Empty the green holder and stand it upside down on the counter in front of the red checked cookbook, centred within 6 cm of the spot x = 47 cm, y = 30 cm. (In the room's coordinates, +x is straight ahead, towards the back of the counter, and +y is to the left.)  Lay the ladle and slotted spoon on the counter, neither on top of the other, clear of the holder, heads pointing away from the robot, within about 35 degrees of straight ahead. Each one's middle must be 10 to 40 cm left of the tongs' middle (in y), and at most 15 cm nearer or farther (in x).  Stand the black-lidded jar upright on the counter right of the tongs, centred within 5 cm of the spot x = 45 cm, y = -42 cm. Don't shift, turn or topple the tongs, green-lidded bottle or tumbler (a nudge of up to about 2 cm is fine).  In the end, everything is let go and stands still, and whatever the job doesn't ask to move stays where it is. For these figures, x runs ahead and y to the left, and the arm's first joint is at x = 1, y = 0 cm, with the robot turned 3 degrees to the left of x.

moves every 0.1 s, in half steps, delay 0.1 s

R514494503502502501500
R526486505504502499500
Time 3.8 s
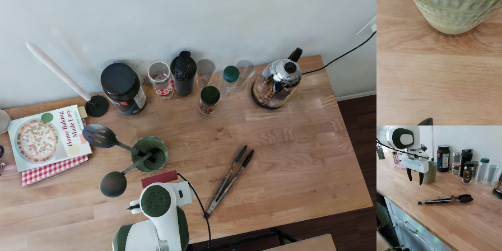C576 R479737243498600499597502526087e509618141

R551474511508506501500
R575460517513508500500
R583454516515506501500
R584450526519506500500
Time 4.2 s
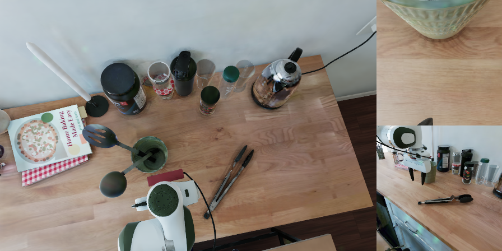C576 R485734246498600501597502522087e509618140

R579450535519506500500
R568458538520506498500
R559462550518506498500
R552464564517506499500
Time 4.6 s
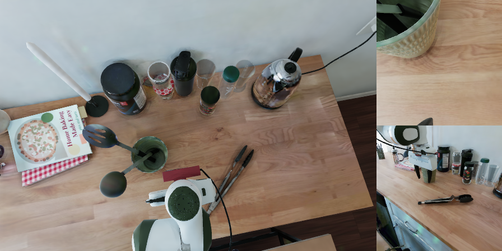C576 R495728252498599510599501517087e511619136

R546464570517506499500
R541468584515506499500
R537474591515506499500
R534478598513506498500
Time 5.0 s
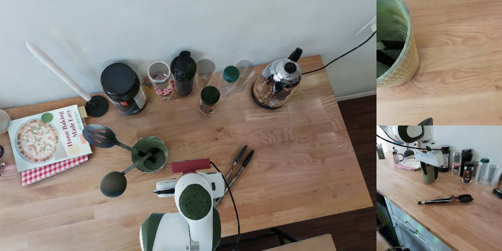C576 R501721263498598520599500512087e511619139

R528490575510504497500
R527490577510504497500
R527488581511506498500
R530482592513508498500
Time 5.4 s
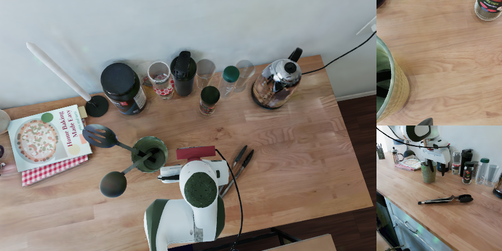C576 R504719273498597525600499510087e510618145

R526486572509506499500
R525486576509508499500
R525484582511510499500
R527480594513510498500
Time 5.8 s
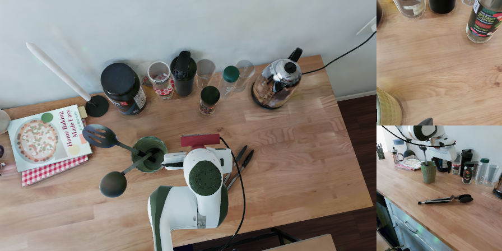C576 R506716284499595531600499507087e510619152

R524486573509510499500
R524488578509510499500
R527486583511510499500
R529482594513512498500
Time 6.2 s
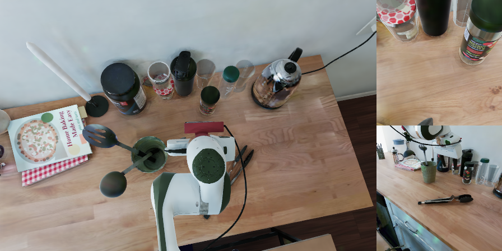C576 R509713295499593537600499504087e510620159

R525488576509510499500
R524488578511510499500
R524488580511510499500
R524486580511510499500
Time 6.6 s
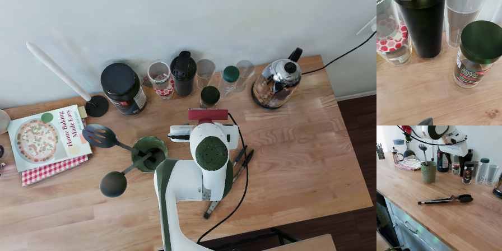C576 R512710306501591542600499500087e510621166

R523490569509510499500
R521492562507508498500
R518494553507508498500
R516494546507506498500
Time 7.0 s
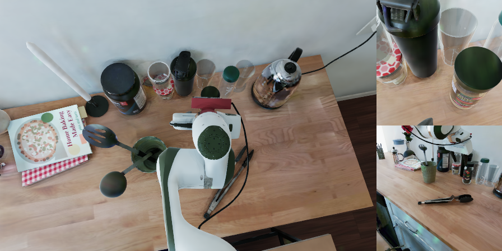C576 R514708316502588547600500496087e510623172

R516496539505506497500
R514496532504506499500
R514498528504506499500
R514498526503506499500
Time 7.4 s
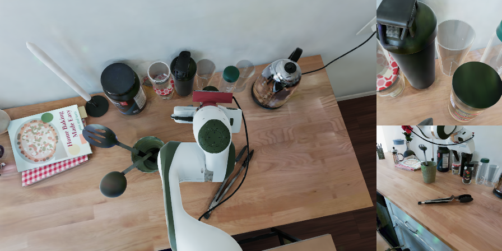C576 R515707320503587549600500495087e510624175

R513500523503506499500
R513500523503506499500
R513500519
R510502514
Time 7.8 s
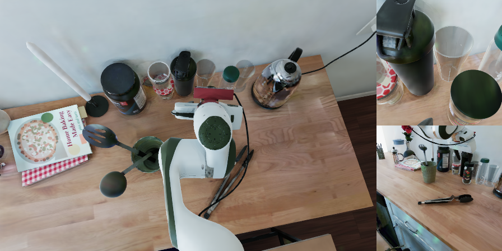C576 R515706323503587550600500494087e511625177

R509502510
R509504505
R509504505
R509504503
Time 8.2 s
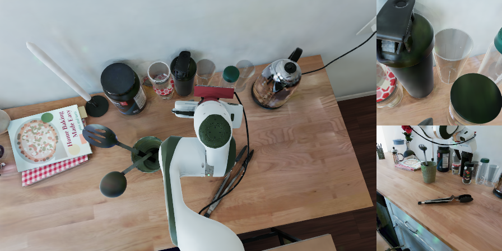C576 R516706324503587550600500493087e511625178

R507504504
R505502504
hold
hold
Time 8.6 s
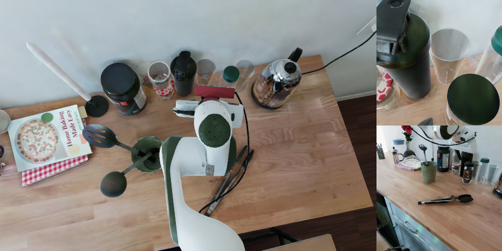C576 R517706324504587550600499492087e511626178

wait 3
R501508503
R502514507
R507534517
R510550527
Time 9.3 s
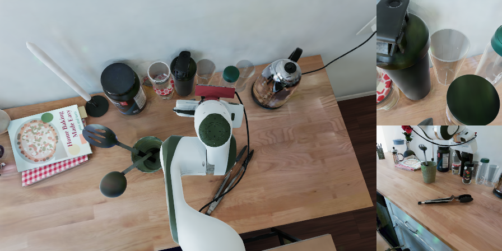C576 R517707325505586550600499492087e511626179

R509544524
R507544528
R506538527
R504534525
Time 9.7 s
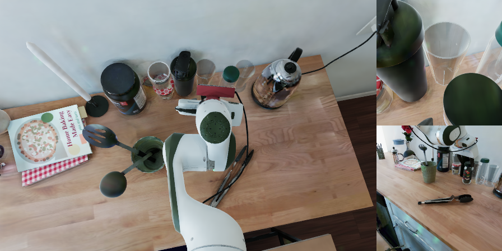C576 R518714328505587550600499491087e511629184

R503526522
R502522518
R501518515
R500516513
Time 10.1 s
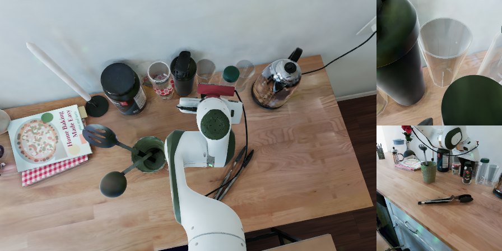C576 R519719331506587550600499491087e511631188

R500516513
R501514511
R501514511
R499514510
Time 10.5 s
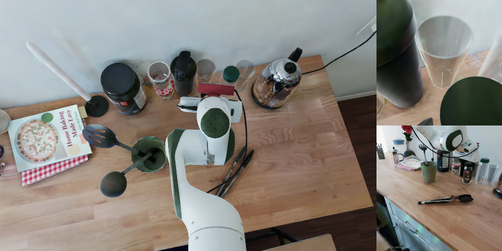C576 R520721332506587550600499491087e511632190

R497510508
R496506505
R497502503
hold
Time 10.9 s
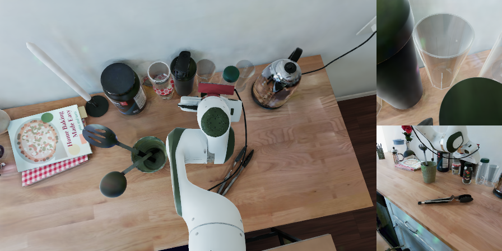C576 R520723333506587550600499491087e511633191

hold
R498500499499496502493
R498500499500496500493
hold
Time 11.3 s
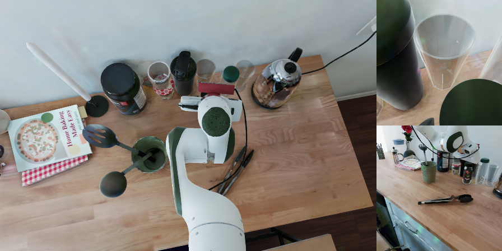C576 R520722333505586550600499492082e511633191

hold
hold
hold
R498500499499500502495
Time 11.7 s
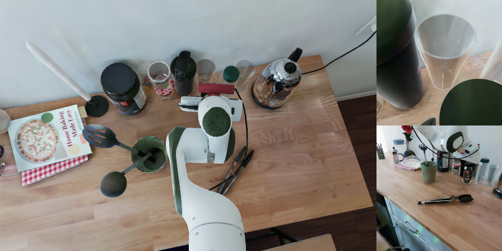C576 R520722333505586550600499493080e511633191

R499500497499500502495
hold
hold
hold
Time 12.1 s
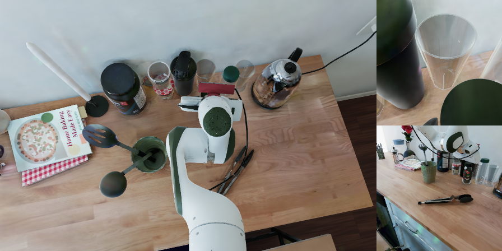C576 R520722333504586550600500493076e511633191

hold
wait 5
R501500498500500500460
R501500498500500500460
R501500498500500500460
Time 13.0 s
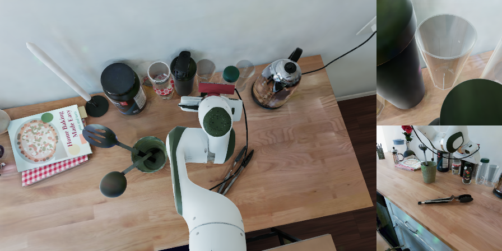C576 R520722333504586550600500493067e511633191

R501500498500500500460
R501500498500500500460
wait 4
R504488493
R510474491500498500490
R525438477500494500490
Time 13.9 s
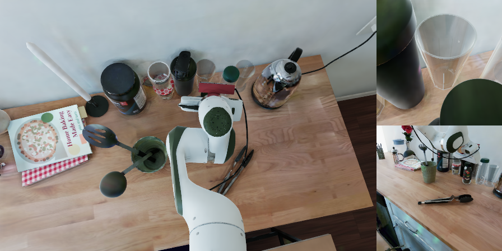C576 R520722333504586550600500493066e512632190

R537402464500492500490
R557384445500486500490
R568382430501480498490
R571410421500476500490
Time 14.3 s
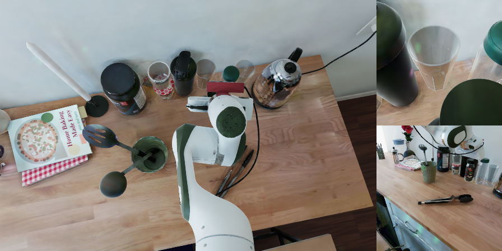C576 R526713330501586550600500498066e514630186

R571438416500476500490
R563462420500476500490
R560476423500476500490
R559480425501476498490
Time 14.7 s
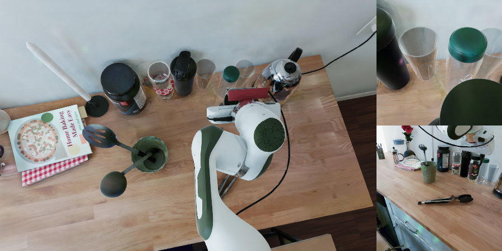C576 R539704320495586550599500510066e516625177

R561480426501474498490
R545480443501482498490
R547478442500482500490
R552478440502480501490
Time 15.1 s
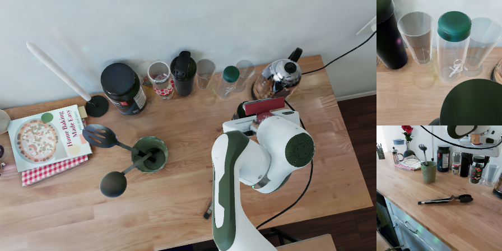C576 R549704311489587548597499523066e518623171

R562480434502478501490
R552480446502484501490
R555478443502484501490
R554478440502480501490
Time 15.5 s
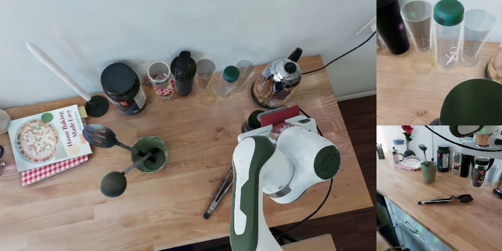C576 R557704304484587547595500532066e519623168

R562478436502478501490
R551478448502484501490
R556478447502482501490
R556476447502480501490
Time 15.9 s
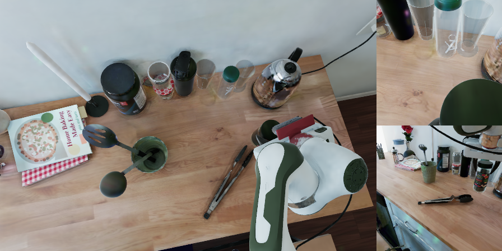C576 R566703296479587545591500542066e520622166

R563476443502478501490
R555474457502484501490
R559476457502484501490
R562480455502480501490
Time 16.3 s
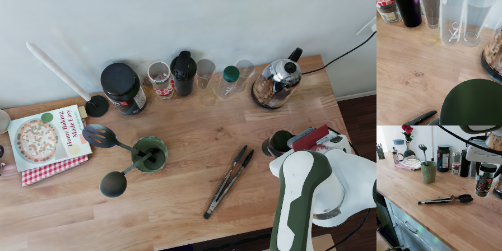C576 R574703287474587543586500551066e522622165

R564482454502480501490
R573494453502478501490
R579508455502478501490
R564510473500482500490
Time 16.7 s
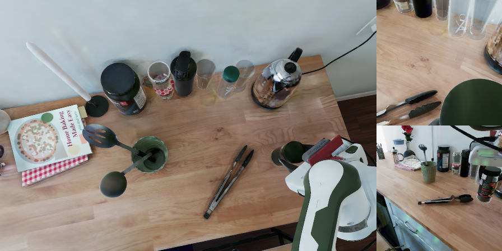C576 R582703278469586540579500561066e524622164

R554528483500484500490
R546542490500486500490
R532534498500490500490
R525538502500494500490
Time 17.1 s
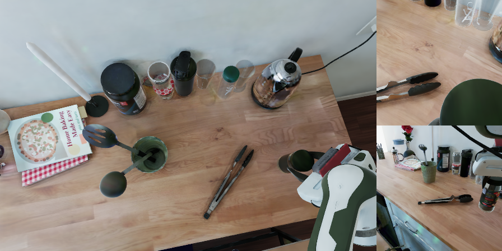C576 R589710273466586537573499569066e528624167

R519536506
R516534508500498500490
R516528508
R519524506
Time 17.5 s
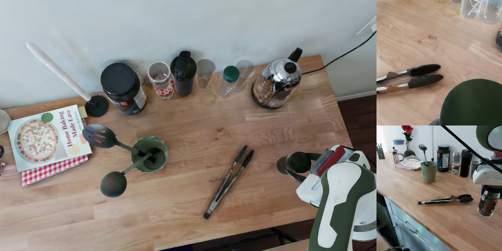C576 R589715273463586535570501571066e530625170

R519520506501502496490
R519516506
R517516506
R517514506
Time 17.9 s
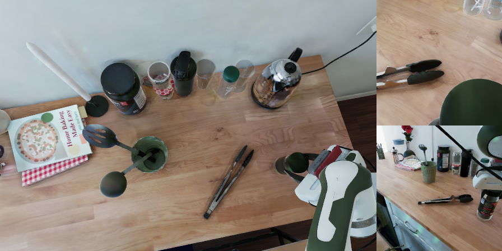C576 R589719273463586535569501572066e531626171

R515514505501502498490
R515514505
R515510505
R515504505
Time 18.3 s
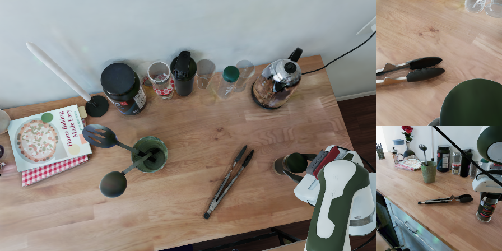C576 R589722273462586534568501573066e531627172

R517498506501506496490
R517498506501506496490
R517498506501506496490
R513498504
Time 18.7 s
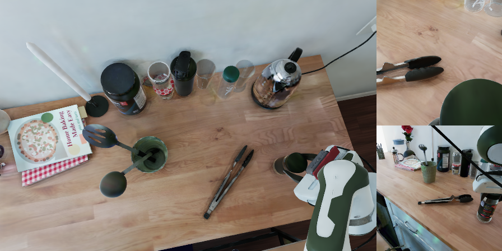C576 R590722273463586535569500573066e532627173

R508498503
R504498501
hold
hold
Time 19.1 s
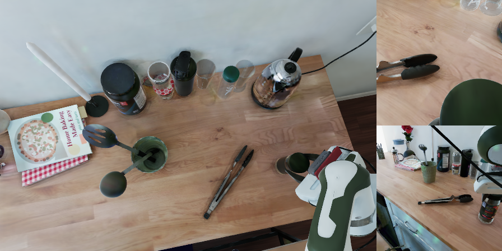C576 R591722273464586536570499572066e532627173

R497498503
R497498503
hold
hold
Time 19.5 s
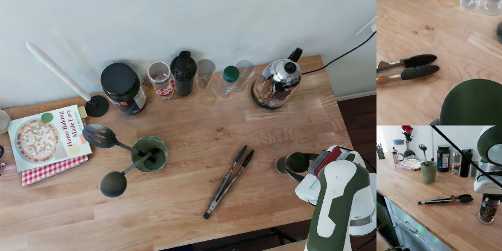C576 R591722274464586536570499572066e532627173

hold
hold
hold
R500500500500500500521
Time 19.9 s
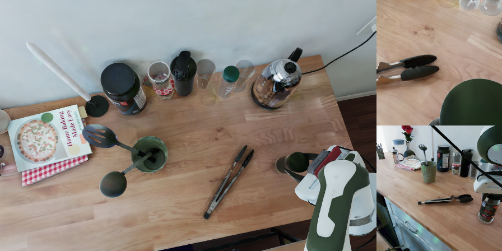C576 R591722274464586536570500571066e532627173

R500500500500500500521
R500500500500498500517
hold
hold
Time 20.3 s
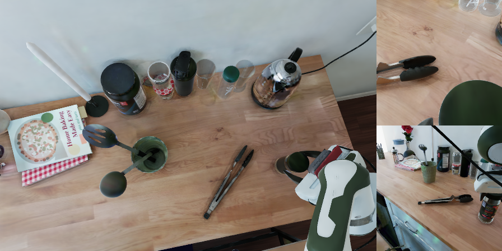C576 R591722274464586536570499571086e532627173

R499504497
R499504497
R499488496
R503472492499496502500
R506428487499492504500
R511390480499488504500
R517358474499486504500
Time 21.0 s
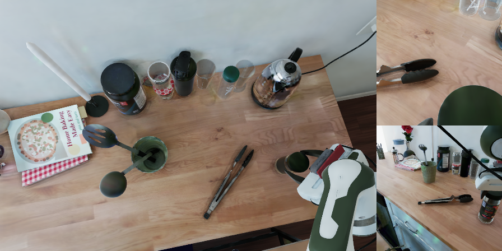C576 R591715274462585536568500573086e532626172

R519344468499486504500
R506354468498484506500
R495374471496480505500
R470406475496476507460
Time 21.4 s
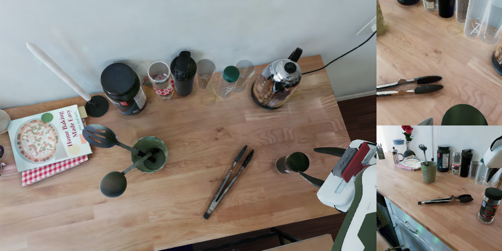C576 R592694272458583535563499578086e532626170

R451430481495472509460
R431460485495468509465
R418480491497466509484
R423494495499468508495
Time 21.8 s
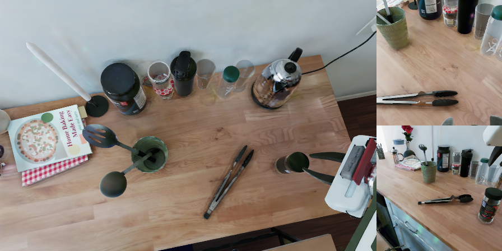C576 R583682270448581528551504586037e531625169

R419506496501468509500
R415512495503468510500
R407516494503468510500
R425516491504474508500
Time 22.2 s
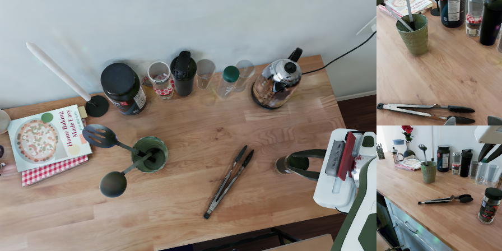C576 R572682271442579520540506592037e530625170

R421516490503474510500
R413514488505474510500
R403514486506470513500
R418510487505476510500
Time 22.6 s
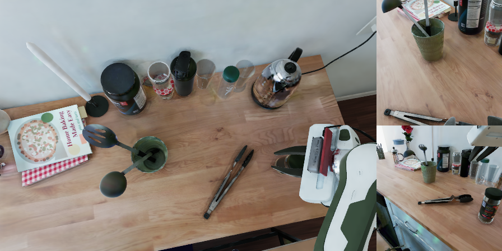C576 R561685272437577513528507596037e529625171

R415510488504476512500
R412512487504474512500
R403514486506470513500
R420512488505476510500
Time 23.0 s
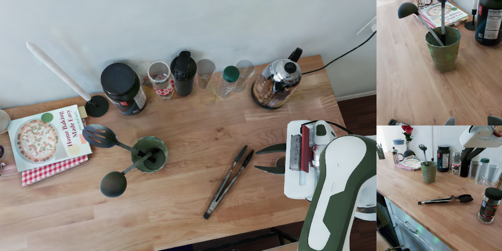C576 R549687272432573506516507598037e527625172

R418512487505476510500
R414510486506474513500
R405510487506472515500
R422510486504476512500
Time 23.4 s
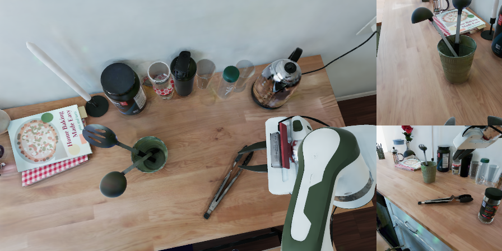C576 R536689273429570498504507600037e525625173

R420512488504476512500
R417512489506474513500
R408514490506470515500
R427514492504476512500
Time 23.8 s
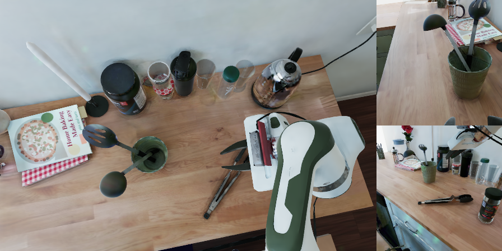C576 R524690272426567490491505599037e524625174

R424516493504476512500
R422518495504474514500
R413518496504470514500
R429516497504476514500
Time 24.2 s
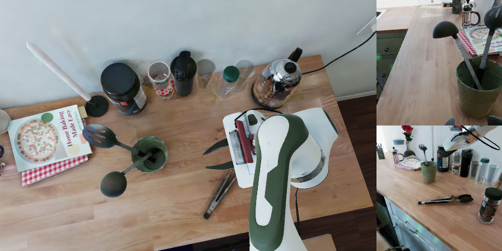C576 R510692272425564481478503597037e522626176

R427516498504474514500
R427516498504474514500
R418516500503470516500
R432512500502476513500
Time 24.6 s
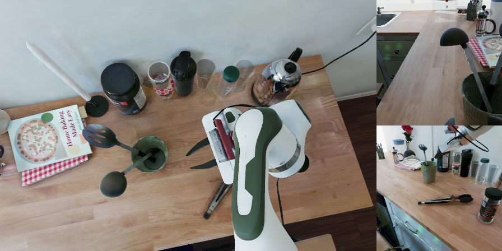C576 R497694272425560472466501594037e520627179

R431512504502474513500
R429512505504472514500
R419512509505470516500
R434508507504474514500
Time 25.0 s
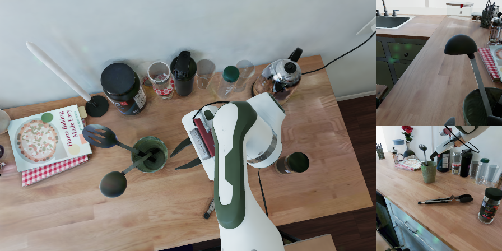C576 R487696272426558465457499590037e519628182

R432510509504474514500
R432510509504474514500
R432508509504472514500
R441508507502476513500
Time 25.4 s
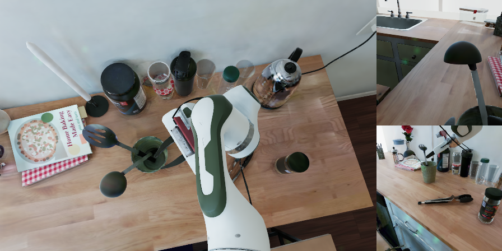C576 R475698272428555457447496584037e517631187

R451506509502478513500
R461506508502482511500
R470504509502484511500
R477502507501486511500
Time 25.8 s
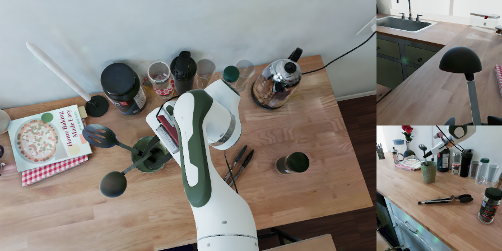C576 R466700272431553451439494579037e515634192

R481500506501486509500
R484500505501488509500
R485500506501488509500
R486502504502490507500
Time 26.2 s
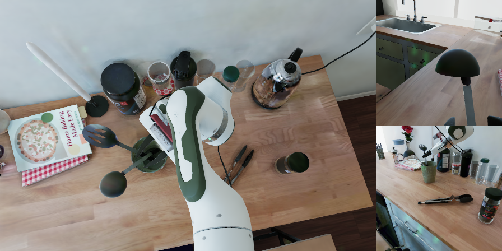C576 R462700273432551448436492576037e514636194

R486502504502490507500
R490502503502490507500
R497500503502492507500
R501500503502494507500
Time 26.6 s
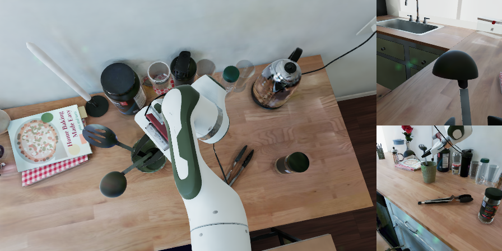C576 R459701273433551446434492575037e514637196

R506500502501494504500
R506498502501494504500
R506498502501494504500
R506500502501496504500
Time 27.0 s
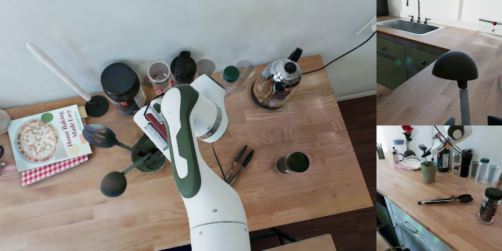C576 R459700273433550445433491574037e514637196

R506502502
R504502501
R504500499
R504498499
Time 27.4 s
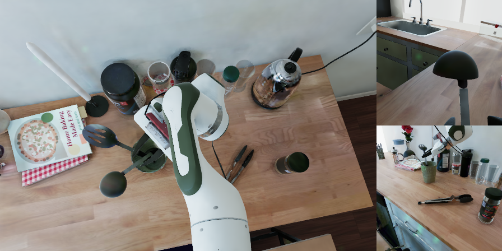C576 R460701274433549445433490573037e514638197

hold
hold
hold
hold
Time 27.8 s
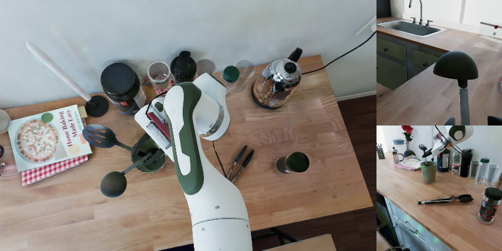C576 R460700274432549445433489573037e515638198

hold
R492506491
R486512487
R472524476501500496500
R462532468
R459538465
R468530470504502495500
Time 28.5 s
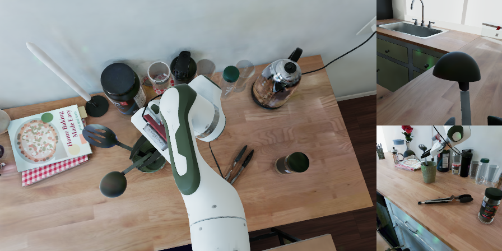C576 R457702272433548443432490572037e514638197

R474526472504502495500
R479520476506504494500
R480518478506504494500
R482518479506504494500
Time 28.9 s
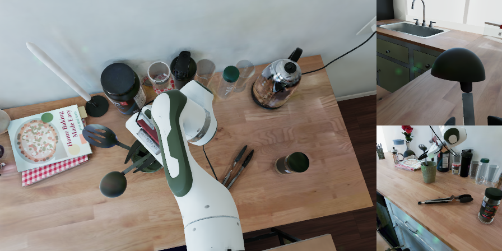C576 R453706269434548442431491572037e513637197

R482516479506504496500
R487516483506504496500
R487516483506504496500
R487516483506504496500
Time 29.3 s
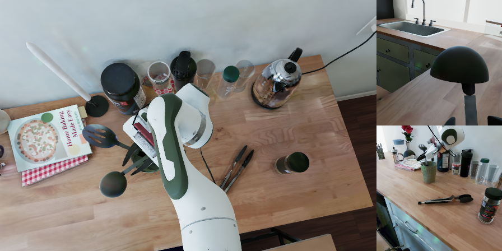C576 R451707267434548442431492571037e512636195

R486512485506504496500
R489510488506504496500
R492508491506504496500
R494506492506506496500
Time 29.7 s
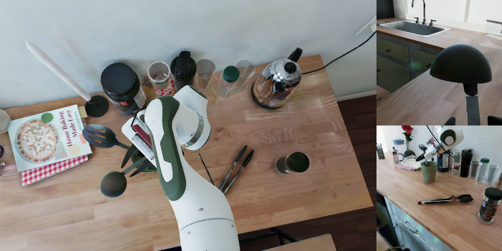C576 R450708266435548442430492571037e511636195

R496506492506506496500
R496506492506506496500
R496504492505504497493
R496502492504502499492
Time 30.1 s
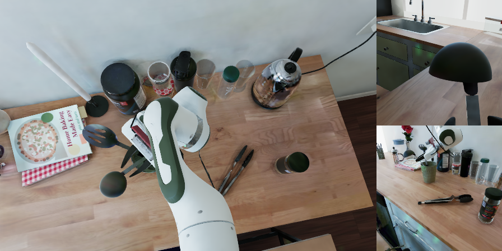C576 R449709266434550443431492572035e511635194

R499500496
hold
hold
R500500506
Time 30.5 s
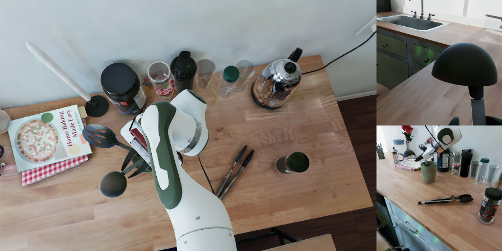C576 R449709264435552445431491572030e511633191

R496500505
R494500504
R494500504
R496500505
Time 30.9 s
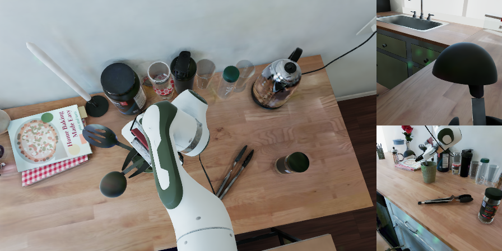C576 R449709264434551445432491573030e511633191

R499502504
R499502504498500499492
R499502504498500499492
R499502504
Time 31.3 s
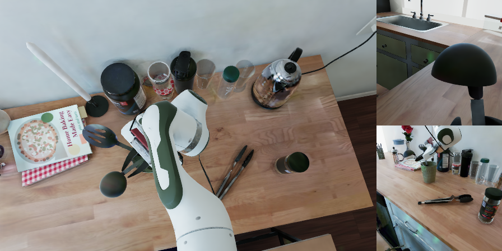C576 R449709264434551445432491573022e511633191

R499500504
R499500504
R499498504
R499496504
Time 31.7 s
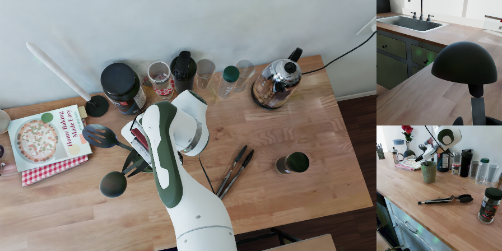C576 R449709264434551445432491573022e511634192

R499496504
hold
hold
hold
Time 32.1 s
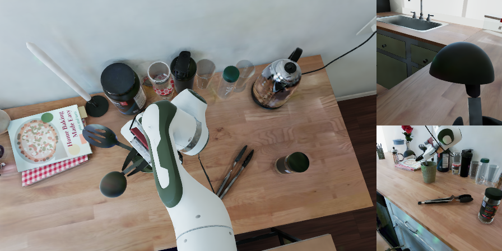C576 R449709265434551445432490572022e511634192

R501500498498500499479
R501500498498500499479
R501500498498500499489
R501500498498500499489
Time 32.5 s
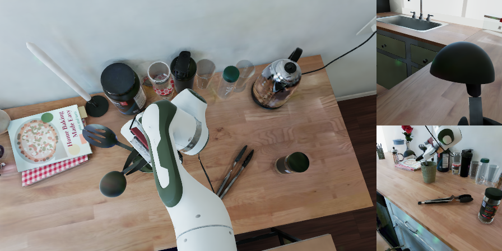C576 R449709265434551445432491573013e511634192

R501500496498500499489
R501500496
hold
hold
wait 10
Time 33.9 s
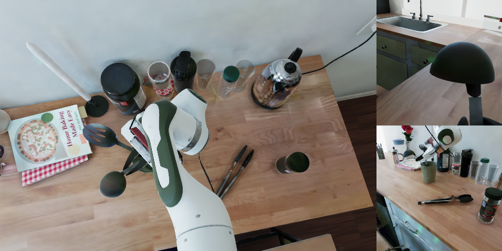C576 R449709265434551444432492573013e511634192

hold
R501484496
R498468493
R494426485
R489384482
R485348476506502500490
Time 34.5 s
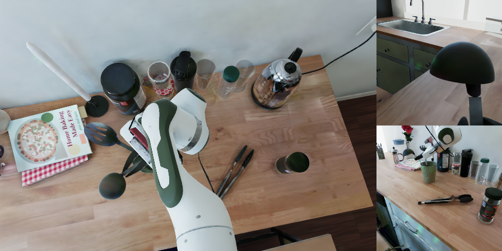C576 R449705263435549442431493572013e510633191

R482326473508504501490
R481320468508504501490
R484324467506504500490
R494356475505512497490
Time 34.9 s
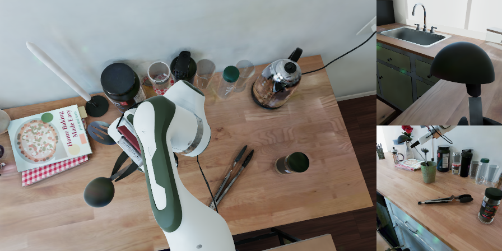C576 R446682259435550442430493571013e510629184

R504388482501520496490
R518428489498532493490
R529458495497540490490
R537484496496548488490
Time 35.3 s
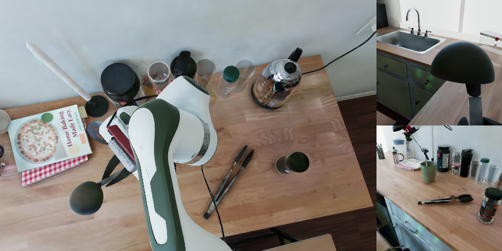C576 R447666256433552447436496576013e509625176

R541500497496554488490
R543512498498558487490
R546518496499560485490
R546520495499562485490
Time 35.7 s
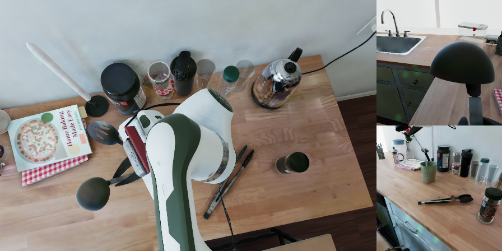C576 R454666256427555459454505588013e510622167

R546522495499564483490
R548524495499564483490
R548524495499564483490
R551526494499564483490
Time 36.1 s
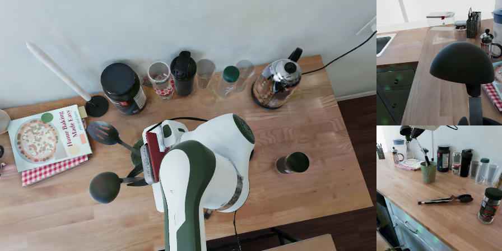C576 R462671257424562479483513598013e508619153

R553528495499562483490
R554530495500562481490
R556530496500562481490
R558532496501562479490
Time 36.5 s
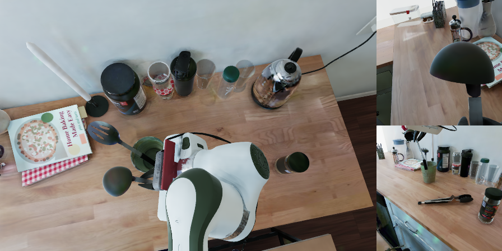C576 R468675257426567494509518598013e506618143

R560534497501560479490
R561536495499560477490
R563538496500560475490
R565540496499560472490
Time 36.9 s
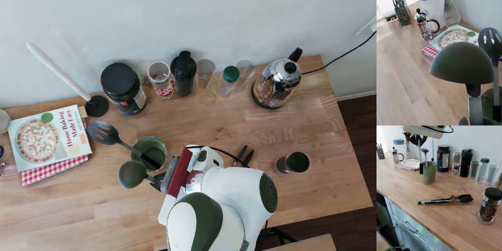C576 R476680257432572511536521591013e502619133

R565540496499558472490
R567538495499558472490
R569538496499558472490
R569538496499558472490
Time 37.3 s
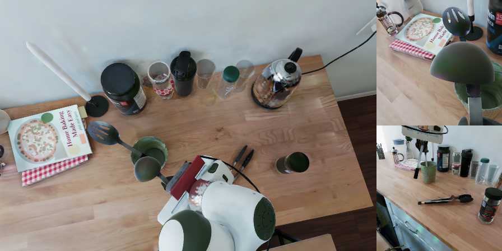C576 R484687257444580523561521576013e497621125

R568538498499558470490
R568538498499558470490
R568538500501556471490
R566540499501556471490
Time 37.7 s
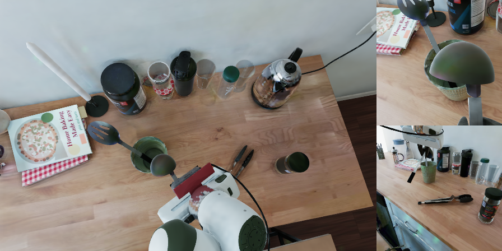C576 R491695257460586531581518556013e491624121

R565542501501554473490
R561548502501552473490
R558552503501550473490
R549562506501546473490
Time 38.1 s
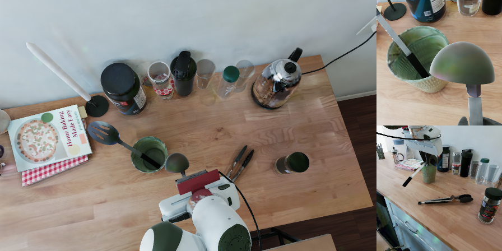C576 R498704257476590535594512532013e485626120

R542570508501542473490
R528576512501532477490
R516578516505524480490
R507578522505518485490
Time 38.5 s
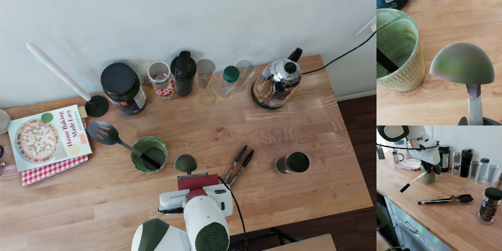C576 R501718256492593535599504512013e481626124

R505554523506512487490
R502548524506508489490
R504540525507506492490
R502536524507506492490
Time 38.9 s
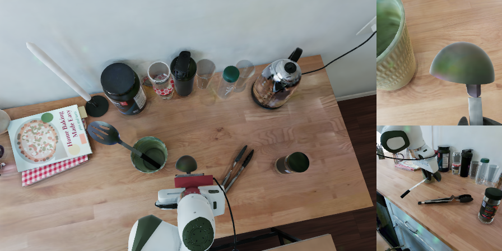C576 R501728257496594534600501507013e481625128

R503532522507506492490
R503524522509504492490
R504512520509502492490
R506508519509502492490
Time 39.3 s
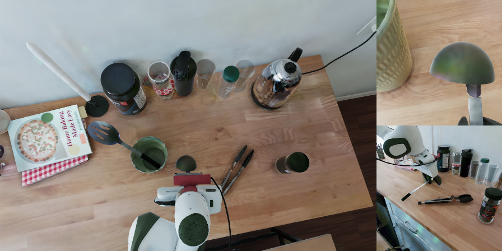C576 R500734258498594533600501504013e483624133

R506504519509500492490
R507504517509500492490
R507506517509500492490
R508504515509500492490
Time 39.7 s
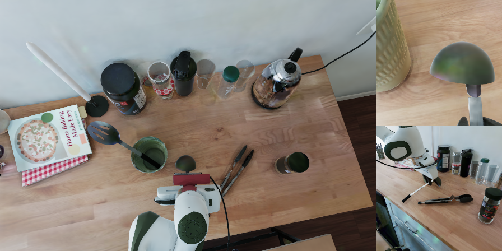C576 R500737258498594533600501504013e484623136

R508504515509500492490
R508498515509500492490
R508492515509500492490
R508492515509500492490
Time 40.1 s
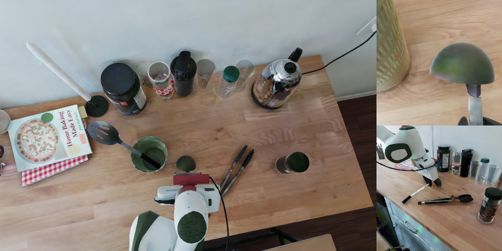C576 R500739258498594534600500504013e485622138

R508492515509500492490
R508492513509500492490
R508492513508500494490
R507492511508500494490
R506494508506500496490
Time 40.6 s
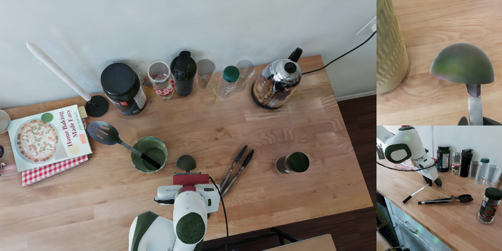C576 R500739259500593536600499503013e485622138

R504494506
R503496503
hold
hold
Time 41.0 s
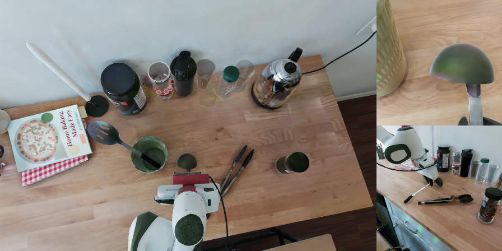C576 R501738260501593537600497503013e484622138

hold
hold
R499498497498498499514
hold
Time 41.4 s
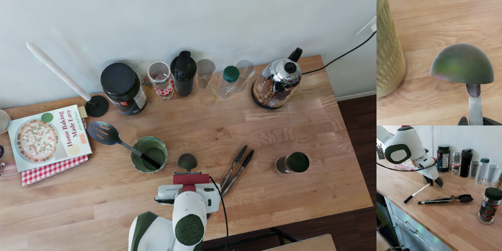C576 R501738260501593538600497503014e484622138

hold
R499498497498498499491
R499498497500498500490
R499498497500500500494
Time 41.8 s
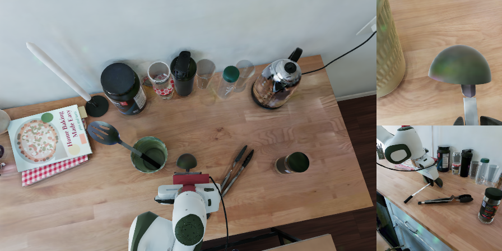C576 R501738260501593538600497503016e484622138

hold
hold
hold
hold
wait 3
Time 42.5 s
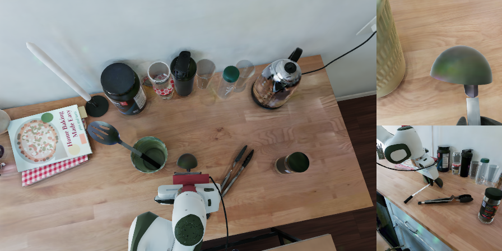C576 R501738260502593538600497503015e484623138

hold
hold
R498500499499500502505
R498500499499500502505
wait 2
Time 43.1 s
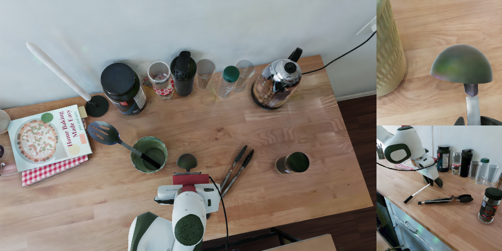C576 R501738260501593537600497503019e484623138

hold
hold
hold
hold
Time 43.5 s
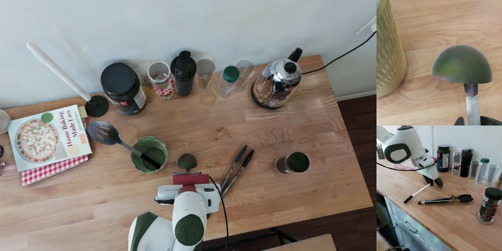C576 R501738260501593537600497503019e484623138

hold
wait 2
R499502502500500500512
R499502502500500500512
R499502502500500500506
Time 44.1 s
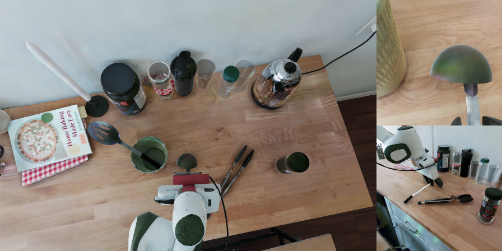C576 R501738260501593537600497503028e484623138

hold
hold
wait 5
R500490500501496503517
R498480499505490504517
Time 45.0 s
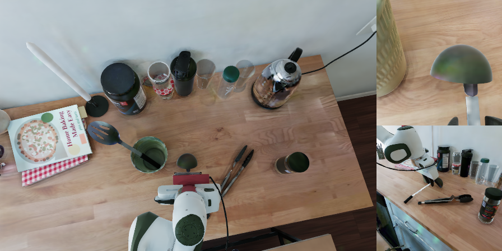C576 R501738260501593537600498503035e485622137

R499450497511478510508
R497424495516468514500
R494404494521460518500
R487396494523456518500
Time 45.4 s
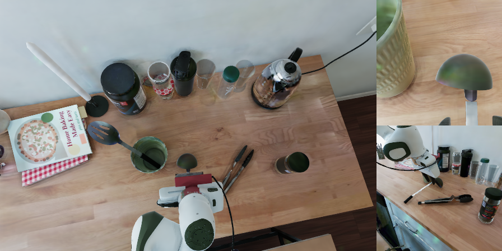C576 R500731261490590542599504515048e489622133

R470400501525454519489
R459408507527452520489
R445420519527452520494
R438430528527452520500
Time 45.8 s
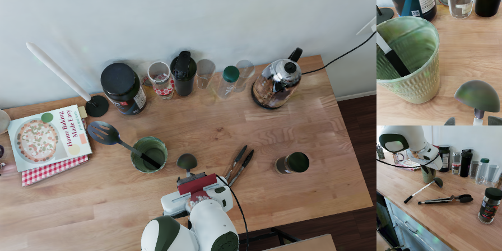C576 R495717262471582549592511538037e495622125

R433440536525454521500
R430450544525454521500
R451470538516466514500
R451478545516466514500
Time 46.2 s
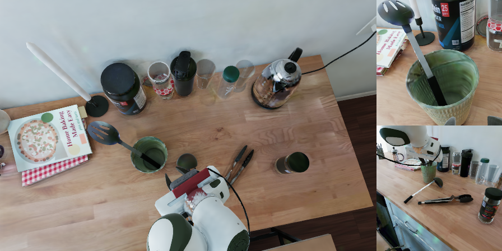C576 R485708266453573550582513556037e500621125

R445480549518464515500
R456484542514470513500
R452484547516468514500
R447484550518466515500
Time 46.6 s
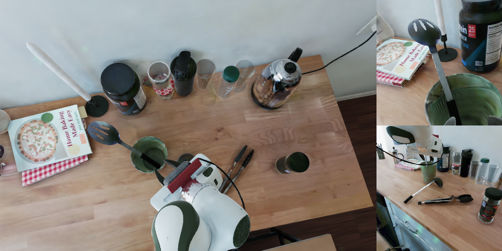C576 R476703271440565547570514570037e504619132

R458490543515472511500
R460496543515474511500
R461502542515474511500
R462504538515476511500
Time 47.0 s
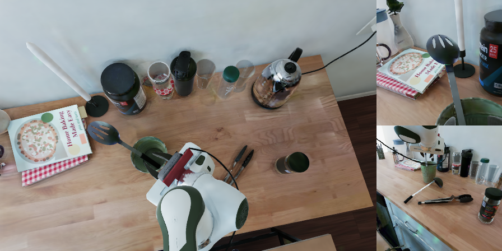C576 R468700276430557543558512580037e506619139

R475508532510482508500
R482514528508484507500
R486518523506486506500
R487518521506488506500
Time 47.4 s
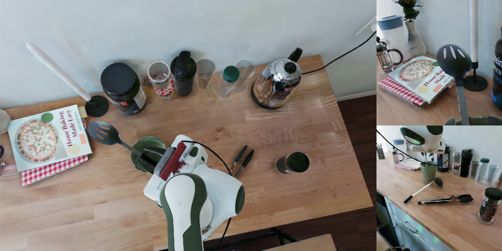C576 R462700279422550538549510587037e507618147

R489520520507490504500
R490520518507490504500
R496518513506492502500
R497518514503492503500
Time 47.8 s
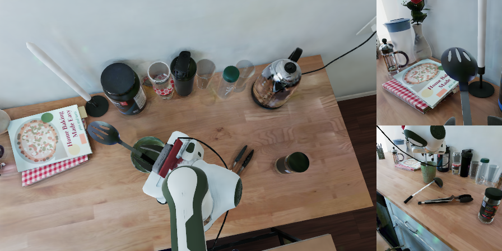C576 R459701280420548535545509589037e508619151

R496520513503492503500
R498518512503494503500
R502518511
R507516511
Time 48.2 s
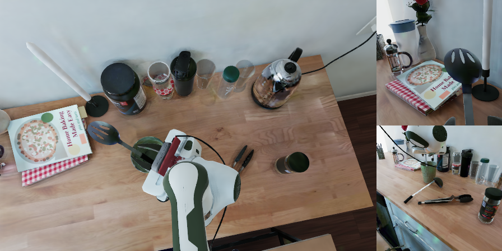C576 R458702281418546533541508591037e508619153

R508512509
R508512507
R509512505
R507512504
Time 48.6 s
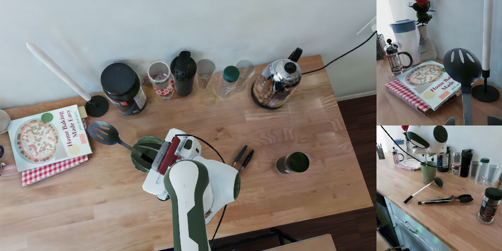C576 R458702282417546533541508591037e508619154

R505508504
R501504503
hold
hold
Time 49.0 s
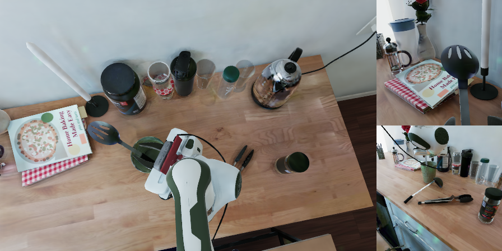C576 R459704282417546533541508591037e508619156

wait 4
R493504502
R484510505
R466520512
R458528519499500497500
R454534524
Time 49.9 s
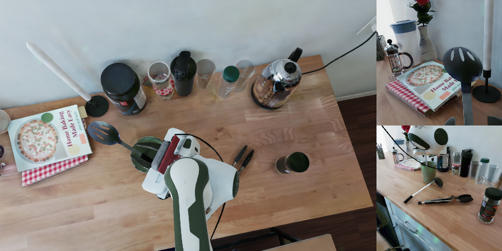C576 R456704282416544532540509591037e508619157

R464530524
R471526524499500496500
R478522522
R480520521
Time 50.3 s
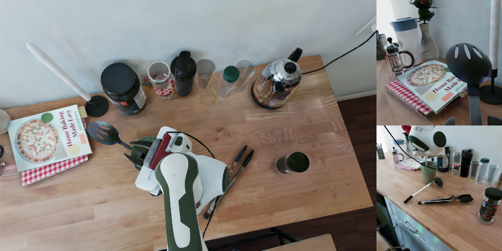C576 R450707284416545531539510592037e508620161

R480520521
R481518519
R484516516
R485516514499502496500
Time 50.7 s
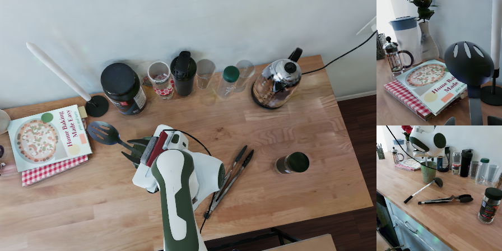C576 R447709286416545530538510592037e507621164

R485516514
R489514513
R492512512
R494510511
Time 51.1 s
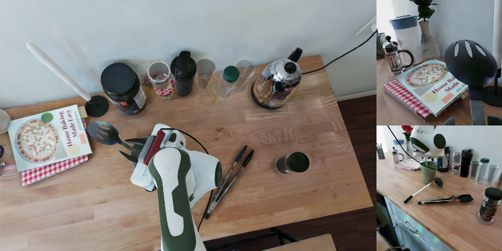C576 R446710287416545529538510592037e507621166

R497508509499504496500
R498506506
R499502504
R501500503498502499493
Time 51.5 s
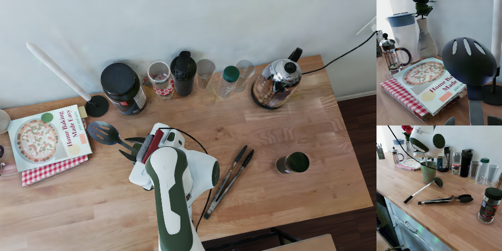C576 R445711288417546531539509592037e507621166

R502500501498502499493
hold
hold
hold
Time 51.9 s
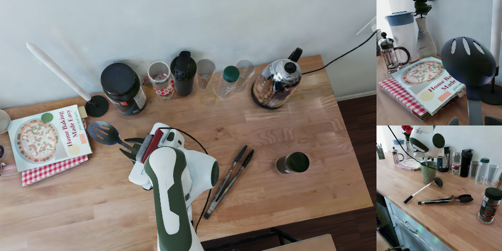C576 R445711288417547531539509592030e506621166

hold
R503498499499500502495
R503498499500500500495
hold
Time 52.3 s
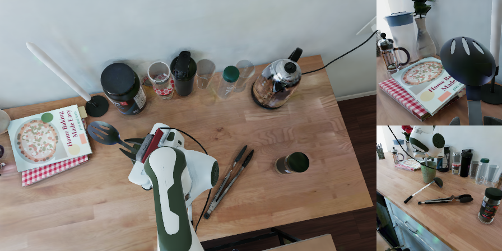C576 R445711288417547531540510591026e506621166

hold
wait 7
R501498498500500500492
R501498498500500500492
hold
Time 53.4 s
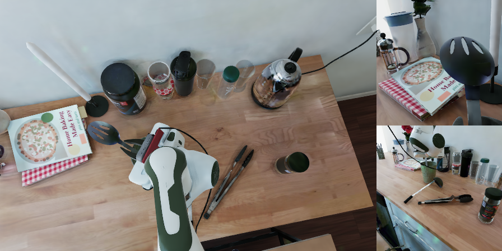C576 R445711288417547531540510591020e506621166

hold
hold
hold
R501500498500500500482
R501500498500500500482
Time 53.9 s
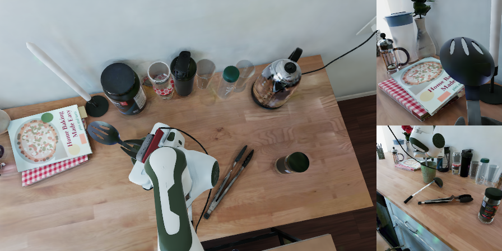C576 R445711288417547531540509591015e506621166

R501500498500500500489
R501500498500500500489
R501500498500500500489
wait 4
R497486503
R495470509498502499490
R490430524496506494490
R483394539494510492490
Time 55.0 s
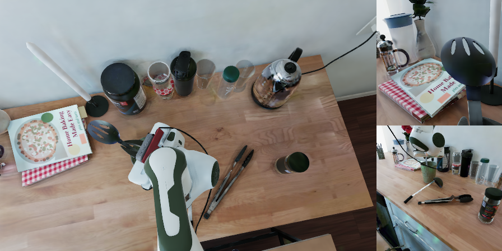C576 R445709288417547532541510591013e506621165

R478364554494512487490
R473348561492514487490
R473348562492516487490
R472354564492518487490
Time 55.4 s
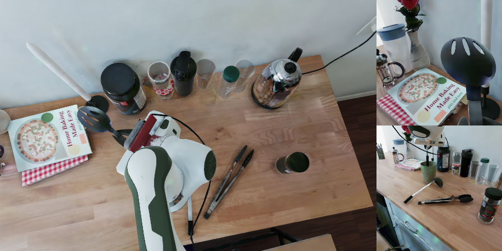C576 R443689294422552534546512588013e506620161

R475396544489520484490
R479434525487524483490
R486492491485526482490
R494534466486526480490
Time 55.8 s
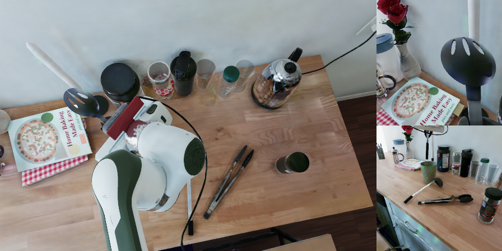C576 R440672298431562538557513581013e505620157

R502562446486526480490
R507578435486526480490
R509582429486526480490
R512580426488524479490
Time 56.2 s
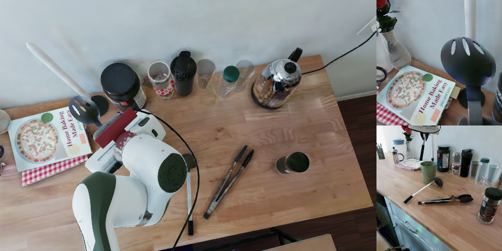C576 R439679291441570540566514574013e504619152

R511562442491520484490
R511562442492518485490
R512564445492520485490
R512572441491520482490
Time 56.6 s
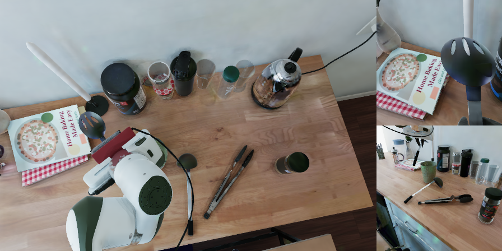C576 R440690282450577541574513566013e503619146

R510558451494518485490
R510560451494518485490
R515562450494518485490
R514568446493520483490
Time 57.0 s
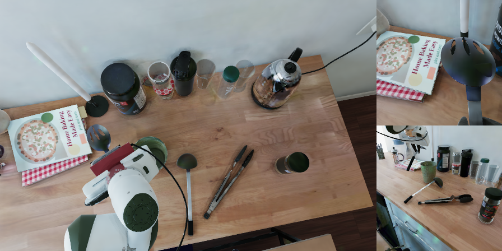C576 R440700274460582540581511558013e502619141

R513556456494516485490
R511556455494516485490
R511558455494516485490
R510564451494518485490
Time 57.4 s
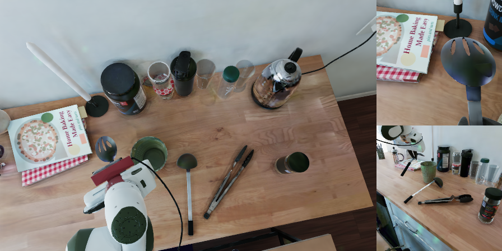C576 R442711265470588538587508549013e499619137

R507552460496516488490
R506554462496516488490
R506558464496516486490
R505564461496516486490
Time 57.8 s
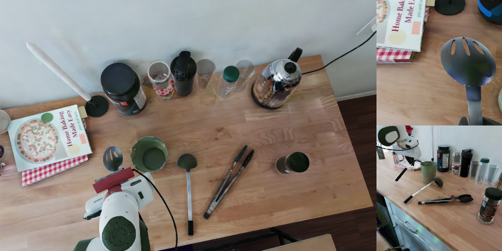C576 R443721258478591535590505542013e497620136

R502550469498512489490
R499548483499510491490
R497544497500508494490
R494542504501506496490
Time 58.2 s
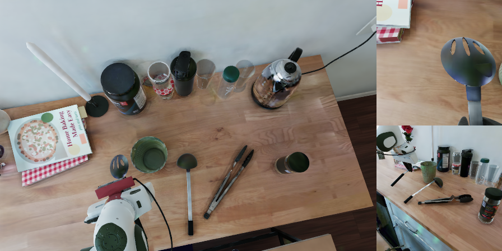C576 R445730253487593533593501536013e495620136

R489540507501504498490
R485536508
R482524511500500500490
R479518512
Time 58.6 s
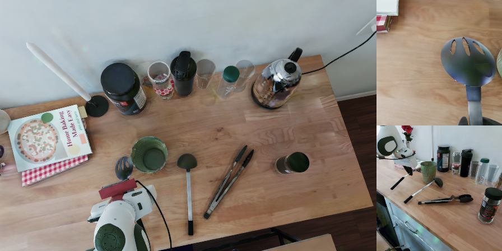C576 R446737252491594533595498532013e493620139

R479514512
R477514513
R477514511
R477510511
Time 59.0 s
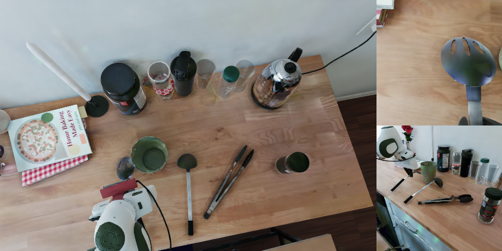C576 R447740252492594533595497532013e493620141

R478510509
R477508511503496505490
R478504509503496505490
R480500510
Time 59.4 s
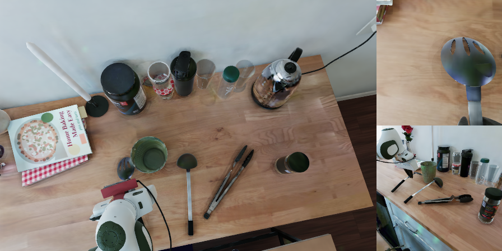C576 R446742252492594532595498532013e493620143

R480500510
R480498510
R480498510
R480500508
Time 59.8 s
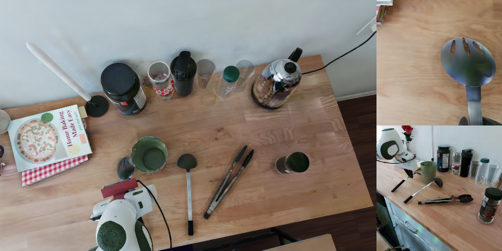C576 R446742252491594533595498532013e493620144

R483498507
R485498506
R488496504
R493496502
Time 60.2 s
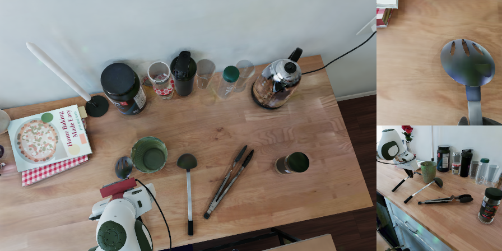C576 R444742253489594533594499533013e494620146

R498496499
hold
R503498497
R503498497
R503498497
R503498497
R503498497
R503498497
R503498497
R503498497
R503498497
R504498499
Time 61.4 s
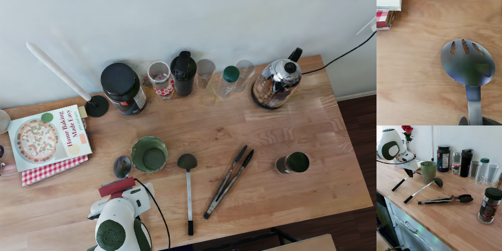C576 R443742253489594533594500533013e494620147

R504498499
hold
hold
hold
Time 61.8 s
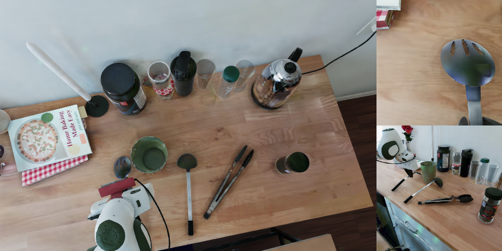C576 R444742253489594533594499533013e494620146

hold
hold
R502502501500500500537
R500502500500500500537
R500502500500500500527
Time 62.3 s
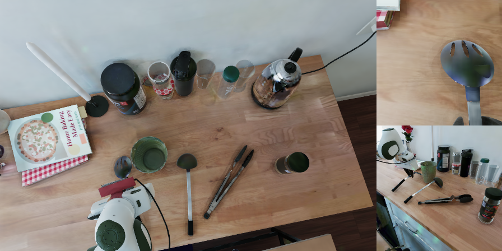C576 R444742253489594533594499533041e494620146

R500502500500500500508
hold
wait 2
R501486498499496496500
R501472496499494491500
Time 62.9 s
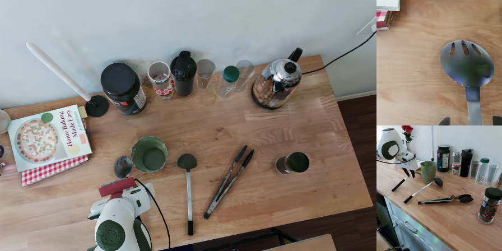C576 R444742253489594533594499533048e494620145

R502434494498484480500
R504398495499474472500
R508386501500466464492
R513388504501462460492
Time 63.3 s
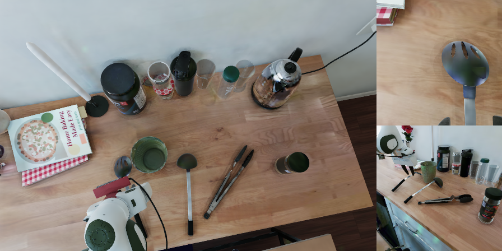C576 R444734252496595531592491539047e493620140

R520408509500460458500
R523428512497458459500
R526446517493458458500
R526456522493458459500
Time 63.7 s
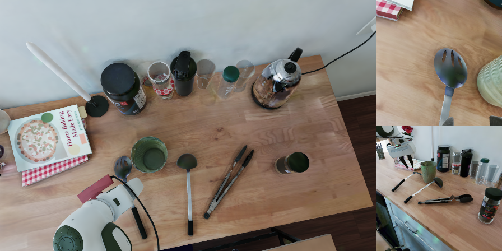C576 R447720252512594532580472553041e491621132

R527462526491458459500
R524466529491458459500
R521470530491458459500
R519476532488456460500
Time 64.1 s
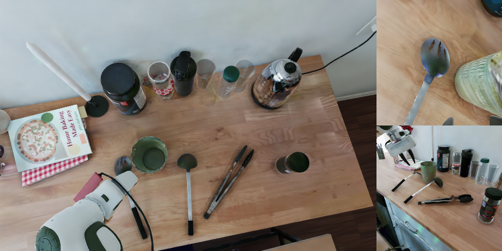C576 R453713254527590534561456566041e491621132

R518480534488456460500
R518482534486458459500
R518484535486458459500
R516486535486458461500
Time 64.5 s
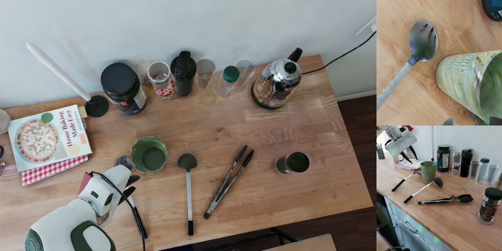C576 R458708257540583539537447576041e490621133

R516488535486458461500
R518490535486458461500
R518492534486458459500
R518494534486458459500
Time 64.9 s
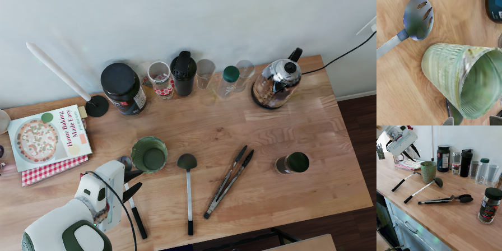C576 R463703262551573546508443582041e490621134

R521500532484458459500
R523504531484458459500
R525510532485458457500
R525512532485458457500
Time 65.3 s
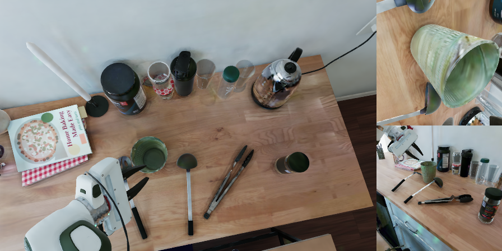C576 R467700265556564552484446583041e489621134

R525516534486458459500
R523520533486458459500
R525522532486456459500
R525522532487456458500
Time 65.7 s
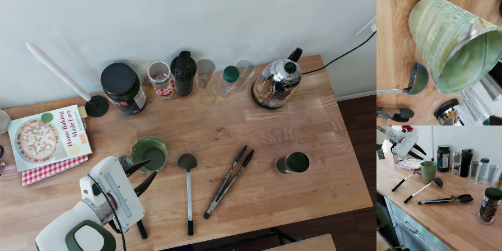C576 R473699270560551562456456579041e489622134

R528522529487456458500
R529520527486458459500
R520520517489468471500
R516518516489472475500
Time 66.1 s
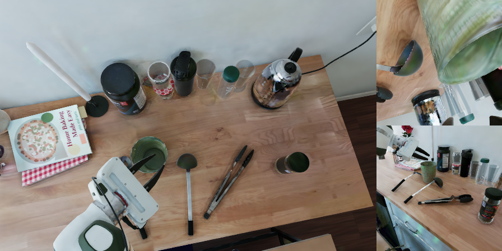C576 R477700274558541571436469570041e488622134

R512516515489474475500
R512516515489474477500
R509518511489478482500
R509520510489480484500
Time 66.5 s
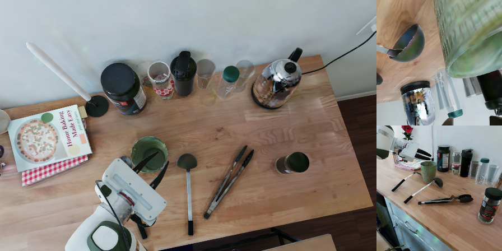C576 R479700276556535575427477565041e487622133

R509520510489480484500
R509520510489480484500
R508520509487484487500
R506522506489486490500
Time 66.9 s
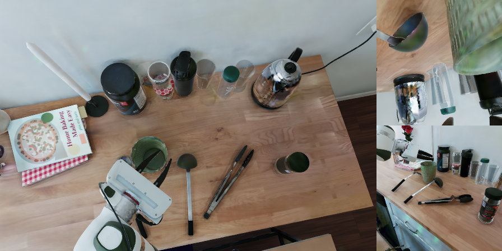C576 R482700278553530579421485559041e486622133

R501520504489488494500
R497520501489490496500
R496520501490492499500
R496520501490492499500
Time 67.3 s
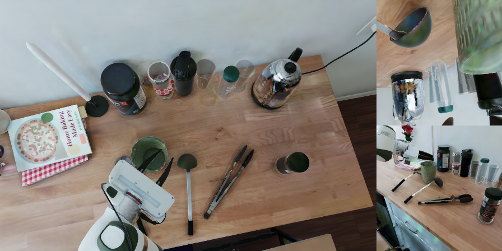C576 R482700278552529580419487558041e486623133

R496520501490494499500
R498518499492494499500
R498512499494496500500
R496506499
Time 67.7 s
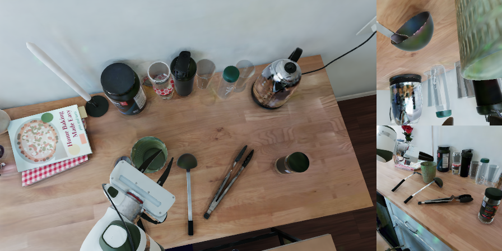C576 R482702278550532580418489556041e486623133

hold
hold
hold
hold
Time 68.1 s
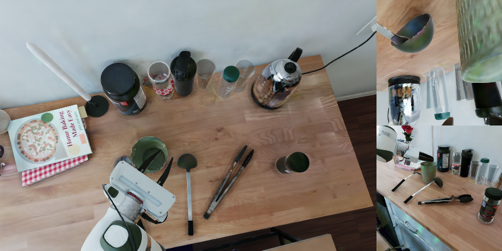C576 R482703278549533581417490555041e485623133

hold
R500510500
R500520500
R498538499
R498550499
R497554503
R498542506
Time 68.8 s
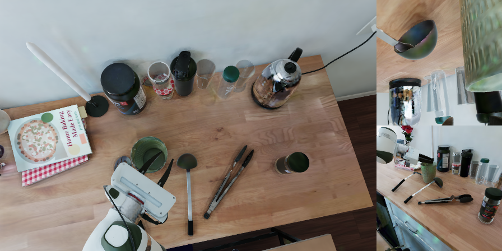C576 R482707277549533580417492555041e485623134

R497536508505504504500
R497530509505504504500
R495528509505502504500
R494526511505502504500
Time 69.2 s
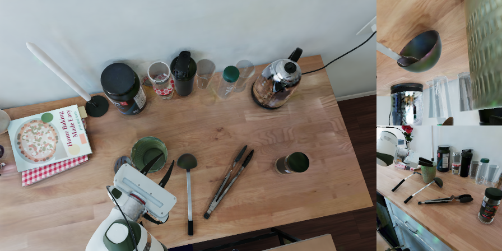C576 R482712277550534580417492555041e485622137

R494524511505502504500
R495524509505502504500
R492522510507502504500
R492516510507502504500
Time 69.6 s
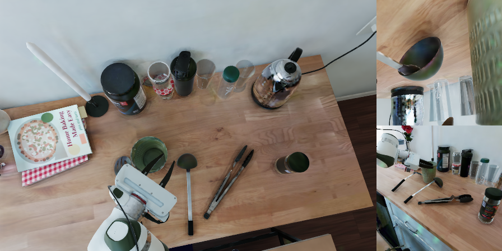C576 R483715277550534580417493555041e486622141

R492512510507500504500
R492506510505500504500
R492502510507502504500
R492502510507502504500
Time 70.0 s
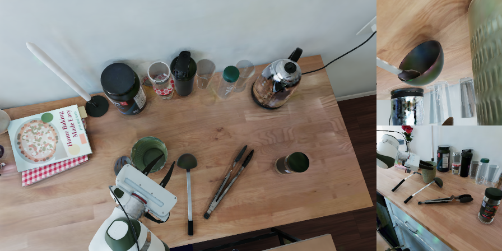C576 R483716277550534580417493555041e487621142

R492500510507502504491
R490502509505500504491
R493500508503500503495
R496500507
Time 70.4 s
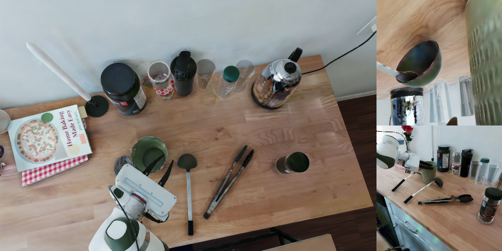C576 R482717277550532580417490556033e488621144

R496498505
R497498501
R500498500500500500495
R501498498498500499495
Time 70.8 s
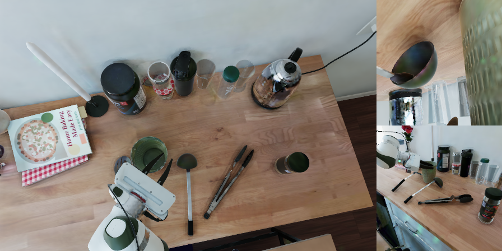C576 R482717278550533580418489556031e489621145

hold
hold
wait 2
R501500498498500499494
R501500498498500499494
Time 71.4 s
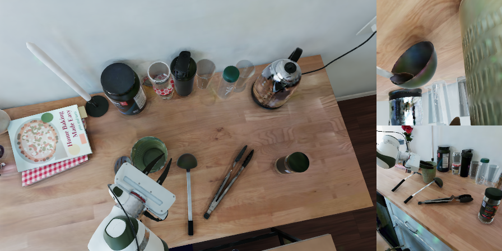C576 R482717278550533580418489556025e489621145

hold
hold
hold
hold
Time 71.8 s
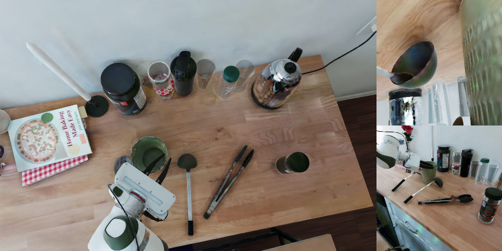C576 R482717278550533580418489556022e489621145

R501498498500500500479
R501498498500500500479
R501498498500500500489
R503498499500500500489
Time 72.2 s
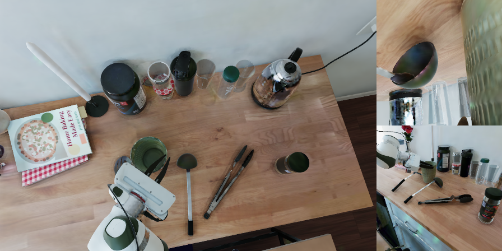C576 R482717278550533580418490556013e489621145

R503498499502500501489
hold
hold
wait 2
R497486497499498496490
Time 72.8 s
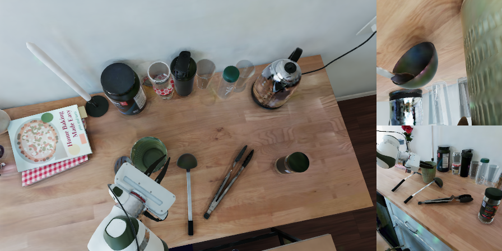C576 R482717278550533580418490556013e489621145

R492476497497494490490
R483444494492488480490
R473414491487482470490
R462394487486476461490
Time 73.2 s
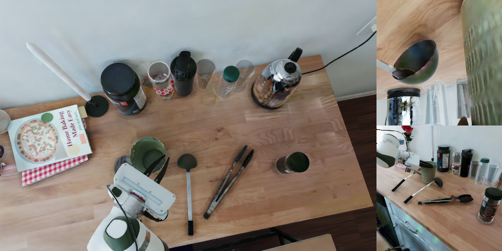C576 R481715278548535580415496553013e488621142

R455386483487472458490
R451398481488472454490
R453418478486472453490
R455442478485474451490
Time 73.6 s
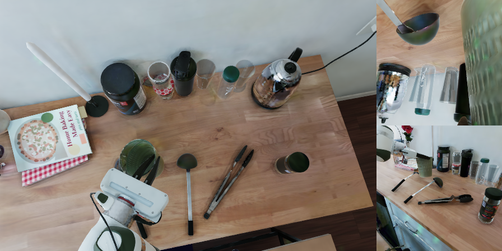C576 R473701276543532584410517540013e486623130

R455460478483476450490
R455474478483476450490
R454480480483476450490
R454482480483476450490
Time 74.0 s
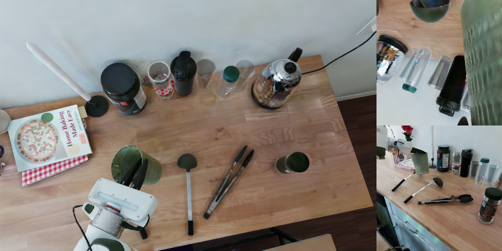C576 R465695273538529588412541525013e486625123

R451484481485476451490
R449484481486476449490
R448486480486474449490
R445488481486474447490
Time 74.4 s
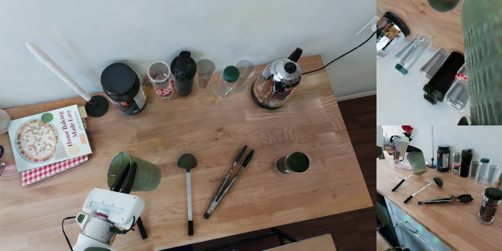C576 R457693270533528590421561510013e487625121

R443490483486474447490
R442492485489474446490
R437494485489474446490
R433496486491474444490
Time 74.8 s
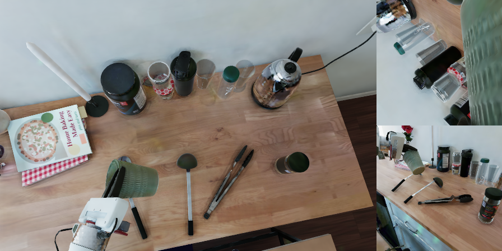C576 R448693266526528592440580493013e488625119

R430498487493474445490
R428502488494474443490
R427504490496474444490
R425508491496476442490
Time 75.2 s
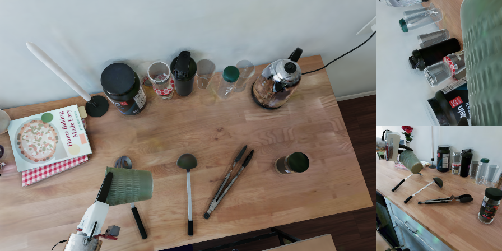C576 R439694262521527594460590484013e488626118

R422512493496476442490
R420516492496476442490
R418520493498476442490
R417522495498476442490
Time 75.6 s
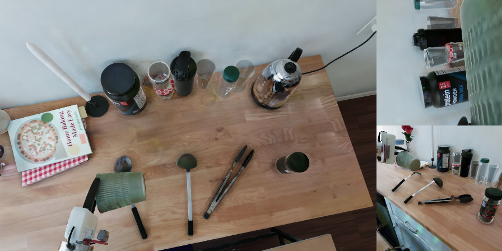C576 R429698258515524596487597477013e487625120

R417524497500476443490
R418526500500476445490
R419526502502476446490
R421524503502476446490
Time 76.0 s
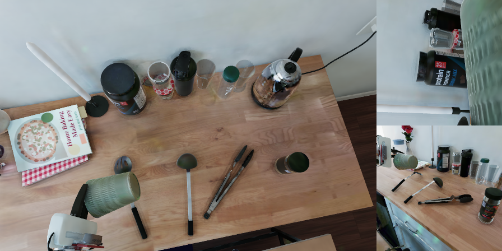C576 R419704254509522597516596476013e486624126

R423524503502476446490
R425522504503478446490
R427520505505478449490
R429516505507478449490
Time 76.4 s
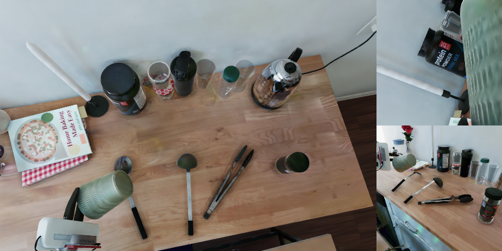C576 R410714251503521598548586480013e483623135

R432506507508476452490
R435500505510476451490
R434500503513474449490
R435502505517474449490
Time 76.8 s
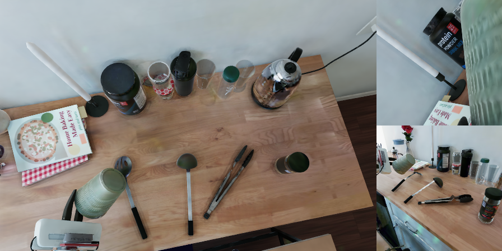C576 R406721250499523597567573483013e478625138

R435502505520472448490
R438504509522472448490
R438506509521472450490
R437506510521472450490
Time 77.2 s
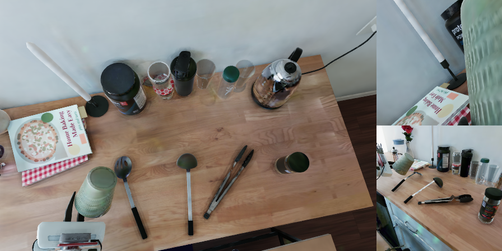C576 R403729249492521597586550496013e468631132

R435506510521472450490
R435506510520472452490
R434508509519472456490
R434508507519474462490
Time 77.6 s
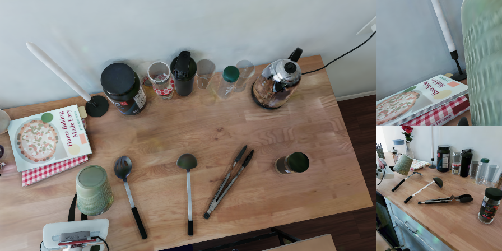C576 R402736248488520597596529506013e461636128

R434504507517476470490
R436492508515480480490
R437486506512484489490
R439482507510486495490
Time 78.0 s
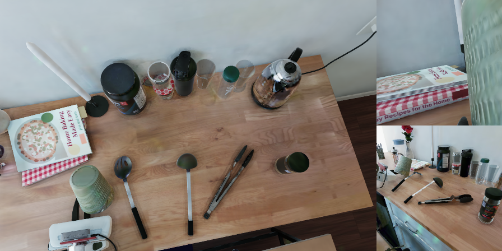C576 R401743248484519597598512514013e455643125

R439480507509488499490
R439480505508490501490
R442484502506490502490
R443488500505490504490
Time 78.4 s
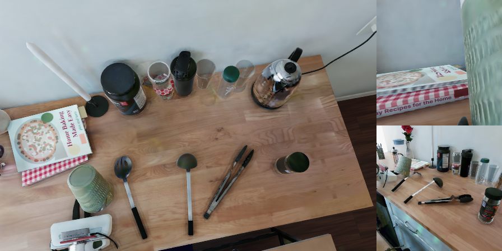C576 R400744249483517597598508516013e452646123

R446492498504492506490
R446492498502492507490
R446494497501492509490
R447494495499492508490
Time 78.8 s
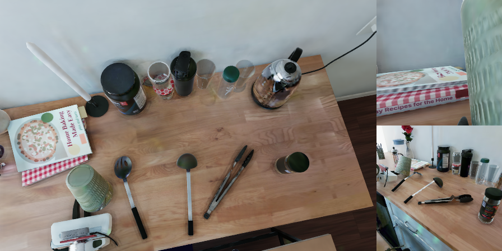C576 R400745250483516597598506517013e451647123

R449494493499492510490
R449492493499492510490
R449492493499492510490
R449492493499492510490
R449492493499492510490
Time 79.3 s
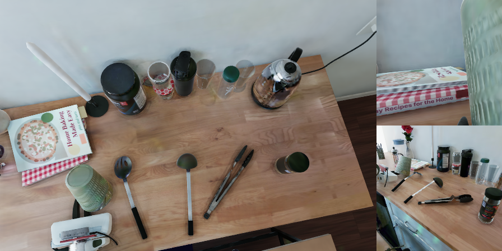C576 R399745250482515597598505517013e450648123

R452492492499492510490
R456492492499494510490
R463492490497494508490
R475492492498496506490
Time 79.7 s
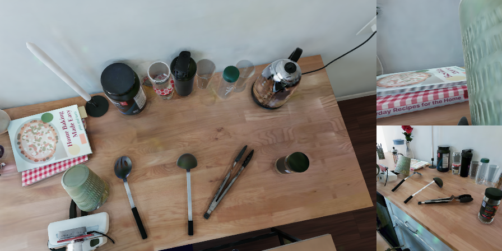C576 R396745250481515597598507518013e450648124

R485492495
R491492495
R497492497
R499492497
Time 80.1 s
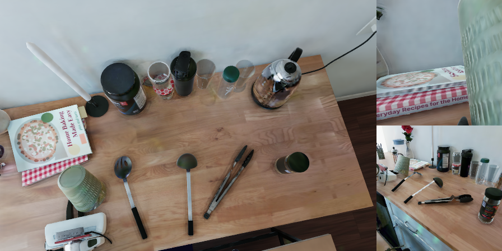C576 R393745249479515597598509520013e450648124

R500492500
R502494501
R504494501
R505494504
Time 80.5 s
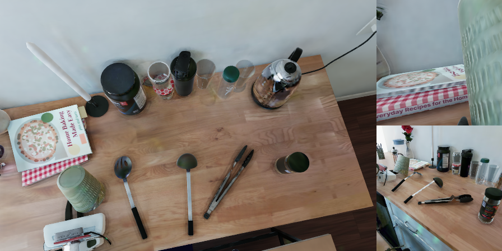C576 R392745249478516596597511520013e450647124

R505494504
R507496504
R507496504
R507496504
R505494504503500499529
R505494504503502499529
R506496502503502499520
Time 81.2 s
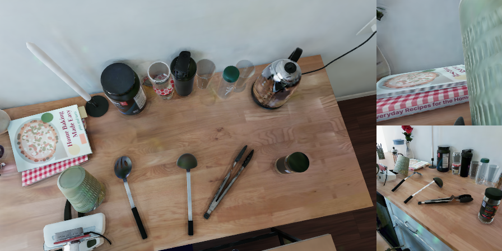C576 R393744249478516596597511520028e450647124

R506498500
R504500499
hold
hold
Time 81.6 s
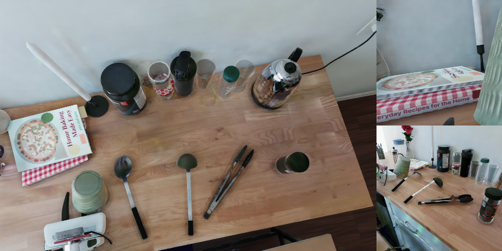C576 R393744249478515596597510520040e450647124

R503502492499500497500
R504504489497500497500
R506510475492500493500
R507514460487500489500
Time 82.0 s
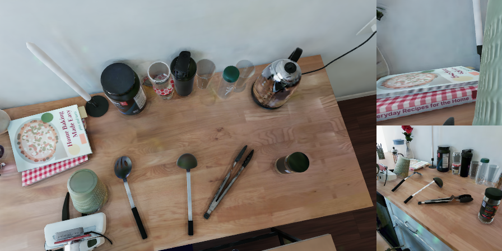C576 R393744249479515596598508520040e451647124

R510514446485500489500
R510512438486498491500
R512510432489498494500
R514508433491500497500
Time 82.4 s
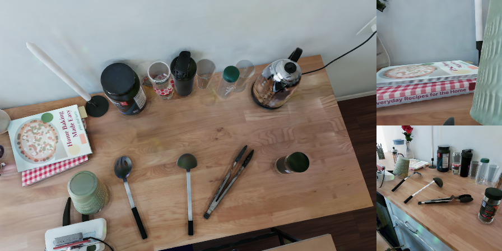C576 R395746243479520596598504520040e454645123

R516508434492500497500
R515504436494500500500
R515500437
R514498439
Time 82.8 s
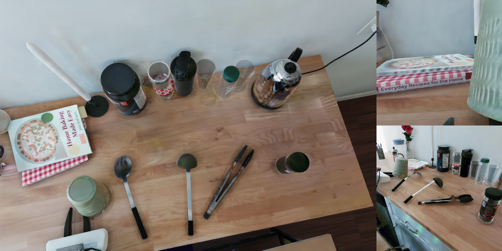C576 R396747234479524595598504521040e458642119

R514486439497502501500
R514474439497502503500
R514444439497504509500
R514420439495504515500
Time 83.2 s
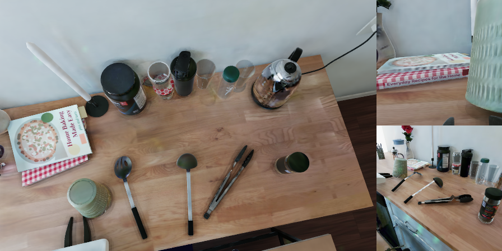C576 R398745226480524595598505520040e465638116

R515416444492504516500
R516430446489504515500e611432533
R519460458488504511500e581454528
R515478469491502508500
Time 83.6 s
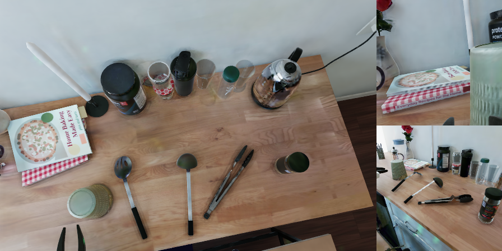C576 R399732220479523595597513518040e479629117

R507490479494502504500
R503494486
R499496491
R498496493
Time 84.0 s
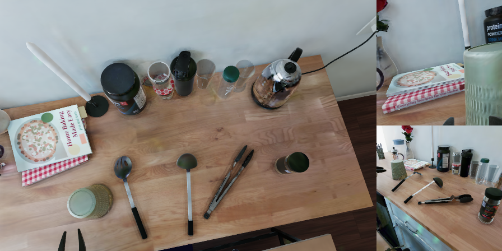C576 R401730217480526594597515517040e484626120

R498496493
R498494493
R496494492
R497496495
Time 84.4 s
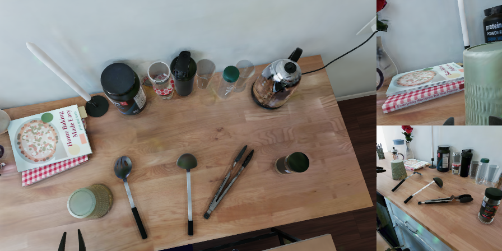C576 R401730217480526594597516516040e485626120

hold
hold
hold
hold
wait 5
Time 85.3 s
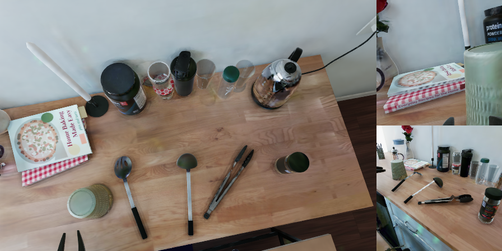C576 R400730216480526595597516517040e485626120

hold
hold
hold
hold
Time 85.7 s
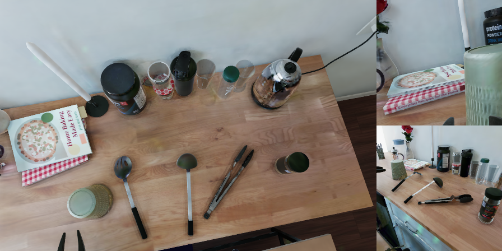C576 R401730216480525595597516517040e485626119

hold
hold
hold
hold
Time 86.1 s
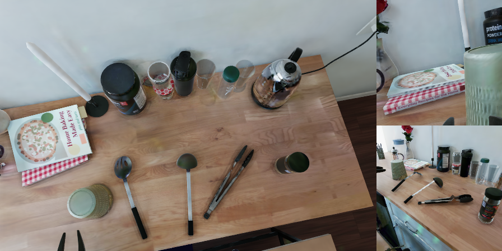C576 R401730216480525595597516517040e485626119

done
